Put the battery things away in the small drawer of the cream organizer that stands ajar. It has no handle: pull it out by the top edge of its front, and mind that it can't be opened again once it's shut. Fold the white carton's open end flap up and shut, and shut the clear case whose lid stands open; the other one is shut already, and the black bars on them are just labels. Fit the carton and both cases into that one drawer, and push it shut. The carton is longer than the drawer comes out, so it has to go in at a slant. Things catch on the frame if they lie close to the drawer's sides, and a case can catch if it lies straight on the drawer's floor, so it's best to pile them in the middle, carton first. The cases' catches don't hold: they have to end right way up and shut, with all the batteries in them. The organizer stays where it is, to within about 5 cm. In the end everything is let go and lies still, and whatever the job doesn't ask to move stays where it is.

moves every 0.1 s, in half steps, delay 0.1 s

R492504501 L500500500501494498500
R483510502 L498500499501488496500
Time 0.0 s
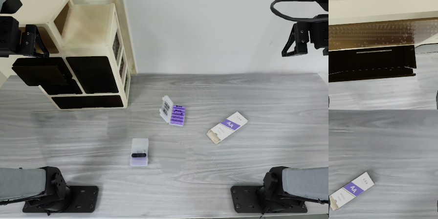C554 R588563339502586551600497500098 L415564340500587550600502498098

R460524501499502502491 L497498497504472493491
R438530500500504500491 L496496499505460491491
R426532501503508500486 L496492499508456491488
R428530503504512501491 L493488499510454490493
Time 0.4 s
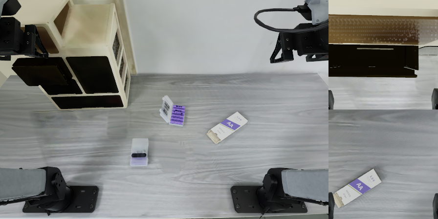C554 R580569339500588547600498503088 L415565340497587548600499509088

R444524505506516499495 L493486499510458490500
R444526508506518499490 L493488499510458490493
R441528508507518501490 L492488501510458490493
R444526508507518501495 L492488501509460492500
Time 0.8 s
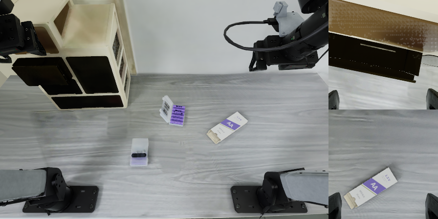C554 R567575339501589546600498502074 L415565340492587549596494528078

R444528508506518502491 L492488501512458492493
R441528511506518502491 L492488501510458490493
R441532511504516501495 L492488501510460490500
R439538512503516500490 L490488500510460490493
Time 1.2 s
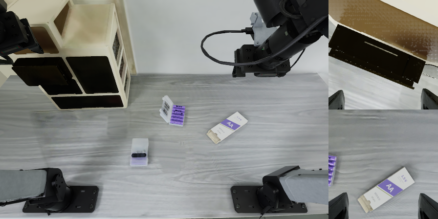C554 R556581339502589546600499499064 L415564340487586549589489544070

R436538512503516500490 L492490501510458490494
R441534511503516500495 L492490501510460490500
R439536512503516500490 L492490501510460490494
R437538510503516500490 L492492501509458489494
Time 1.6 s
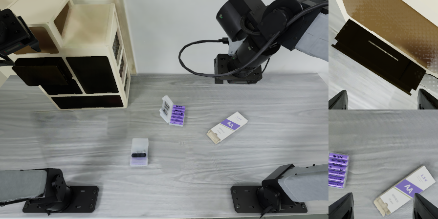C554 R545588340503590544600499496052 L414564340482586548579483559063

R438536509503514500495 L492492501508462491500
R438538509503514500491 L492494504509460489495
R436538509503514500491 L490494502507460488495
R438534509503512500495 L492492501507462488500
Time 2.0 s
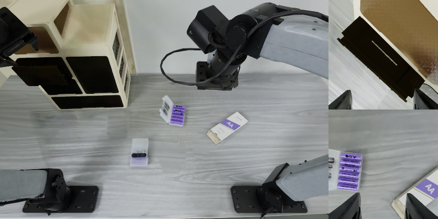C554 R534595340504590543600499493039 L414564340479586547566477571055

R434534511504512501490 L492494501507462488495
R430528512506512502490 L493494502509460486495
R432520514509512502495 L493494502509462489500
R426520514507510504490 L493494502509462486495
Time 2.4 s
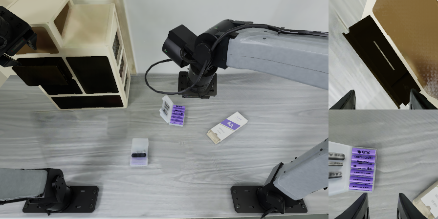C554 R523603340506591540600497490027 L413565341477586546551470581050

R426524514506510502490 L493494502509462486495
R432522514506510502495 L493494502509464486500
R429526511506510499491 L492494501509462486500
R433526509506510499491 L492496501509462486500
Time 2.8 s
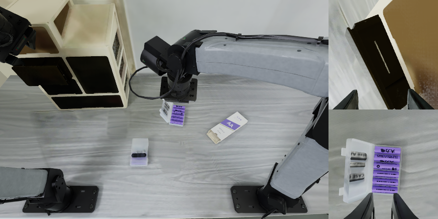C554 R511609341506592540599498488016 L413566341476586545534464587045

R436524509506510499500 L492494501507464488500
R458514507506508499500 L492494501506474492500
R466510506506508499500 L492494501505474494492
R471506507506506499500 L493494499505476494492
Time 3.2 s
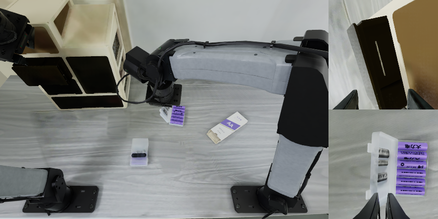C554 R502614341507592539599499485009 L413566342476587544519460590043

R468506507504506498500 L493494499505476494500
R471508504504504495500 L493494499504478495500
R476508504504504495500 L493494499504482495500
R484506500504504495500 L493494499503484497500
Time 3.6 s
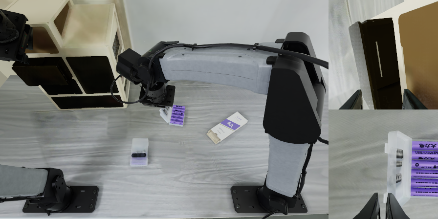C554 R496616342506592539599501483009 L413567342475587543509458590038

R493502499504504495500 L494492498503488500500
R493502502504502495491 L494494498501488498500
R490502502504502493491 L494494498501486498500
R485504503504502493500 L494494498503486497500
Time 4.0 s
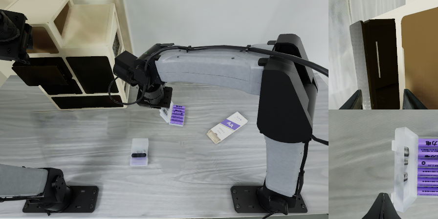C554 R495617342506592539598501482000 L412567343475587543503456590038

R489504501504502493500 L494494498501488498500
R497502497504502493500 L494492498502492501500
R504500498504502493500 L495492496502494501500
R506498499504502493500 L494492495
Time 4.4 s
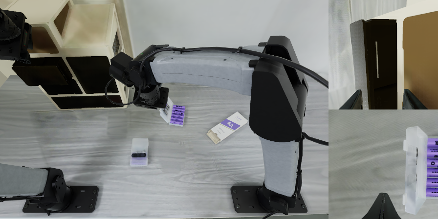C554 R492618343505592540598502482000 L412567343475587543498456590038

R506498499504500493500 L494492495
R506498499504500493500 L494492495
R506498499504500493500 L495492496
R507498498502500491500 L495492496
R507498498502500491500 L495492496
R504498498502500494500 L495492496
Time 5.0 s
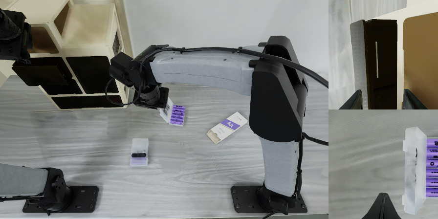C554 R492618343506591540598502482000 L412567343475587543498455589038

L495494496
L495496496
L497498497
hold
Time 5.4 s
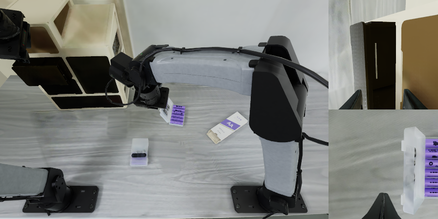C554 R492618343506591540598501482000 L412566343474586543497455589038

hold
hold
hold
hold
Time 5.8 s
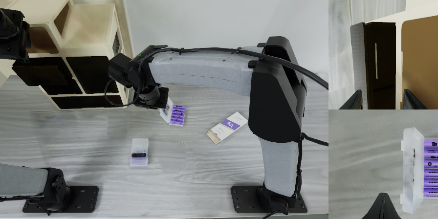C554 R492618342507591541598500482000 L412566343474586543497455589038

hold
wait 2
R501506506 L499512502
R501512511 L496524505
R499526523 L494546508
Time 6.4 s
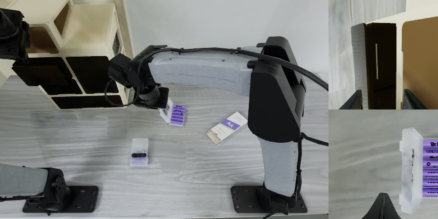C554 R493618342508591541598499482000 L412566343473587542497455590038

R503534531500498500500 L492556509
R502534533 L492546509
R506532528 L494532511508502499500
R507530516 L497524510510502500500
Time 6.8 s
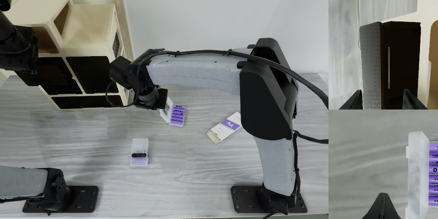C554 R492622345508591541598499482000 L411576343473588539496459591038

R508532509 L499522507508504499500
R509532505 L501522506507504501500
R508526506 L501514506507504501500
R509526505 L501514506506504499500
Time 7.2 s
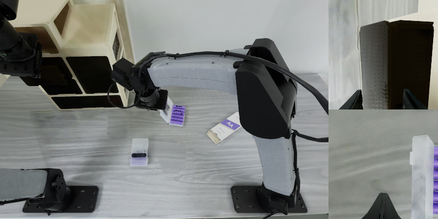C554 R492624346508591542598500482000 L411580343473588540496458591038

R509526505 L499514504506504499500
R512528505 L500518503
R512526505 L500518500
R512522505 L500510503
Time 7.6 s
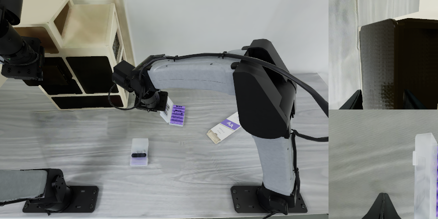C554 R492626346508591542598500483000 L411582343473587540497457590038

R510518503 L500504503
R510516503
R510516503
R512516505
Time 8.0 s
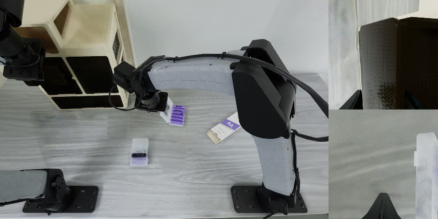C554 R492627346507590542598500483000 L411583344473587541497457590038

R510516503
R512516505
R512516505
R512516505
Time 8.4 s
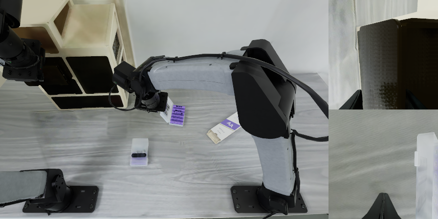C554 R492627346507590542598500483000 L411583344473587542498455589038

R510516503
R512516502
R510514500
R507510501
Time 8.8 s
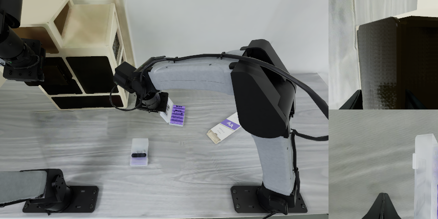C554 R493628347508591542598500483000 L411583344474587543498455589038

R506508502
R506508502
R507508501
R506508499
R506508499
R506508499
R506508499
R506508499
R504506501
R503504500
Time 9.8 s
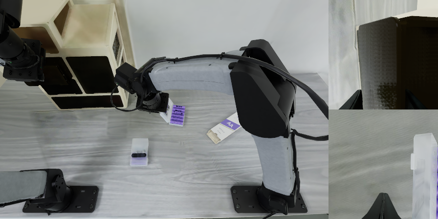C554 R493628347508591541598499483000 L411583344474587543498455589038

hold
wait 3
R510498498 L501500493
R521494497 L500500487
R539484493 L502500473
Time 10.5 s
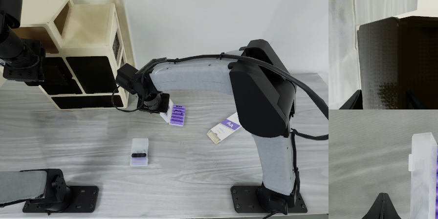C554 R494630346509591540599498483000 L411583343474587543498455589038

R549466494 L502500460
R553450495505500507500 L501502446
R549444497507498511500 L502504434
R548460498505498509500 L501506426494498501500
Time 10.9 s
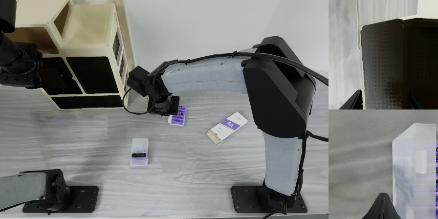C554 R504630344512592538598495482000 L411582338474585545498452588038

R551478495505498507500 L502508422492500501500
R544496497505498507500 L501510423490500500500
R534502497505498507500 L502512429489500501500
R516496503506498508500 L500514440487500500500
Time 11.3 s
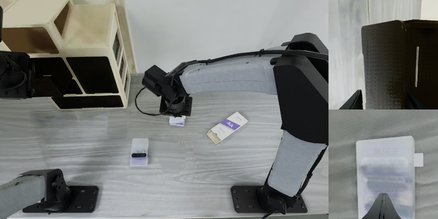C554 R514631342512592538598494482000 L411581329474584547498450587038

R505492507508498509500 L501516449487500500500
R501490508510498510500 L500516456487500500500
R502492507508498509500 L500516459487500500500
R503496505506498508500 L501516462486500501500
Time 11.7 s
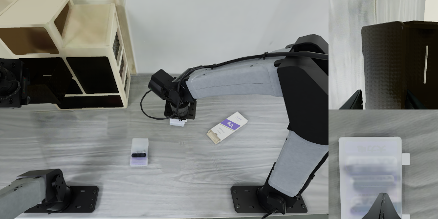C554 R517633342511592539598496483000 L411581323474584548497450586038

R505496504503500505500 L500516466486502501500
R504502501 L500516469486502501500
R506508499 L500516472486502501500
R507512498 L500516472487500500500
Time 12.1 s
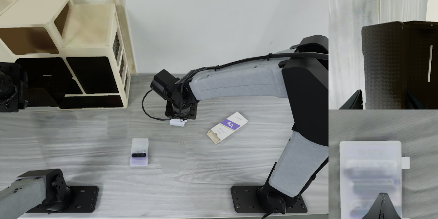C554 R517633343508591541599498483000 L412581320474584548497450587038

R507514498 L500516474487500500500
R507514498 L501516477487500500500
R507514498 L501516480486500501500
R507514498 L500514482487500500500
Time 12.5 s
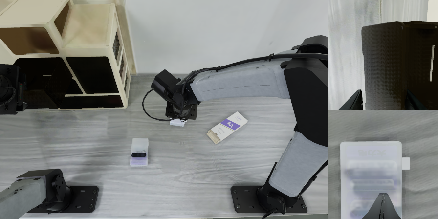C554 R517633343507591542599499484000 L412581319474584548497450587038

R508512496 L500514482487500500500
R508512496 L500512482489500501500
R508512496 L500512482489500501500
R508514496 L500514482489500501500
R508514496 L500514482487500500500
R508514494 L500514482487500500500
R508514494 L500514482487500500500
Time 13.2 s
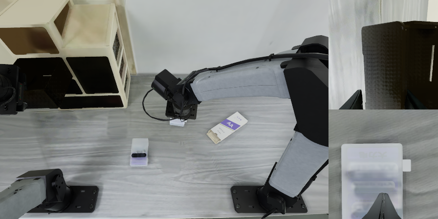C554 R517633343507590542599500483000 L412581319474584548497450587038

R508514494 L500514482487500500500
R508512494 L500514482487502500500
R508514494 L500514482487502500500
R508514494 L500512482489500501500
R508514494 L500512482489500501500
R508514494 L500514482489500501500
R508514494 L500514482487500503500
R508514494 L500514482486500501500
R508514494 L500514482486500501500
R508514494 L500514482489500501500
R508514494 L500512482489500501500
R508514494 L500512482489500501500
R508512494 L500514482486500501500
R508514494 L500514482486500501500
R508514494 L500514482489500501500
R508500494 L503500484489500501500
R508488494 L506488489489500501500
R511450493 L516456500489500501500
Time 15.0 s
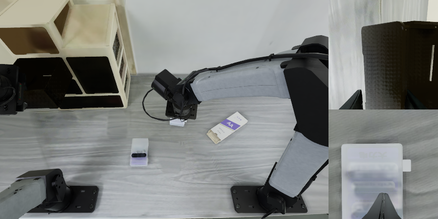C554 R517633343507590542599500483000 L412581319474584547497450587038

R509414495 L524428509490500502500
R521390497499498502514 L531432515496508502500
R528376500505498504509 L533458507497514500500
R539390496503496503506 L533482498494518501500
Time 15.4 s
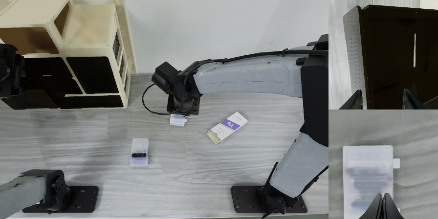C554 R519625343508591540599498483007 L416572322476585547501452588038

R553408492503496500510 L537484496498524499500
R562420491501494498511 L541484503501528498500
R570420490503492500506 L546488507500534497500
R550438490503492500500 L536490506501526498500
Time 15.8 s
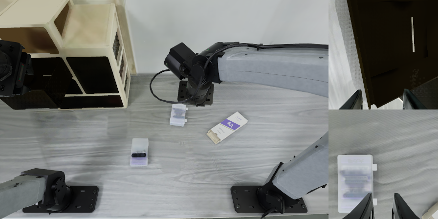C554 R529611343508590542599499484019 L422570322483586548512453588038

R551444488503492500514 L538488508503528497500
R556448486500490497514 L542486509505532497500
R567442485501490498507 L551484511507536495500
R554448488503492500500 L539484512507530495500
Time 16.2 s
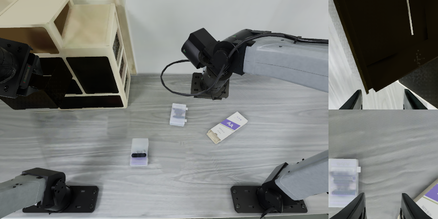C554 R536605343507590543599499486033 L426570322489586549521453586038

R551446485503492500513 L541484513507530495500
R553448486501490498513 L544482516508532496500
R563440487501490498507 L554480516508538496500
R547444490504492501500 L544482516508530496500
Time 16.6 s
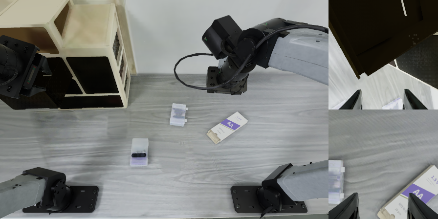C554 R546599342508590543599497487045 L431570323497586551532452582038

R543434492506490502513 L544484516508530496500
R548430493507488504513 L547484515508532496500
R559422494507488504507 L555486515510538498500
R542434493507490504500 L544488513508530496500
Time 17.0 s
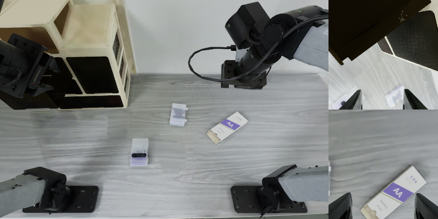C554 R556592342508590543599497489057 L437569323505585552542451576038

R539434491509488502514 L545494511510530498500
R542434490506486502514 L549500509508532499500
R557424490509488502507 L557502506508536499500
R540432492510488503500 L545498508508528499500
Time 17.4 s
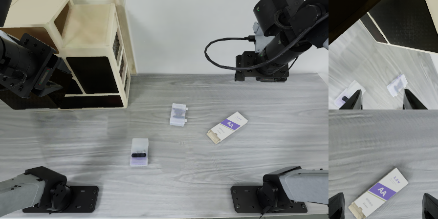C554 R565585341507589544599497490071 L443569323513584553552449568038

R536434488509486502513 L545502508510528500494
R541434488507484501513 L549506504510530500494
R556426489509486502507 L558510502512536502500
R538440492509488502500 L545504506510528500500
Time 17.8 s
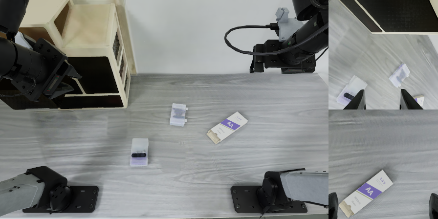C554 R574577341506588547600497492083 L449571323519583552562448559032

R533446491506484502511 L549506504512530502500
R536444491504484501511 L557512500513534503500
R542442493506486502506 L559516497515534504500
R531446494507486501505 L565520497517538504494
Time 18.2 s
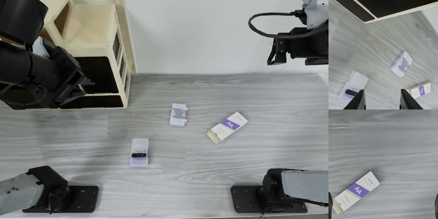C554 R584570340506587548600497493093 L456575321526582551571448547032

R515458491506484502500 L572522497521540507494
R502470494503486503500 L582526495522546508494
R493478496505490504500 L585528498525548508500
R488482498506492502500 L585526500525548508495
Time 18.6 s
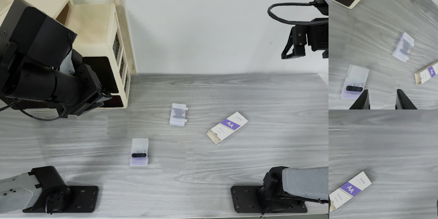C554 R589565340505587549600496497097 L466582317534581548582450527025

R488482498506494502500 L587526499525548508500
R490482500506496502500 L591524497526550506495
R491482498506496502500 L592528495525550505500
R492480501507496504500 L593530494523550506495
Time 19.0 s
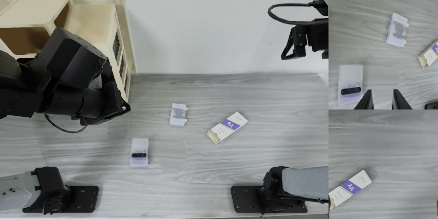C554 R589566339504588548600496498097 L477589314541580544589454501019

R492480501509496502500 L596528494525550505500
R492480501509498502500 L599528491525552505495
R492480501509498502500 L597528489523552503500
R492480501509498502500 L597528486523554503500
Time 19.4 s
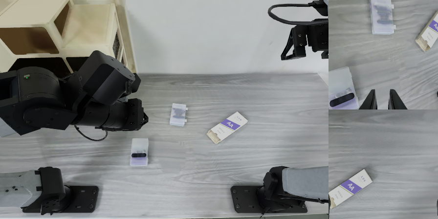C554 R589566339503588548600497499097 L489596312546579539588460476013

R493480502509498502500 L599528483522556502500
R493480502509498502500 L600530479520556504500
R493480502509498502500 L602530477519558502500
R492480501509498502500 L602532477519558502494
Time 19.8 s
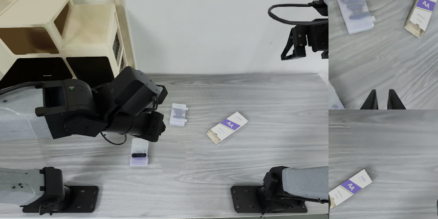C554 R589566339503588548600497499097 L501603309551580533581468451012

R492480501509498502500 L602530477520558501494
R493480502507498501500 L604528484521552499493
R494480501507500501500 L607524493523546498500
R494480501507500501500 L595506501519536495500
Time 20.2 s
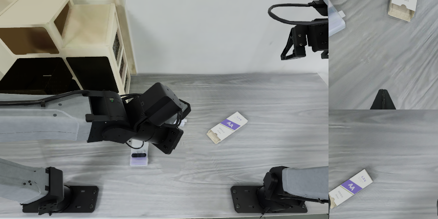C554 R588565339503588548600497499097 L513615306551583524568479429000

R496482499507500501500 L595504511521526494500
R496484499507500501500 L596508519522520495500
R496484499507500501500 L599520522524518496500
R496484499507500501500 L574514517518512497500
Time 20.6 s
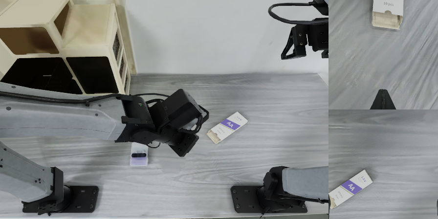C554 R588565339503588548600497499097 L522619308551582524561485422000

R496484499507500501500 L567508519519510495500
R497484500507500501500 L566500521518508494500
R497484500507500501500 L570504522518506494500
R497484500506500502500 L563508518517506496500
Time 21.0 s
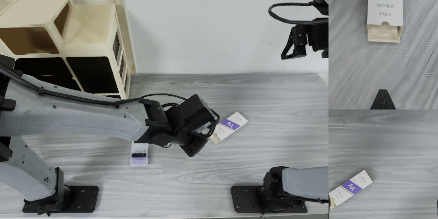C554 R588565339503587548600497499097 L529624311550582528558492419000

R496486502 L554506513514506496500
R496486502 L548502511512506495500
R497490500 L542494509509504495500
R497490500 L542494506509504495500
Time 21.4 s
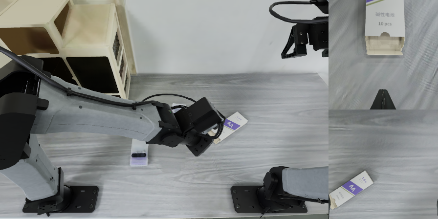C554 R588565339503587549600497500097 L533627313549581531557496418000

R497490500 L542496506509504495500
R497490500 L540502505508504496500
R497490500 L540506505508504496500
R497490500 L539502503508504496500
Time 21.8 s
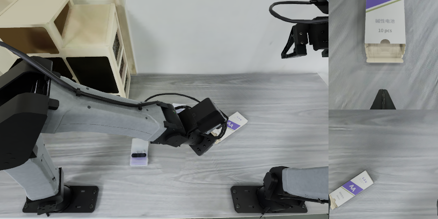C554 R588565339503587549600497500097 L535627314549581532557498418000

R497490500 L536498501507504495500
R497490500 L533492501505504494500
R497490500 L531492500505504494500
R497492500 L530492499505504494500
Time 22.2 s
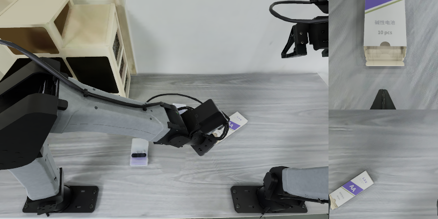C554 R588564340502587550600497500097 L536628314548581533557500418000

R498494499 L528494500505504494500
R498496499 L527494499505504494500
R498496499 L527494499505504494500
R498496499 L527496499504504495500
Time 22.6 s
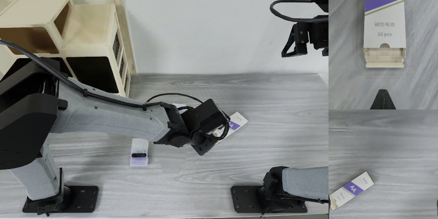C554 R588564340502587550600497500097 L536628315549581533557500418000

R498496499 L525496498504504495500
R498496499 L525496498504504495500
R498496499 L525496498504502495500
L525496498504502495500
L525496498504502495500
L525496498502504494500
L527496496502504494500
L524496496502504494500
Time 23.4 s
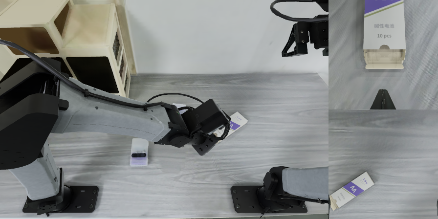C554 R588563340502586550600498499097 L537628315549580534556500417000

L523496498502502494500
L521496497
L520496498
L520496498
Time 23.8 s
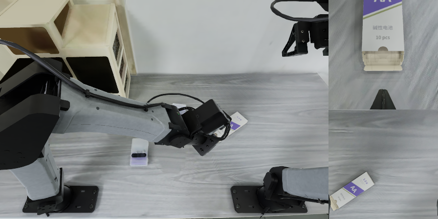C554 R588563339502586551600498499097 L537628315550580534556500417000

L518496500
L517496498
L517496498
L518496500
L518496500
L517504498500502500500
L516512500497502503500
L513528500493502512500
L506540499489502517500
L503538497489502517500
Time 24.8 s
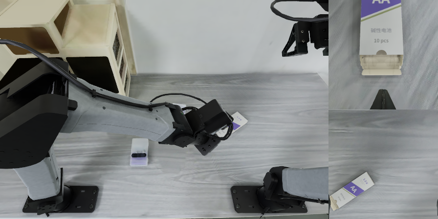C554 R588563339502586551600498499097 L539629315548581533556501417000

L498538493487502515500
L497534495489502514500
L500530497488502511500
L498528499488500511500
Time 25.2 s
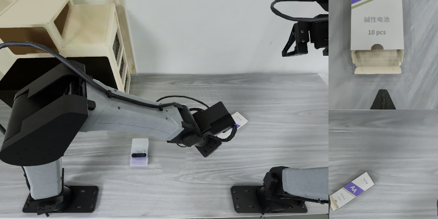C554 R588563339502586551600498499097 L539634314542586529555501417000

L497524500491500511500
L497524500491500511500
L497526500491500511500
L497526500490500510500
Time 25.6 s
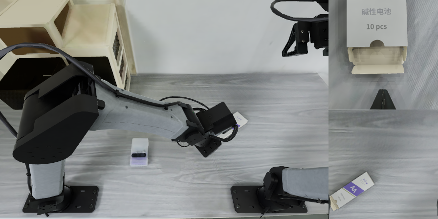C554 R588563339502586551600498499097 L539636314539588527555501417000

L497520500491500508500
L498514499493500505500
L501510498
L501510498
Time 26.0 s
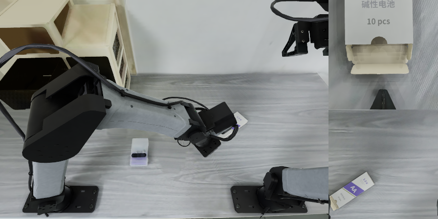C554 R588563339502586551600498499097 L538638315536590525555501417000

L501510498
L501510498
L501510498
L501508498
L500508500
L502506501
L499504502
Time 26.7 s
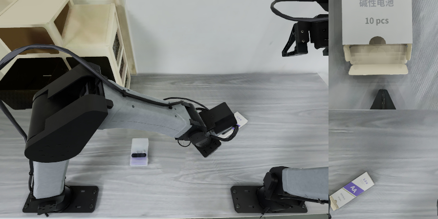C554 R588563339502586551600498499097 L538639314536590525555501417000

L499504502
L499506502
L499504502
L499506502
L499506502
L499504502
L499504502
L499506502
L499504502
L499504502
L499504502
L499506502
L499506502
L499504502
L508504506
L514502511
L524500518
L527500520
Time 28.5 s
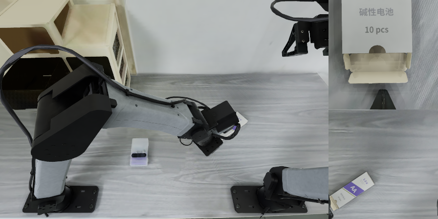C554 R588563339502586551600498499097 L541639316536590524556500417000

L529496521
L527492520
L526490519
L524490518
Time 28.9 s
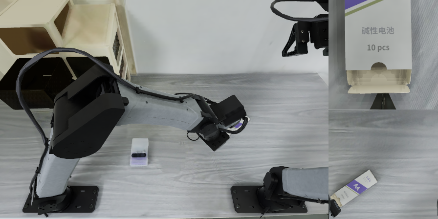C554 R588563339502586551600498499097 L546637319536590525556500417000

L523490519
L522492518
L522492518
L522492518
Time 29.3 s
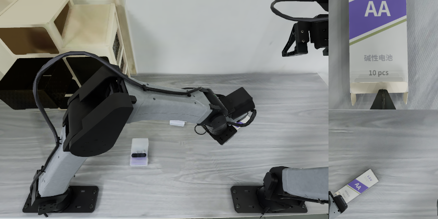C554 R588563339502586551600498499097 L552634323537590525556500417000

L519488515498502506500
L517484514498502506500
L508478509499502504514
L502472504500502503510
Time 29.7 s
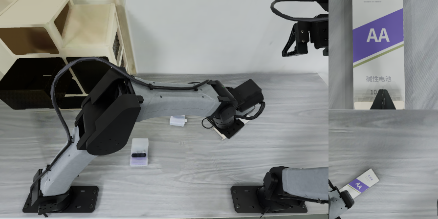C554 R588563339502586551600498499097 L557631326537589525556500417002

L494478501503502500524
L496482499505502497515
L497480500506502492527
L500472500509502489519
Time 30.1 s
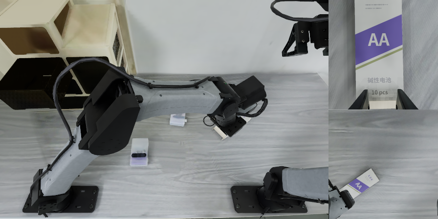C554 R588563339502586551600498499097 L556631326536590524556500417036

L506454502511502483528
L512438505512502479519
L513436506514502480525
L515438507514502480516
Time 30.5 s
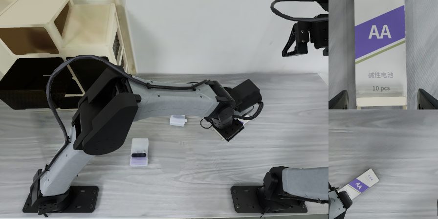C554 R588563339502586551600498499097 L555631326538589525556500417067

L512448505513502485508
L509454502511502486500
L509458502509502489500
L507458501509502489500
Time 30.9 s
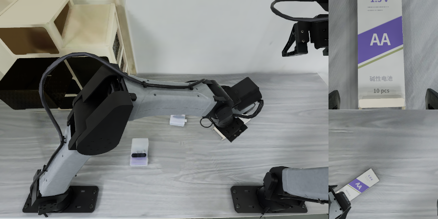C554 R588563339502586551600498499097 L556629326541587527556500417078

L509458502508502491500
L507458501508502491500
L507458501508502491500
L507458501508502491500
L507458501508502491500
L507458501508502491500
L507458501508502491500
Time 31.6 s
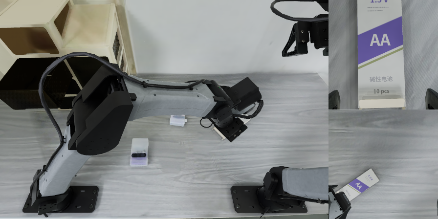C554 R588563339502586551600498499097 L556628327542587528556500417078

L507462501508500491500
L504476501505500494500
L502492501
L498506499
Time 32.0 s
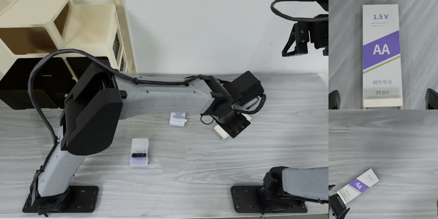C554 R588563339502586551600498499097 L557622327546584530556500417078

L497510497
L497510497
L497510497
L498508499
L498508499
L498508499
L498508499
L498508499
L498508499
L498508499
L500506500
L500506500
L500506500
L503514503501500498500
L505522504504500495500
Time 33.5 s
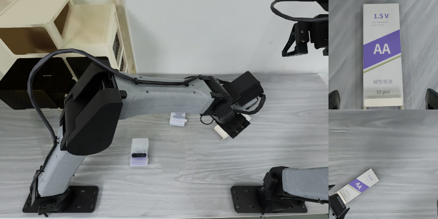C554 R588563339502586551600498499098 L557623328545584531556500417078

L514542509507500488500
L520550514512498482500
L526542516513498477500
L530530517513498477505
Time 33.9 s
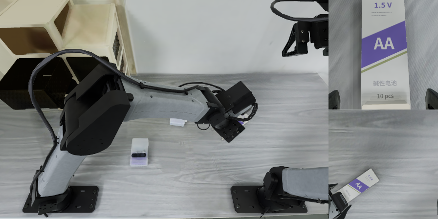C554 R588563339502586551600498499098 L556631328547582533556501417078

L533522514511500480505
L528524513510500485500
L521534509506500489500
L515544504504500495500
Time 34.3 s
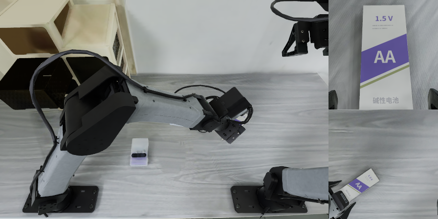C554 R588563339502586551600498499098 L559631330555575538557500418083

L509548502
L506554499
L501558498
L500560497
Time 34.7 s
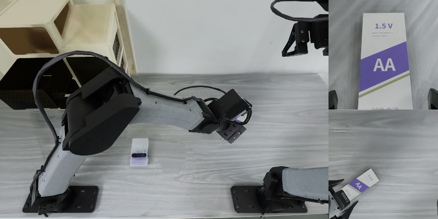C554 R588563339502586551600498499098 L561632331557572539557499418083

L498558496
L498552496
L498546496
L498544496
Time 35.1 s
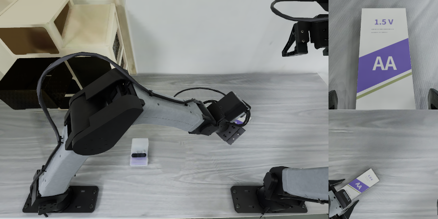C554 R588563339502586551600498499098 L561634331558572539557499418083

L498544496
L497540495
L498526496
L500510497
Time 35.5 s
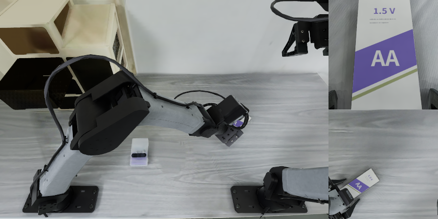C554 R588563339502586551600498499098 L560638331556573539557500418083

L500510497
L500510497
L500512497
L500510497
L500510497
L500510497
L500510497
L500510497
L500510497
L498510496
L497510497
L497510497
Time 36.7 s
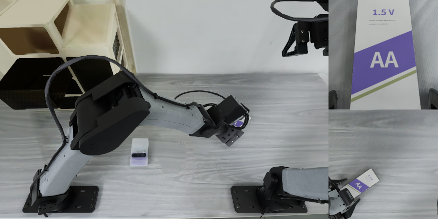C554 R588563339502586551600498499098 L561638331557573539557500418083

L497510497
L495510496
L495510496
L495510496
L495510496
L495510496
L495510496499500502495
L495510496499500502495
L495510496499500502493
L494510498497500503493
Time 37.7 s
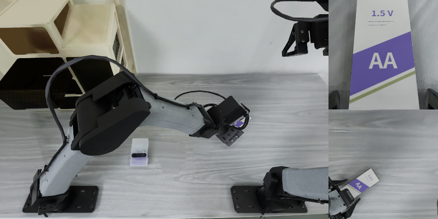C554 R588563339502586551600498499098 L561638331557572539557500418078

L494510498497500503493
L494510498497500503493
L493510496497500503493
L493510496497500503493
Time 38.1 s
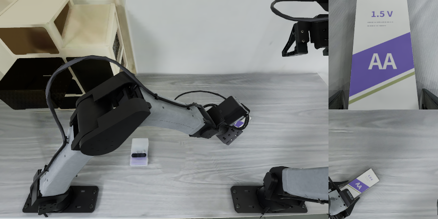C554 R588563339502586551600498499098 L561638331557572539557500418067

L493510496497500503493
L493510496497500503493
L493510496497500503493
L493510496497500503493
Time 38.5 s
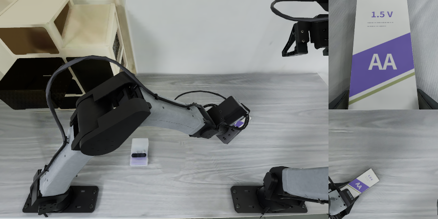C554 R588563339502586551600498499098 L561638331557572540557500418057

L493510496497500503493
L493510496497500503493
L491510498497500503495
L491510498497500503495
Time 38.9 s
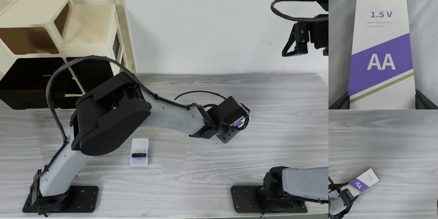C554 R588563339502586551600498499098 L561638331557572540557500418053

L491496498499500504506
L491484498
L490446497
L487408497
L464376496497496503500
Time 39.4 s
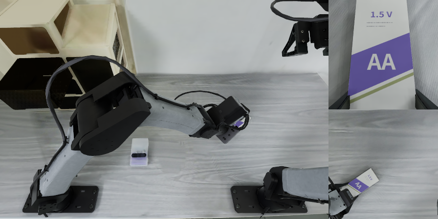C554 R588563339502586551600498499098 L561638331556573539557501418053

L449350496500494497500
L465358502503494490500
L459370503504492485500
L451394503504490485500
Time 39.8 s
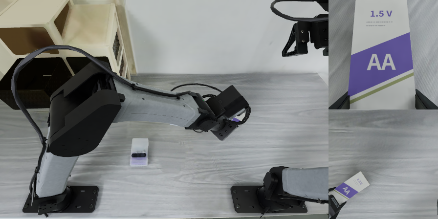C554 R588563339502586551600498499098 L554627328552577538557502418053

L431406502503488490500
L451408512506488487500
L453394519510486482500
L447390521511484480500
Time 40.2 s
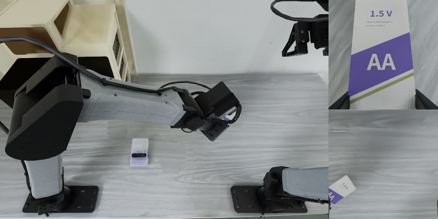C554 R588563339502586551600498499098 L543623325549579537558502419053

L431390518510484482500
L452396520508486481500
L452398520508484481500
L443404515508484484500
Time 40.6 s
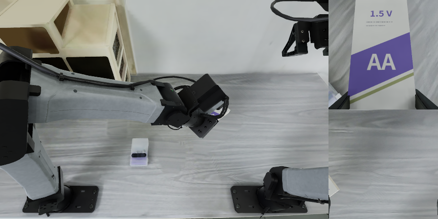C554 R588563339502586551600498499098 L534615324548578540562502421053

L426406511509484486500
L443410515510486485500
L445406517508486484500
L437410513507484485500
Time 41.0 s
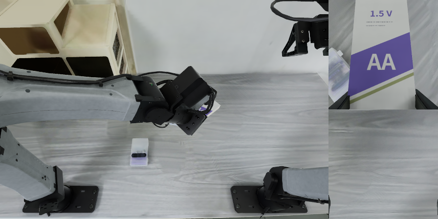C554 R588563339502586551600498499098 L524609324547578542565502424053

L421412510507484488500
L439416512509486486500
L439416512509486486500
L433420509507486488500
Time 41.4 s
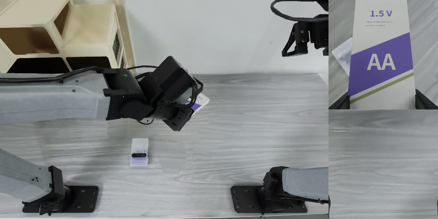C554 R588563339502586551600498499098 L514603323546577544568502427053

L418420508507484488500
L437424507509486486500
L435424506509486486500
L431428505508486491500
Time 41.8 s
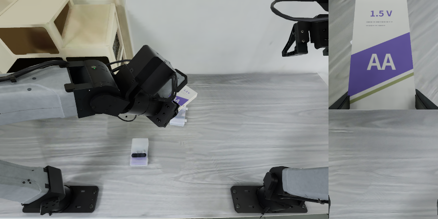C554 R588563339502586551600498499098 L504596323544576547571501430053

L417424504508484491500
L434430505509486489500
L433430502509488489500
L426432501508488491500
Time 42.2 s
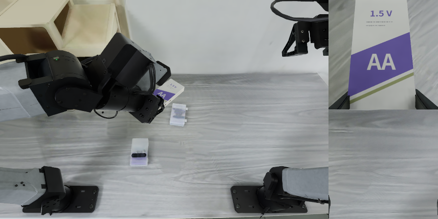C554 R588563339502586551600498499098 L493590322542576549575501434053

L413428501506486492500
L433432499508490491500
L436428496509492489500
L436422496509494489500
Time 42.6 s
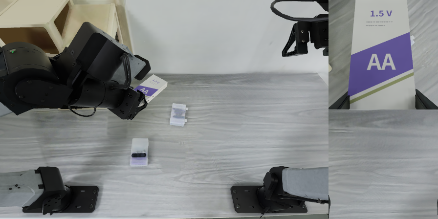C554 R588563339502586551600498499098 L482587322538577551579502439053

L423410496510492488500
L441414496513494487500
L441418493513496487500
L434424492510496490500
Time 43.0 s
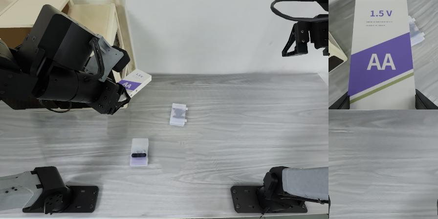C554 R588563339502586551600498499098 L472581322535577553582501443053

L420416493510492490500
L441420490515496489500
L442426486513498490500
L435434485512496492500
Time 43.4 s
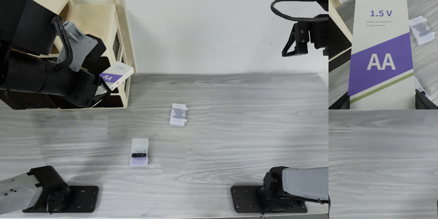C554 R588563339502586551600498499098 L461575322532577555586501448053

L421430489512490492500
L419428485515488491500
L419432482515486491500
L429442483515488494500
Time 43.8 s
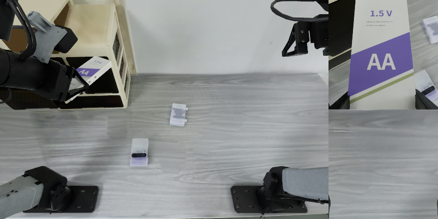C554 R588563339502586551600498499098 L448570322526578557591500459053

L430450484514484496500
L432454485515482497500
L438454487517482498500
L437456492518482500500
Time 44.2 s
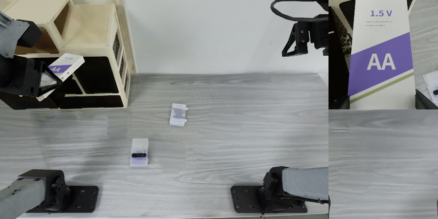C554 R588563339502586551600498499098 L433568321517578560597498475053

L437458495517482501500
L443460497519482502500
L456466503517488504500
L468470505519492505500
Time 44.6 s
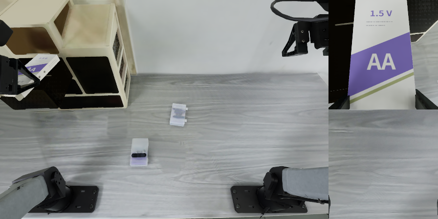C554 R588563339502586551600498499098 L421568321508579561600497491053

L471474507519492505500
L475476508519494505500
L478476511518494507500
L483472512519498508500
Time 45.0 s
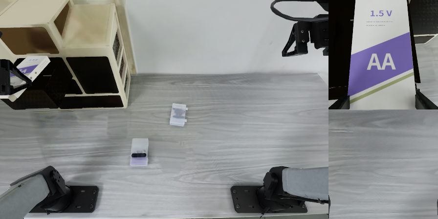C554 R588563339502586551600498499098 L416569321504579561600497498053

L485470511519498508500
L483472512519496508500
L484472513519496508500
L483474512519496508500
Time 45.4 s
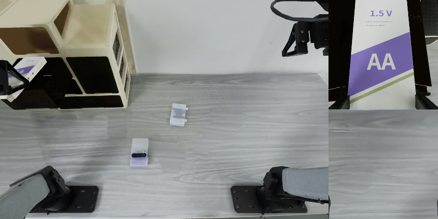C554 R588563339502586551600498499098 L413570321502579561600497501053

L485472511519496508500
L488468511519498508500
L494466511519500508500
L495464509519500508500
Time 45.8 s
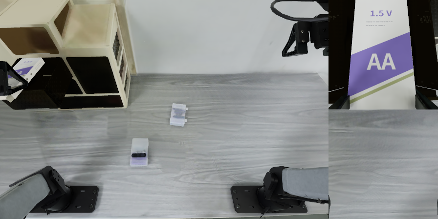C554 R588563339502586551600498499098 L412571322501579561600497503053

L496464507519500508500
L496466507519500508500
L498466506519500508500
L498466506519500508500
L498464506519500508500
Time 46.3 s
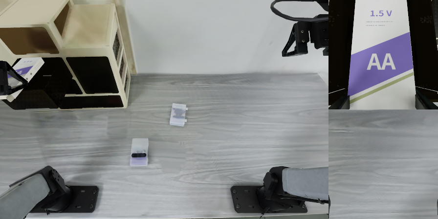C554 R588563339502586551600498499098 L411571322500579562600497503053

L498464506519500508500
L498464506519500508500
L498464506519500508500
L498464506518500507500
L498464506518500507500
L498468506515502507500
L499470504515502507500
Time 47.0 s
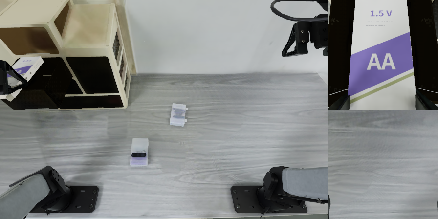C554 R588563339502586551600498499098 L411571322500578562600497503053

L499470504515502507500
L499470504515500507500
L499470504515502507500
L499470504515500507500
L499470504513502506500
L500472503513500506500
L500472503513500506500
L500470503513500506500
L500472503513500506500
L500472503513500506500
L499474504508500506500
L501478506501500506500
L501486506486500507500
L501492506473498504500
L498502506465496505500
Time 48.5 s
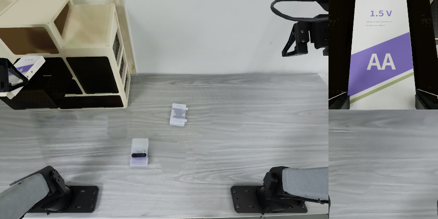C554 R588563339502586551600498499098 L412571324501581559600498501053

L494506501462492505500
L495508512475492505500
L494504523489492507500
L493504540503492505500
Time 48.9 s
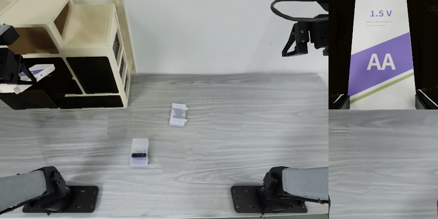C554 R588563339502586551600498499098 L412576328502592540600497501053

L491502552513492506500
L491496549516494506500
L491504539519494505500
L493506531519494505500
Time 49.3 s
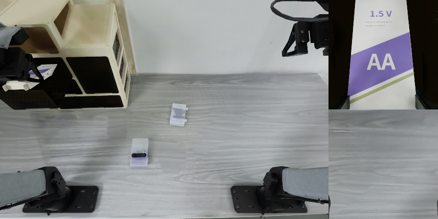C554 R588563339502586551600498499098 L411579334501592540600498502053

L492508525519496505500
L494496523523496506500
L495484519523496506500
L496486515519498505500
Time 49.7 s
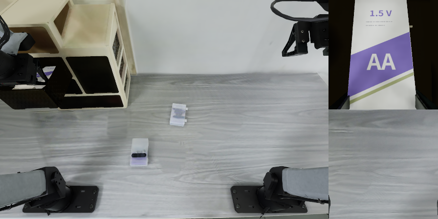C554 R588563339502586551600498499098 L411585336501590543600498503053

L498488512516498506500
L498492509515498504500
L498496506513498503500
L499494504512498502500
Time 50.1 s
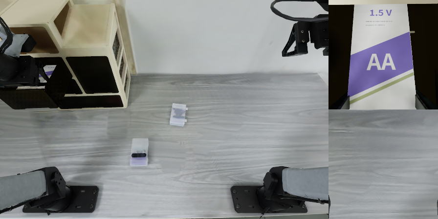C554 R588563339502586551600498499098 L411586338499588547600499503053

L499492502509498502500
L500490500507498501500
L501488498506498502500
L501488498
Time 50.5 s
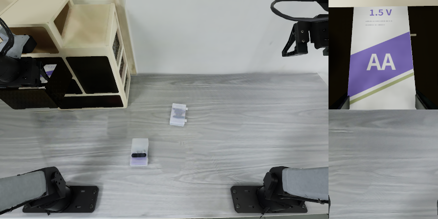C554 R588563339502586551600498499098 L410587339499588548600500503053

L501488496
L500488497
L501488496
L501488496
L501488496
L501488496
L501488496
L500486497
L498488499
L498490499
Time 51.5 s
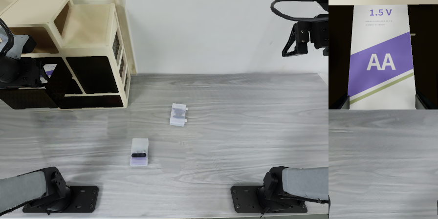C554 R588563339502586551600498499098 L411586338498587549600500504053

L499492502
L499492502
L500492500
L499492502
L499492502
L499492502
L499492502
L499492502
L499492502
L500492500
L500492500
L499492502
L499494502
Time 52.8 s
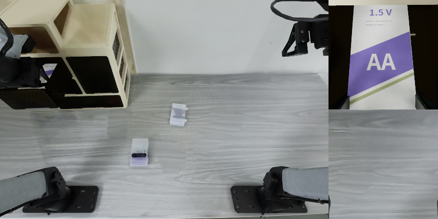C554 R588563339502586551600498499098 L411586338498587550600500504053

L499494502
L499494502
L499494502501500498515
L499494502501500498515
L499494502501500498510
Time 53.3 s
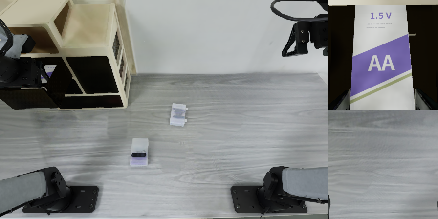C554 R588563339502586551600498499098 L411586338498587550600500504062

L500492503
L502492501
L503492503
L500494503
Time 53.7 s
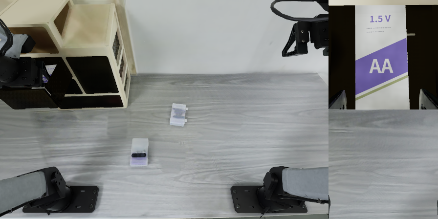C554 R588563339502586551600498499098 L411585338498587550600500504067

L500494503
L500494503
L502494504
L502494504
L502494504
L500494503
L500494503
L500494503
L503496503
L503496503
L503496503
L500496503
L500496503
L500496503
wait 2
L501486498
L503474497
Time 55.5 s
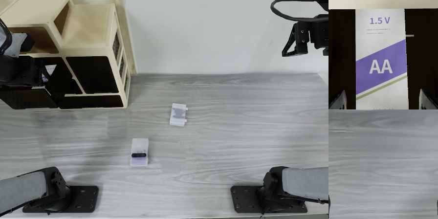C554 R588563339502586551600498499098 L411585338498586550600500504067

L502444488503502500500
L502424481
L509414474501500498500
L517418467498502499500
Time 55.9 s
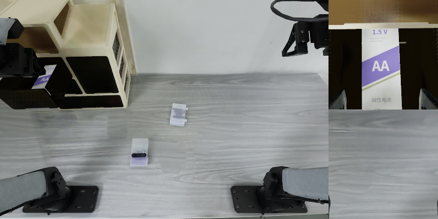C554 R588563339502586551600498499098 L411573337497584555600501504067

L545460462495502496500
L569496461493502496500
L577520460493500496500
L570522462496494499507
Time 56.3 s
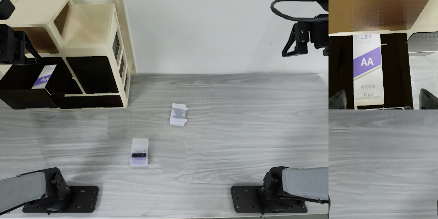C554 R588563339502586551600498499098 L420563333501582557600500499067

L564522467496488502507
L563524474496486502500
L536524485496482502500
L530528486497480503500
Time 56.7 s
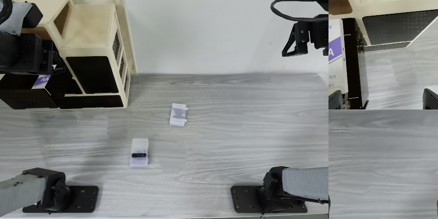C554 R588563339502586551600498499098 L435565328506582557600498493074

L535528482501480506500
L556530476502486507500
L550540477502484507506
L541550479502480507506
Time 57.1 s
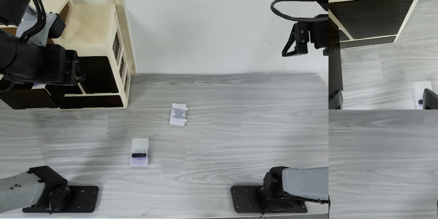C554 R588563339502586551600498499098 L446568323506582556600498492075

L532554483504478508500
L528562484504480508500
L526568488505482509500
L527574486505482509500
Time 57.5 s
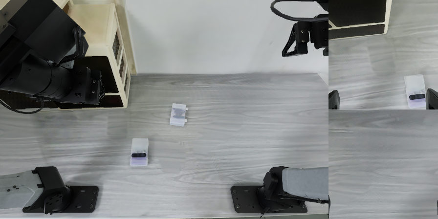C554 R588563339502586551600498499098 L455578317503584554600501494079

L515550497508484506500
L517550498509486505500
L519556495509488505500
L527574486506492508500
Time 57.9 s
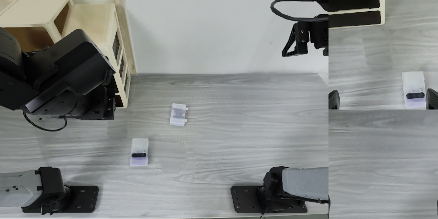C554 R588563339502586551600498499098 L460585314500584554600502497079

L519556492506492508500
L521556494508490506500
L525558492509490505500
L528574484506494508500
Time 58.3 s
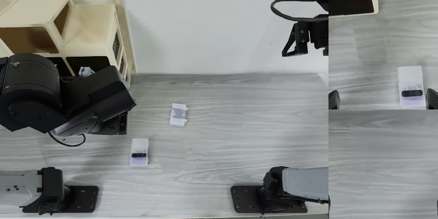C554 R588563339502586551600498499098 L465595311498584554600504497079

L516558493506494508500
L518556494508492506500
L523560491511494506500
L527574483508496509500
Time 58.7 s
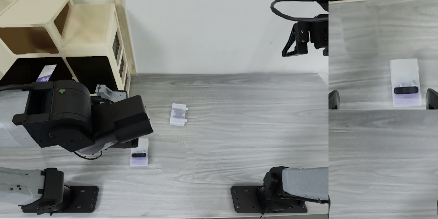C554 R588563339502586551600498499098 L470604307497585553600505497079

L516560490508496509500
L512548495509494505500
L510542498509494505500
L507544495509496508500
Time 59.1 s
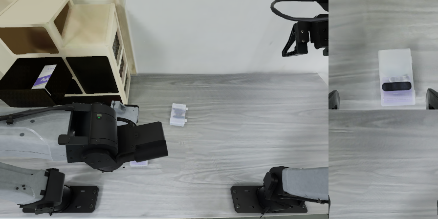C554 R588563339502586551600498499098 L476613304496585552600507498079

L500542497508496509500
L497534500508498509500
L493528502508498509500
L489522504510498510500
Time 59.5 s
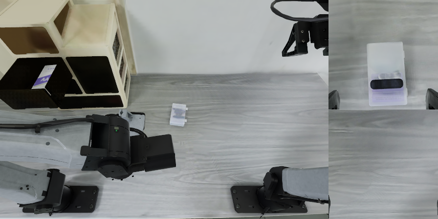C554 R588563339502586551600498499098 L479618302496585552600506499079

L486522504510500510505
L485522503508500512505
L485524503508500512500
L486524501508500512500
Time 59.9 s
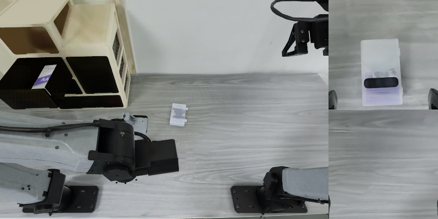C554 R588563339502586551600498499098 L481620301496585552600505499084

L483522504508500512500
L479516506508500512500
L478512508508500512500
L475510508509500515500
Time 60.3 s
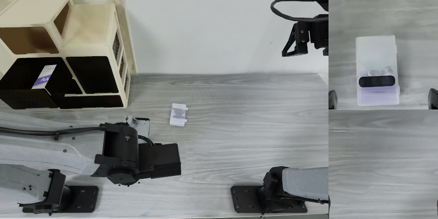C554 R588563339502586551600498499098 L482622300497585552600505499084

L475510508509500515500
L475510508509500515500
L475508508508500512500
L475508508508500512500
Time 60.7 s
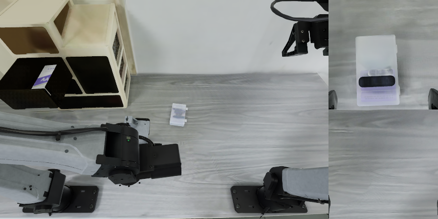C554 R588563339502586551600498499098 L482622300496585552600505499084

L475508508508500512500
L475508508508500512500
L475508508508500512500
L475508508507500514500
L479506506508500512500
L485504506505500509500
L486502504504500508500
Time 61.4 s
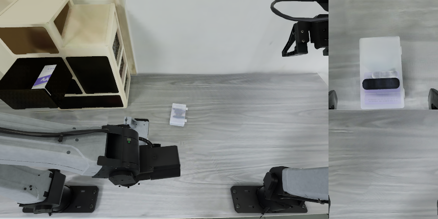C554 R588563339502586551600498499098 L481623301494584554600507499084

L486502504504500508500
L486504504504500508500
L486504504504500508500
L485504503504500508500
L485504503502500510500
L485504503502500510500
L486504501501500508500
L487502503502500507500
L487502503502500507500
L487502503502500507500
L487502503502500507500
L486510507506500508500
L488518511509500508500
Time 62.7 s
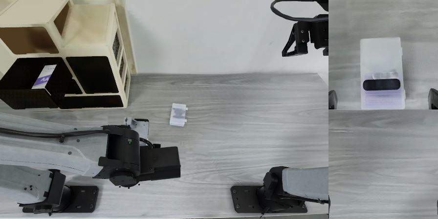C554 R588563339502586551600498499098 L480623301494583555600508500084

L491534521521500507500
L500542526526498500500
L506540528527498499500
L514532524524498493500
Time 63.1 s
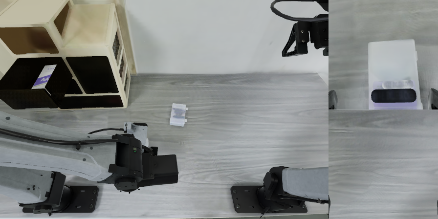C554 R588563339502586551600498499098 L477629303488578561599514501084

L518524520518500491500
L516520516515500491500
L513518513514500493500
L511516512511500493500
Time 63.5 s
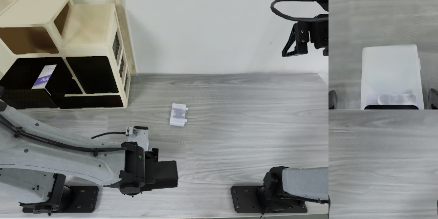C554 R588563339502586551600498499098 L478634306489573567599513502084

L508510509508500496500
L508510506505500497500
L506512505
L505516504
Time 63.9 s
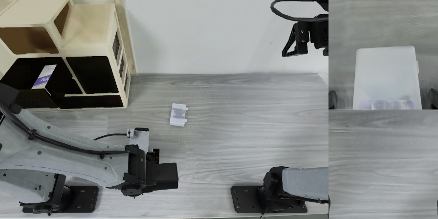C554 R588563339502586551600498499098 L479636307490572569599512502084

L502512504
L503508503
L500506500
L497506500
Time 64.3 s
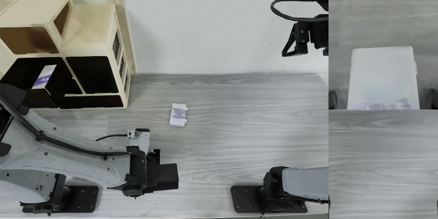C554 R588563339502586551600498499098 L479637307491571570599511503084

L497506500
L497506500
L498506499
L498506499
L498506499
L497506500
L497506500
L497506497
L497506497
L497506497
L496506499
L496506499
L497506497
L497506497
L497506497
L497506497
L497506497
L497506497
L497506497
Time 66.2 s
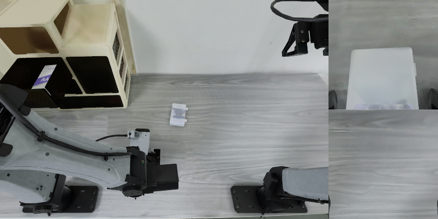C554 R588563339502586551600498499098 L479637307491570571599510503084

L497506497
L497506497
L497506497496500502495
L497506497497500500495
L497506497496500502492
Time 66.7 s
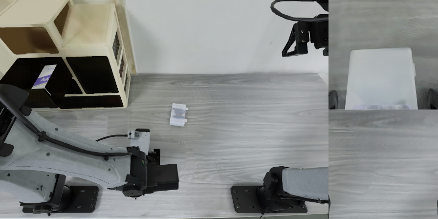C554 R588563339502586551600498499098 L480637307491570571599510503081

L494504498497500503492
L493504496497500503492
L491504498496500505492
L491504498496500505492
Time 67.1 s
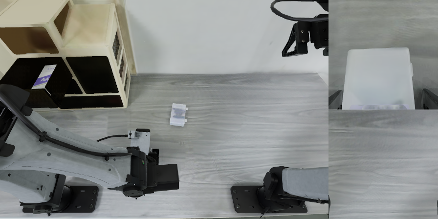C554 R588563339502586551600498499098 L480637307492570571600509503069

L491504498496500505492
L493502496496500505492
L493502496496500505492
L493502496498500506492
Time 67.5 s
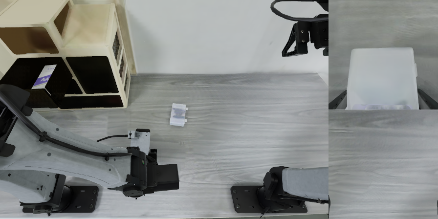C554 R588563339502586551600498499098 L480637307492570571600509503058

L493502496496500505492
L491502498496500505495
L491502498496500505506
L493490496
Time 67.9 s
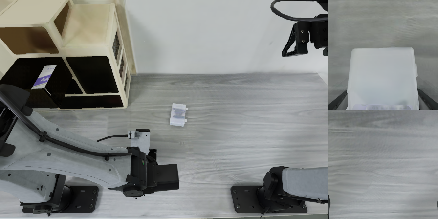C554 R588563339502586551600498499098 L480637307492570571600509503058

L493478496
L493440496
L494404498
L494368508
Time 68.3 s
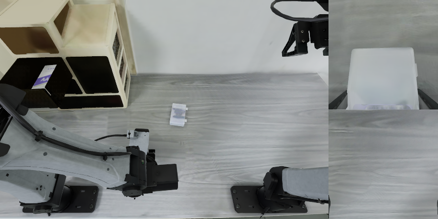C554 R588563339502586551600498499098 L478635306489571569599512503058

L483350517
L456352528
L434358536502500507500
L426360540502502507500
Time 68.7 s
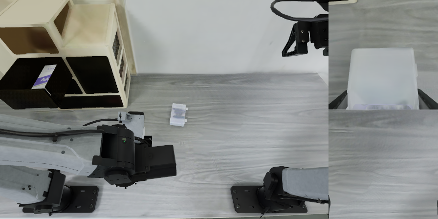C554 R588563339502586551600498499098 L475613309492572569600508504058

L426360540501504506500
L428360540501504506500
L431360539501506506500
L431362536501506506500
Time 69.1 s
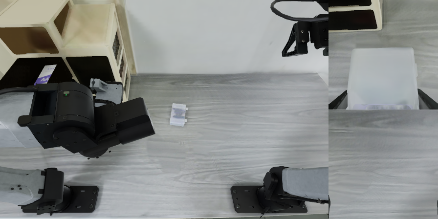C554 R588563339502586551600498499098 L466596315490573568599509505058

L429364535499508504500
L427368535500508503500
L422374534500508503500
L423400530502510501500
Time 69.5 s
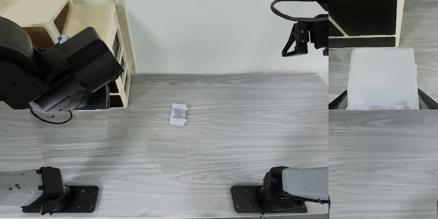C554 R588563339502586551600498499098 L453575323487574566599511508058

L424420526502512501500
L434438521503514500500
L437446523505514497500
L437452529508514494500
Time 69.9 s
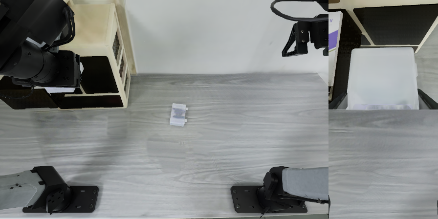C554 R588563339502586551600498499098 L441569327484577561599514508058

L436452533512514492500
L438450537516518493500
L443450541519520492500
L450448545522520495500
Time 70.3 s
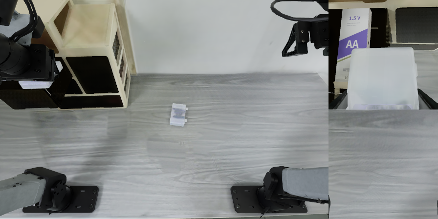C554 R588563339502586551600498499098 L426569329483582555599513510058

L475448539527520496500
L484452538527520499500
L482456537528516500500
L472462534528512500500
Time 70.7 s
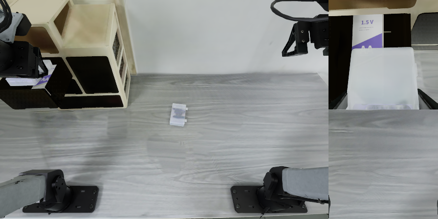C554 R588563339502586551600498499098 L419569331487583555599511506058

L475466534526510500500
L482468532524510502500
L487462531526510503500
L487464528526508503500
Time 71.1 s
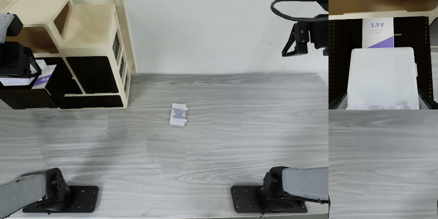C554 R588563339502586551600498499098 L414571332489583555599510505058

L486466527524506502500
L484466529523504503500
L484466529525504505500
L487464528525504505500
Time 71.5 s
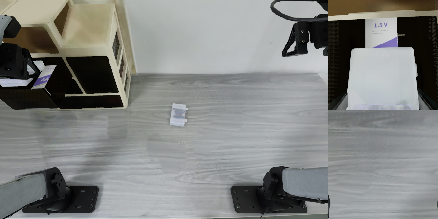C554 R588563339502586551600498499098 L412572333490583556600509504058

L490462525525504505500
L494458523525504505500
L495458525525504505500
L497458523525502505500
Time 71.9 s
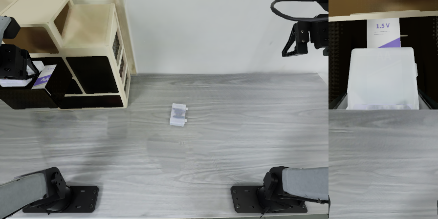C554 R588563339502586551600498499098 L411572333491582556600509503058

L497458523525502505500
L495458522523502503500
L495458522523502503500
L495458522525502505500
L495458522525502505500
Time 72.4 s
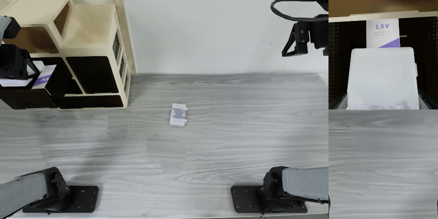C554 R588563339502586551600498499098 L411572333491582556600509503058

L495458522525502505500
L495458522525502505500
L495458522525502505500
L495458522525500505500
L493456521525500505500
L493456521525500505500
L493456521525500505500
L493456521525500505500
L493456521525500505500
L496458517522502505500
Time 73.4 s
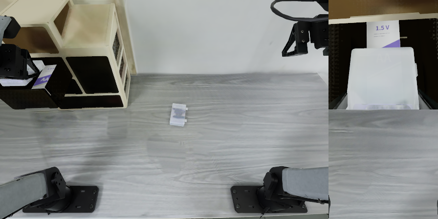C554 R588563339502586551600498499098 L411572334491581557600509503058

L499464514517502504500
L498474512513502503500
L498480512509502502500
L500480510509500502500
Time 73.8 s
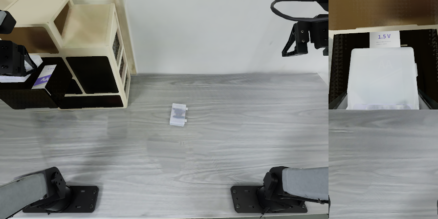C554 R588563339502586551600498499098 L411570335491578561600509503058

L499482507507500504500
L498482509507500504500
L497492513506500502500
L496504517
L497524523500500503500
L498546524493500502500
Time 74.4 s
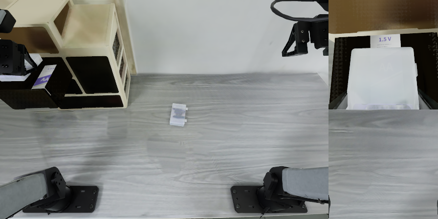C554 R588563339502586551600498499098 L411570336490578562599509503058

L496550530
L494546539500500503500
L495528535
L495518535512500502500
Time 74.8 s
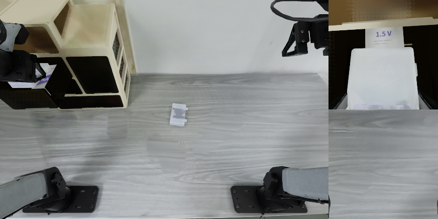C554 R588563339502586551600498499098 L410579339491581558600509503058

L498514534516500500500
L499516533517500498500
L500508528517500498500
L501498524517500498500
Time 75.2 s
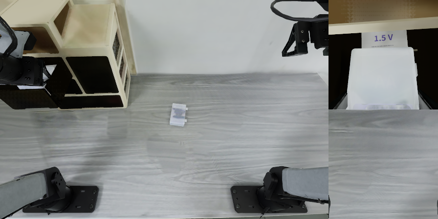C554 R588563339502586551600498499098 L410585342492579560600509502058

L502496520515500497500
L504500514514500496500
L502506510511498496500
L501506508509498495500
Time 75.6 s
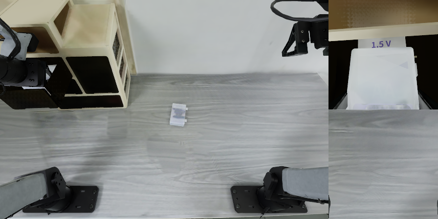C554 R588563339502586551600498499098 L410586344493577564600508502058

L501502508507498495500
L501502506
L501500506
L499500504
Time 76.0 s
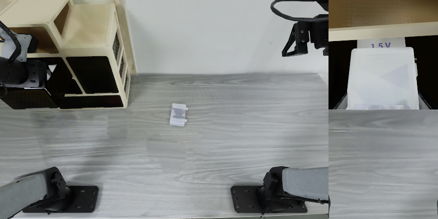C554 R588563339502586551600498499098 L410586344493575566600507502058

L500500503
hold
hold
hold
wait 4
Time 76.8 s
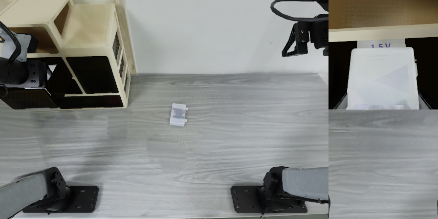C554 R588563339502586551600498499098 L410586344494575566600506503058

L500500503500500500514
L499498502500500500509
hold
hold
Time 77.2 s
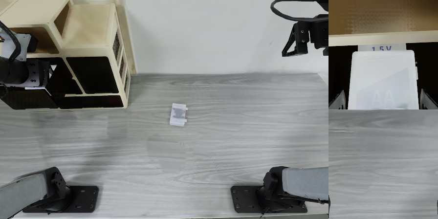C554 R588563339502586551600498499098 L410586345494574567600506503068

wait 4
L501488496
L502476491
L501444483498500496500
L502418476499500494500
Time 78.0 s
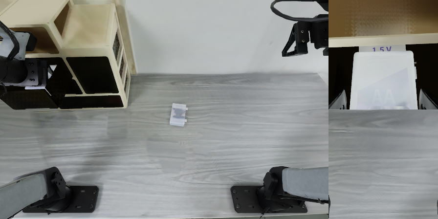C554 R588563339502586551600498499098 L410584344494574567600506503067

L507404467498502490500
L513406459493504489500
L545444462488506490500
L575480469481508492500
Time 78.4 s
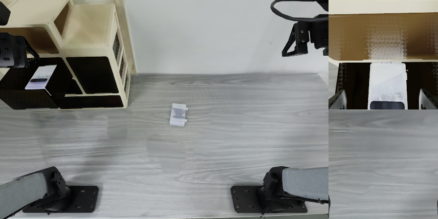C554 R588563339502586551600498499098 L409566342494570571600503505067

L574510473479508493500
L569518479481502498506
L561516486484496500506
L573516490486498501500
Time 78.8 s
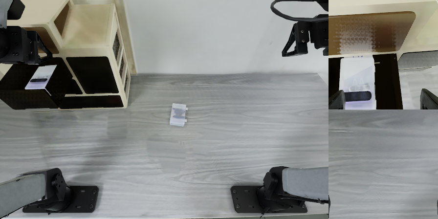C554 R588563339502586551600498499098 L423565340503575566600500496071

L545510493490494502500
L541510495492490504500
L548508495492490504500
L569510498492496504500
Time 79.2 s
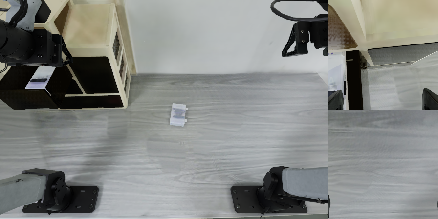C554 R588563339502586551600498499098 L434567340506578562600499493072

L571520499490496502506
L564528498492492504506
L561530498492492504500
L560538500493492505500
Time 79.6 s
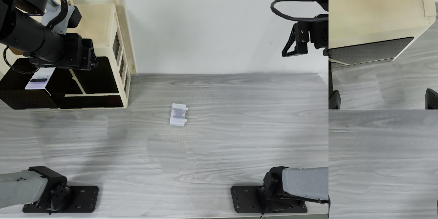C554 R588563339502586551600498499098 L449570339509581558599497488078

L557546503495492503500
L557554506496492505500
L557558506497492503500
L560560508497492503500
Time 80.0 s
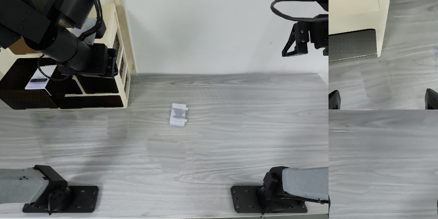C554 R588563339502586551600498499098 L460577339509584553599497488078

L560560508499494502500
L538540511500494503500
L539542509502494501500
L545544508502494501500
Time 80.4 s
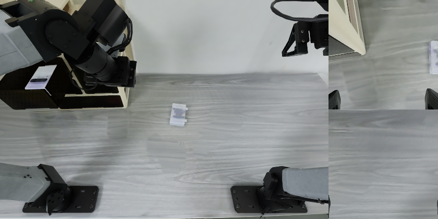C554 R588563339502586551600498499098 L470586339510586551599496488078

L559560504497498503500
L541548503
L540548505
L546546504500496503500
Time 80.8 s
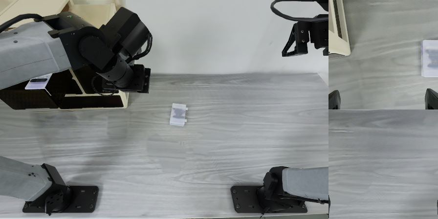C554 R588563339502586551600498499098 L478593340511587549599495488078

L560560503497498503500
L541550503
L541550503499498504505
L546548501500498503505
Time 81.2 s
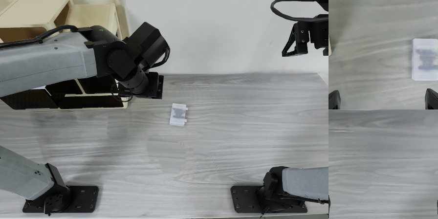C554 R588563339502586551600498499098 L487600340512588547599494488079

L560560500499500502500
L541548500
L543546502499500504500
L550544502499500502500
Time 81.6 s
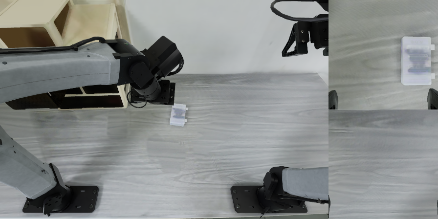C554 R588563339502586551600498499098 L495608341512589545599493487082

L562554500
L551540501
L546530501500500500500
L540520505
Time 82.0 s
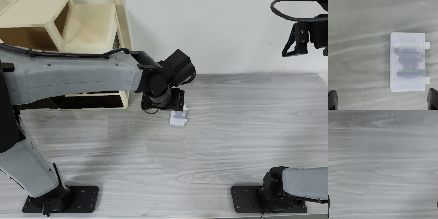C554 R588563339502586551600498499098 L503617340512590542599493486082

L541522503
L537526499499502502500
L529522496
L524516499
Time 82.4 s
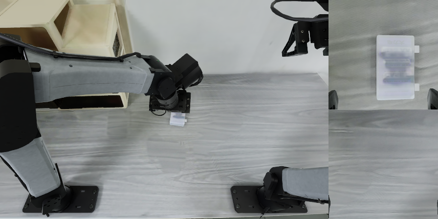C554 R588563339502586551600498499098 L508620341513590542599492486082

L518510497
L517512496
L515514494
L517516496
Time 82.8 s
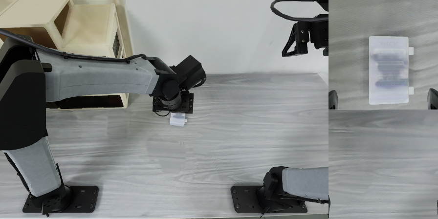C554 R588563339502586551600498499098 L511621341514590542599491486082

L518516497500502503500
L515512497
L510508498
L507506495
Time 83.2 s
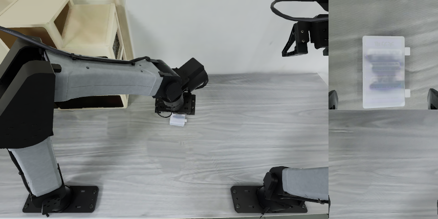C554 R588563339502586551600498499098 L512623341515590541599490486082

L505506497
L504506495
L504506495
L502506494
L502506494
L502506494
L502506494
L502506494
L501506496
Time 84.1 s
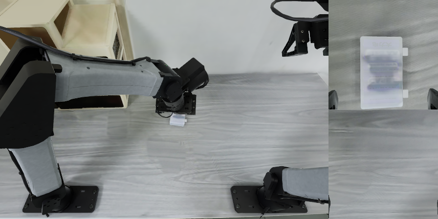C554 R588563339502586551600498499098 L513623341515590541598490485082

L498504499
L494502501
L493500502
L492500501
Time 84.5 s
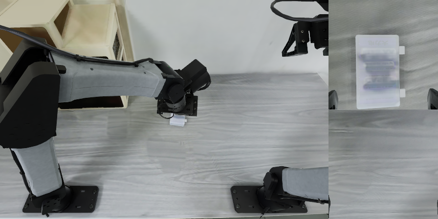C554 R588563339502586551600498499098 L514624341515590541598490485082

L492500501
L493500499
L493500499
L493500499
L493500499
L492500501
L494500501
L494500501
L494500501
L494500501
L496508505504498501500
L498516509509498502500
L502536517518498500500
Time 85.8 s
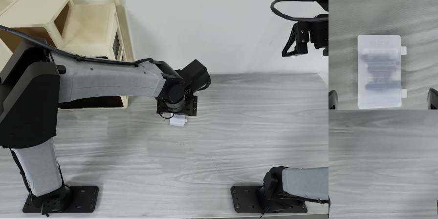C554 R588563339502586551600498499098 L514623341514590542598491485082

L502554523525498498500
L501556521525498498500
L507544524524498496500
L512528526522500495500
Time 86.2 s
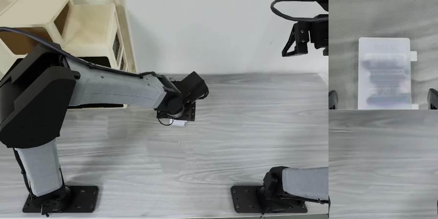C554 R588563339502586551600498499098 L513631343513586550599493486082

L511522522519500495500
L504524517515500497500
L501524511513502500500
L499524507510502500500
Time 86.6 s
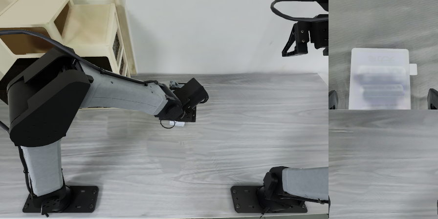C554 R588563339502586551600498499098 L515634346515581556599491487082

L497524503507502501500
L496526502
L494522501
L494516501
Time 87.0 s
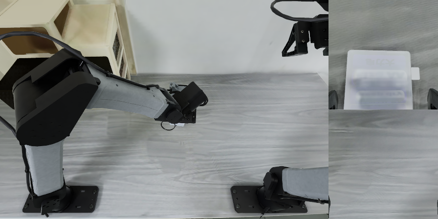C554 R588563339502586551600498499098 L516637346516580558599491487082

L493512499
L493512499
L491512498
L491512498
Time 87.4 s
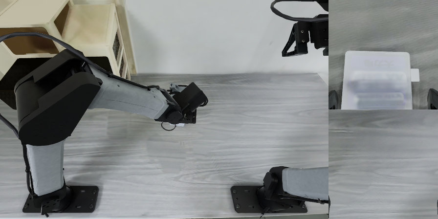C554 R588563339502586551600498499098 L516637347516579559599490487082

L490512497
L490512497
L490512497
L490512497
L490512497
L493510496
L494508498
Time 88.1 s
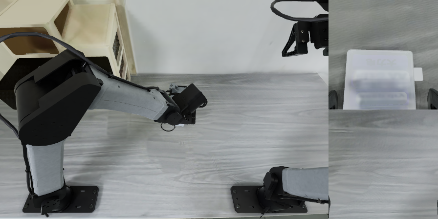C554 R588563339502586551600498499098 L515637347516579560599491486082

L495506496
L495508496
L495508496
L495506496
L495506496
L495506496
L495506496
L495508496
L495506496
L495506496
L495506496
L495506496
L495506496
L495506496496502502495
L495506496496502502495
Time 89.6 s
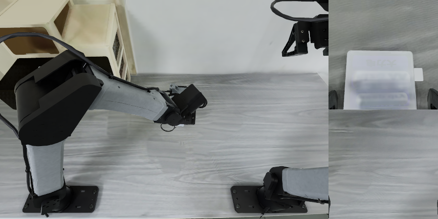C554 R588563339502586551600498499098 L515638347515578560599492485081

L498506496497502500492
L501506493496502499492
L504504493496502499492
L505504494494502498492
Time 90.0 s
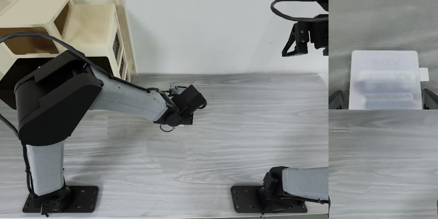C554 R588563339502586551600498499098 L514638347514578561599494485071

L505502494494502498492
L505502494495500496492
L505502494495500496492
L505502494495500496492
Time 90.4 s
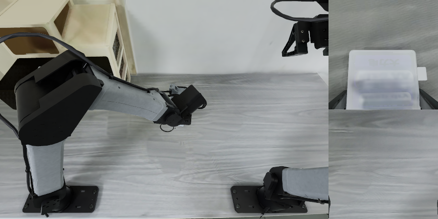C554 R588563339502586551600498499098 L514638347514578561599494485059

L504502495494500498492
L504502495494500498495
L505504494494500498495
L506494492494502498506
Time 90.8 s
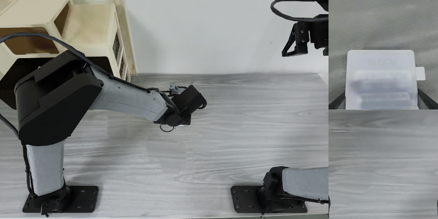C554 R588563339502586551600498499098 L514638347514578561599494485057

L505486494
L505468491
L505448491
L503440490
L505434494
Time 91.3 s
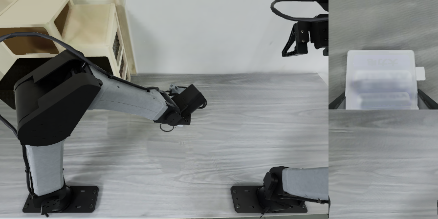C554 R588563339502586551600498499098 L514638346513580559599495484057

L512436502502498491500
L518438507505498488500
L522440511507498485500
L524440512507498485500
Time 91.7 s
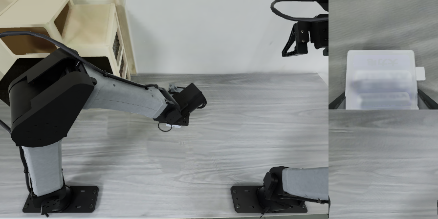C554 R588563339502586551600498499098 L512637344510582556599498484057

L524440512508498484500
L524440512508498484500
L524440512508498484500
L524440512508498484500
L524440512508498484500
L525444513508498484500
L521458512507498488500
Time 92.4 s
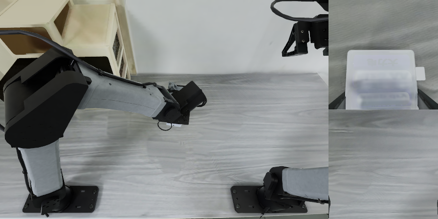C554 R588563339502586551600498499098 L512634344512581557599496484057

L515480507505498494500
L507496504
L506498502
L505498504
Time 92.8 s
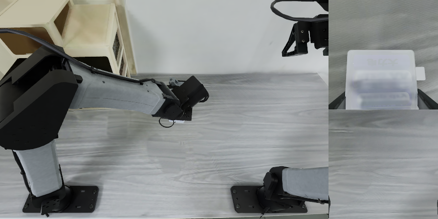C554 R588563339502586551600498499098 L514630345515580558599493485057

L503498505
L503498505
L503498505
L503498505
L503498505
L503498505
L503498505
L503498505
L503498505
L502500504
L502502504
hold
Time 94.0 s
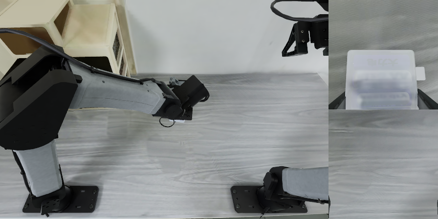C554 R588563339502586551600498499098 L514629345515580559599492485057

hold
L493494499
L484486497
L460462493
L433438486500498500500
L407418478
L391414478496496505500
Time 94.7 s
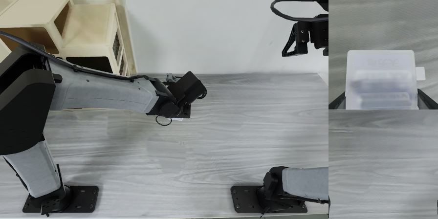C554 R588563339502586551600498499098 L511622344517578560598490485057

L380422476494496508500
L379434470491498511500
L379442465489500514500
L381444462487502515500
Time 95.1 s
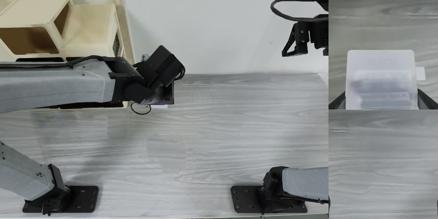C554 R588563339502586551600498499098 L496603343517575564599486490057

L383444460487504515500
L385442460486504514500
L391434462488504511500
L397426464490504510500
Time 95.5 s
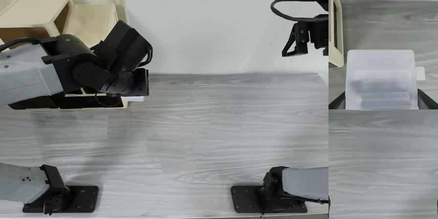C554 R588563339502586551600498499098 L478590339513576564599489493057

L398424463490504510500
L398428463488506508500
L396436463487506510500
L396442463485506509500
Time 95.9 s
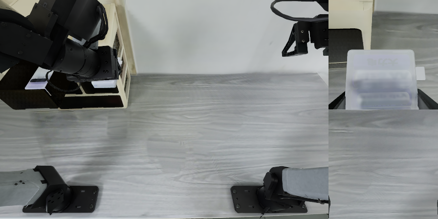C554 R588563339502586551600498499098 L462573337511575565599488497057

L407462468485508509500
L418478474486510507500
L434494477486512507500
L436500486488514505500
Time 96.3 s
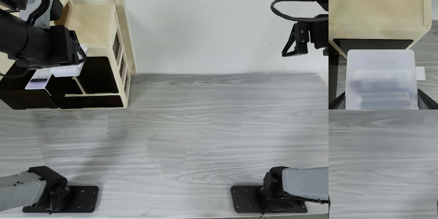C554 R588563339502586551600498499098 L444563335505576564600491503057

L437500492490514502500
L434500498493512499500
L438502500496514499500
L442504504497516497500
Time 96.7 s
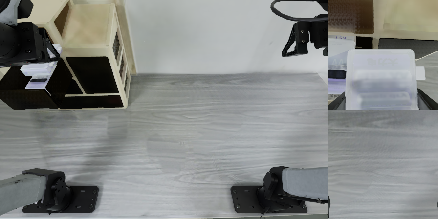C554 R588563339502586551600498499098 L428562334500579562599494508057

L452506507498518499500
L480506509498520496500
L491512514498522496500
L491516514499518494500
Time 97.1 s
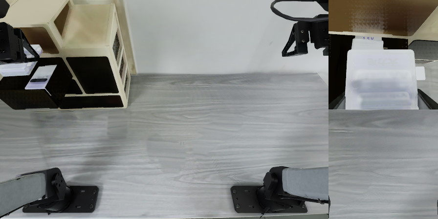C554 R588563339502586551600498499098 L418563334498579561599496509057

L484520516501514496500
L487522515501512496500
L493524518499514494500
L498520519499514494500
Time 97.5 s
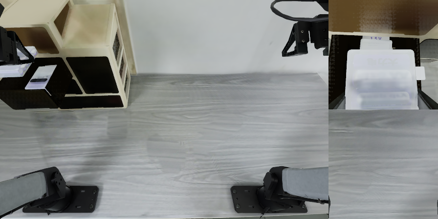C554 R588563339502586551600498499098 L413564334498580560600497508057

L498518522502512494500
L499520520502512494500
L496522520502510494500
L495522519502510494500
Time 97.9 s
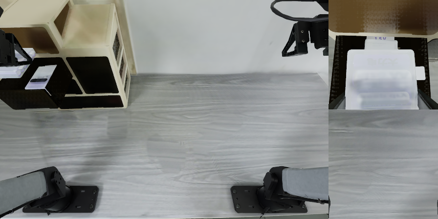C554 R588563339502586551600498499098 L411565335498580560600498507057

L500518518502510494500
L505516519502510491500
L509514518502510491500
L510514516502510491500
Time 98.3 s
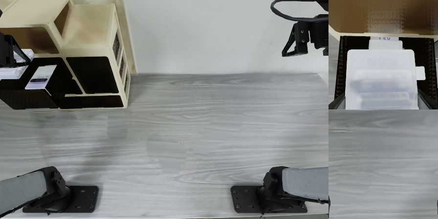C554 R588563339502586551600498499098 L410566335497580560600498507057

L509512515502508491500
L509512515502508491500
L509512515502508491500
L509512515502508491500
L509512515502508491500
L510512513501508493500
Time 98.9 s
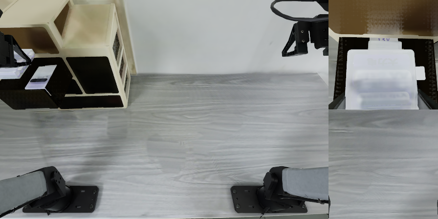C554 R588563339502586551600498499098 L410566336499580560600497506057

L508508509501506496500
L506502505
L504500501
hold
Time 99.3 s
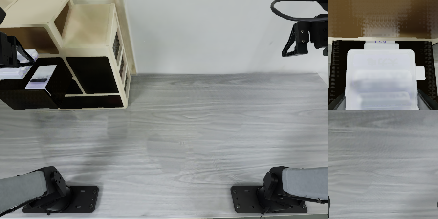C554 R588563339502586551600498499098 L410568337501580560600495504057

hold
hold
hold
hold
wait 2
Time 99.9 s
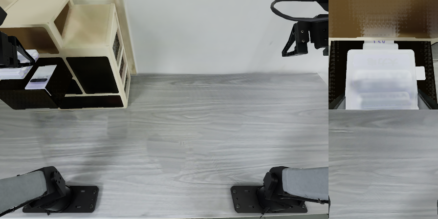C554 R588563339502586551600498499098 L411568337502580560600495503057

hold
L500508503
L502516504
L501534508
L500540510
L500532510
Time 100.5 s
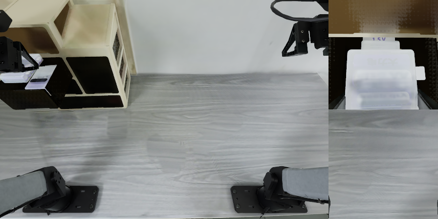C554 R588563339502586551600498499098 L411573338503581559600494503057

L499522514
L497514516506498502500
L499514514506498502500
L498514512
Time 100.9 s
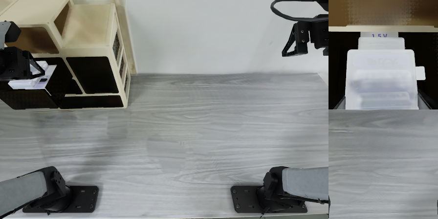C554 R588563339502586551600498499098 L410578339503581559600494503057

L500510510
L498506512
L499506514504496501500
L499506514504496501500
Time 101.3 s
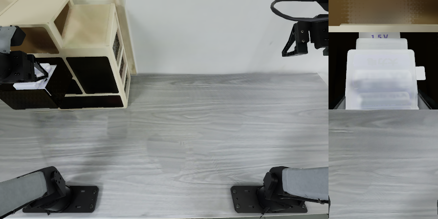C554 R588563339502586551600498499098 L410581340503580560600494502057

L498504512
L498500509
L498498506
L497498503
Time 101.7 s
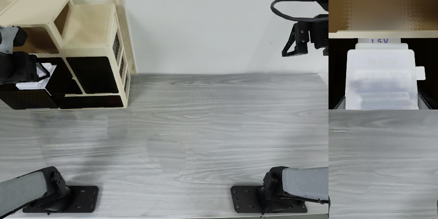C554 R588563339502586551600498499098 L410582342503579561600494502057

hold
hold
L499500502500496500521
L499500502500496500521
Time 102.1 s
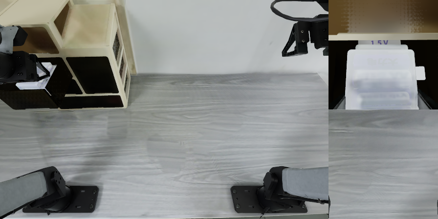C554 R588563339502586551600498499098 L410582342503579562600494502061

L498502499497496500513
L497506495494496501500
L495508493494496501500
L495508493494496501500
L495508493494496501500
L497508495494496501500
L497508495494496501500
L495508493494496501500
L495508493494496501500
L495508493494496501500
L497508495494496501500
L497508495494496501500
L495508493494496501500
L495508493494496501500
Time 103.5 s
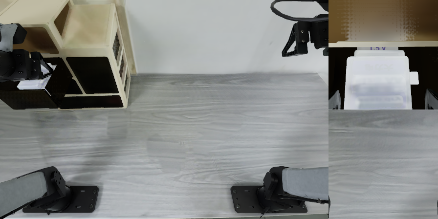C554 R588563339502586551600498499098 L411581343503577563600494502078

L495508493494496501500
L497508495494496501500
L497508495494496501500
L497508495494496501500
L497508495494498501500
L497508495494498501500
L498508493494498501500
L498506493
L497508495
L497508495
L498506493
L498506493
L498506493
L498496490
L497484487495498503500
L498452477495498506500
L500424472498498509500
L504428449499500507500
L507450425499502504500
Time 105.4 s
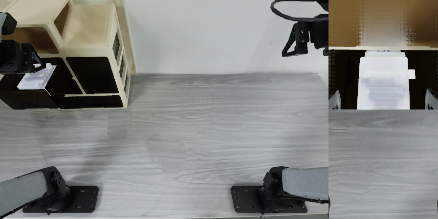C554 R588563339502586551600498499098 L409572341498576565600498505078

L511482424
L512492416497504500495
L516496415503506500495
L515500406505508497500
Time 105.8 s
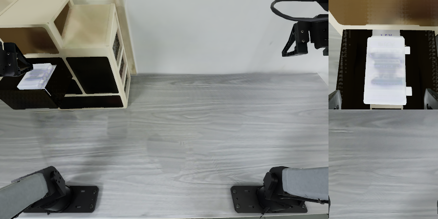C554 R588563339502586551600498499098 L409566330494575565600501507075

L522522404504510495500
L526540412502514494500
L533540441501518493500
L533556473499522492500
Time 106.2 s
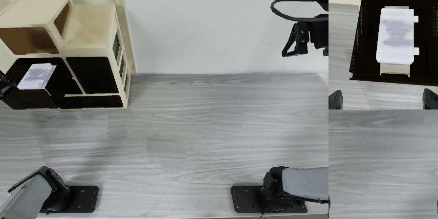C554 R588563339502586551600498499098 L407567314488572568599503514073

L535566495501524493500
L528570500502518494500
L516554506506512499500
L507536514509508502500
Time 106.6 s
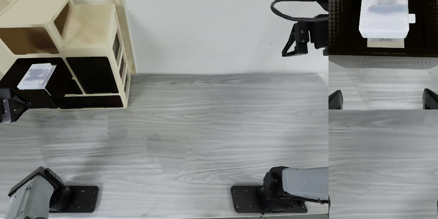C554 R588563339502586551600498499098 L411579311496575566600500507073

L504530517507508501500
L504524517507506501500
L503520515506504499500
L504514511506502499500
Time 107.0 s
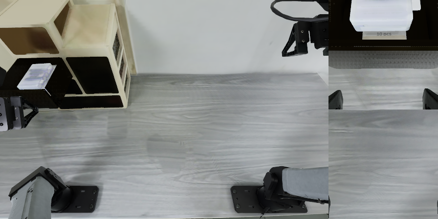C554 R588563339502586551600498499098 L411585313496574567600501505073

L501512511
L501514511
L501514514
L501516514
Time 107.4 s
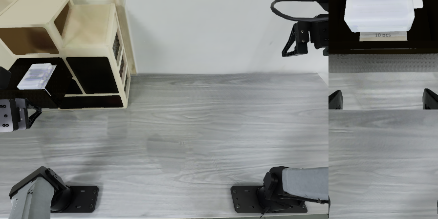C554 R588563339502586551600498499098 L411587314496573568600501504073

L501510511
L499506507
L499500504
hold
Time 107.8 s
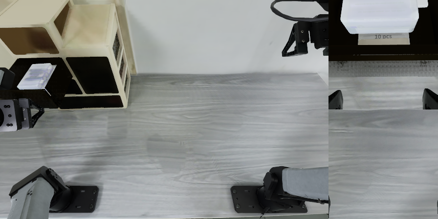C554 R588563339502586551600498499098 L411589315496573568600501504073

L503502503
L504502501
L504502501
L504502501
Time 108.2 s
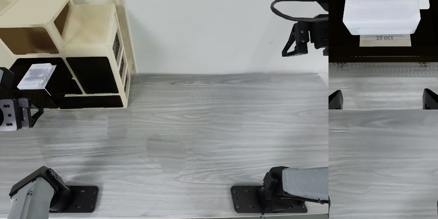C554 R588563339502586551600498499098 L411588315496573569600501505073

L504502501
L504502501
L504502501
L504502501
L504502501
L504502501
L504502501
L504502501
L504502501
L506500502
L506500502
L503498503
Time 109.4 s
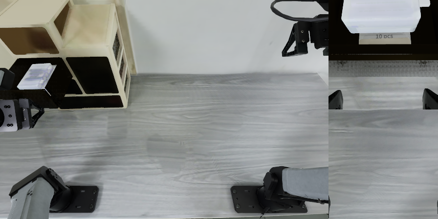C554 R588563339502586551600498499098 L411589315496573568600501505073

hold
L503500503
L503500503
L503500503
L503498503
L503498503
L504498514
L502498525504502498500
L499498548511502499500
L489500566514496499500
L485496584520494501500
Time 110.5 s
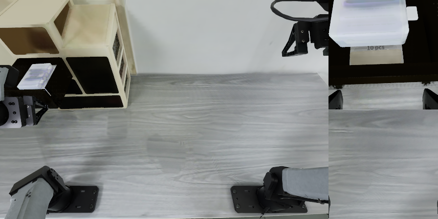C554 R588563339502586551600498499098 L413589319499571571600500501073

L482488597527494502500
L479482604532492503500
L477476606533492504500
L479472582529492506500
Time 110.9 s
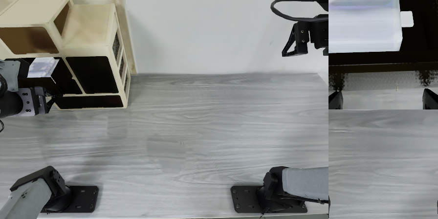C554 R588563339502586551600498499098 L413591331501566575600498501073

L479470576529492506500
L481468570529494506500
L484470570528496507500
L484468557523496506500
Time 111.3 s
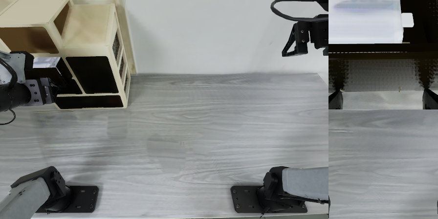C554 R588563339502586551600498499098 L412591340500559581600497502073

L485468550522496508500
L487472544519496505500
L488474542518496507500
L490474541516498506500
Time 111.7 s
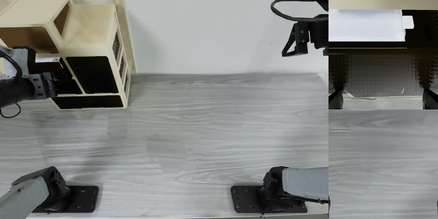C554 R588563339502586551600498499098 L411591346499555583600498503073

L492476532516498506500
L491476529515498504500
L493476531513498506500
L492478535513498506500
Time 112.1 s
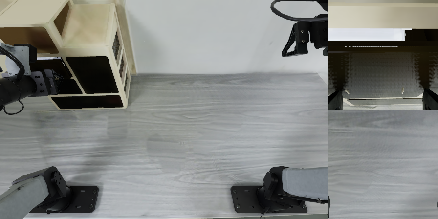C554 R588563339502586551600498499098 L411591349499553585600498503073

L492478532513498506500
L492478525512498505500
L493478518510498503500
L493480515509498505500
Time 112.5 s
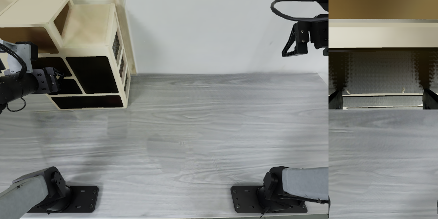C554 R588563339502586551600498499098 L410591351498552586600498503073

L494480513507498504500
L494480513507498504500
L494480513507498504500
L494480513507498504500
L494480513507498504500
L494482513507498504500
L495480503507498504500
L495480493505498504500
L497476469497498503500
L497472443492498504500
L501464420480500502508
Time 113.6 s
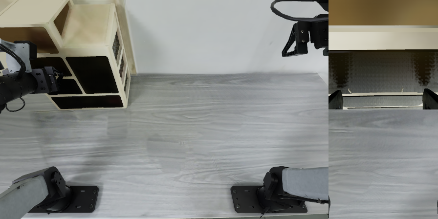C554 R588563339502586551600498499098 L411589350498551586600499503073

L501462408472500500508
L508466408463504498517
L514478408460506495513
L518496422461506494512
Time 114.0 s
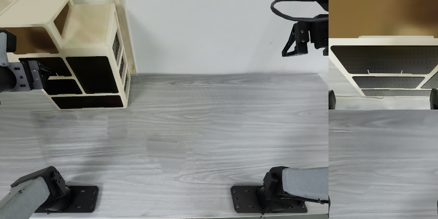C554 R588563339502586551600498499098 L409577340494555583600502506090

L518510434467506493505
L518522453474506494500
L514524467479504493500
L511518478485504496500
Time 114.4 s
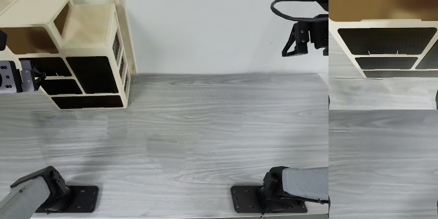C554 R588563339502586551600498499098 L410575333495563577600502505098

L508510484490504497500
L507504485494504498500
L506502487496504499500
L505502488
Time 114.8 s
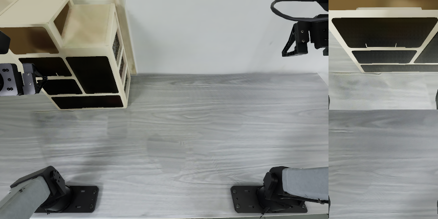C554 R588563339502586551600498499098 L410576332496566575600501505098

L507502488
L507502488
L507502488
L507502488
L507502488
L507502488
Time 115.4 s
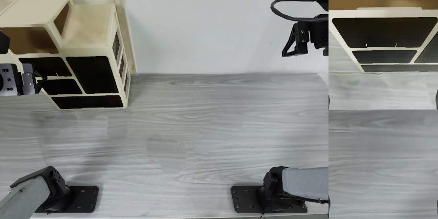C554 R588563339502586551600498499098 L410576332496566575600501504098

L506500489
L504500493
L501500496
hold
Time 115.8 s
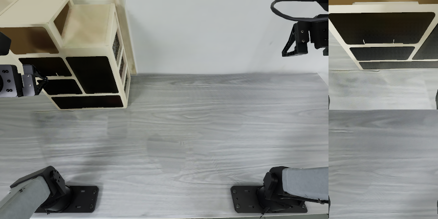C554 R588563339502586551600498499098 L411577331497567574600500503098

hold
hold
hold
hold
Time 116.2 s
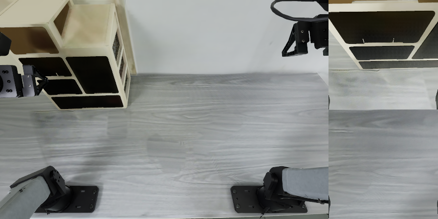C554 R588563339502586551600498499098 L411577331498567574600500503098

hold
hold
hold
hold
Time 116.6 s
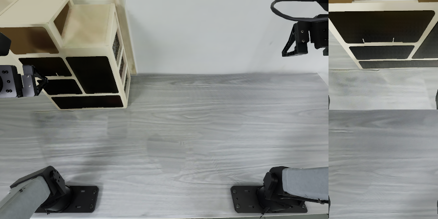C554 R588563339502586551600498499098 L411577330498567574600500503098

hold
hold
hold
hold
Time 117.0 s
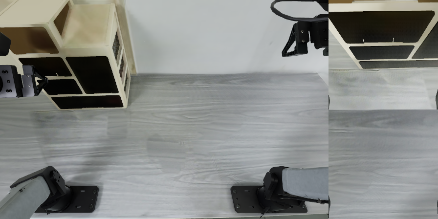C554 R588563339502586551600498499098 L411577330498567574600500503098

done
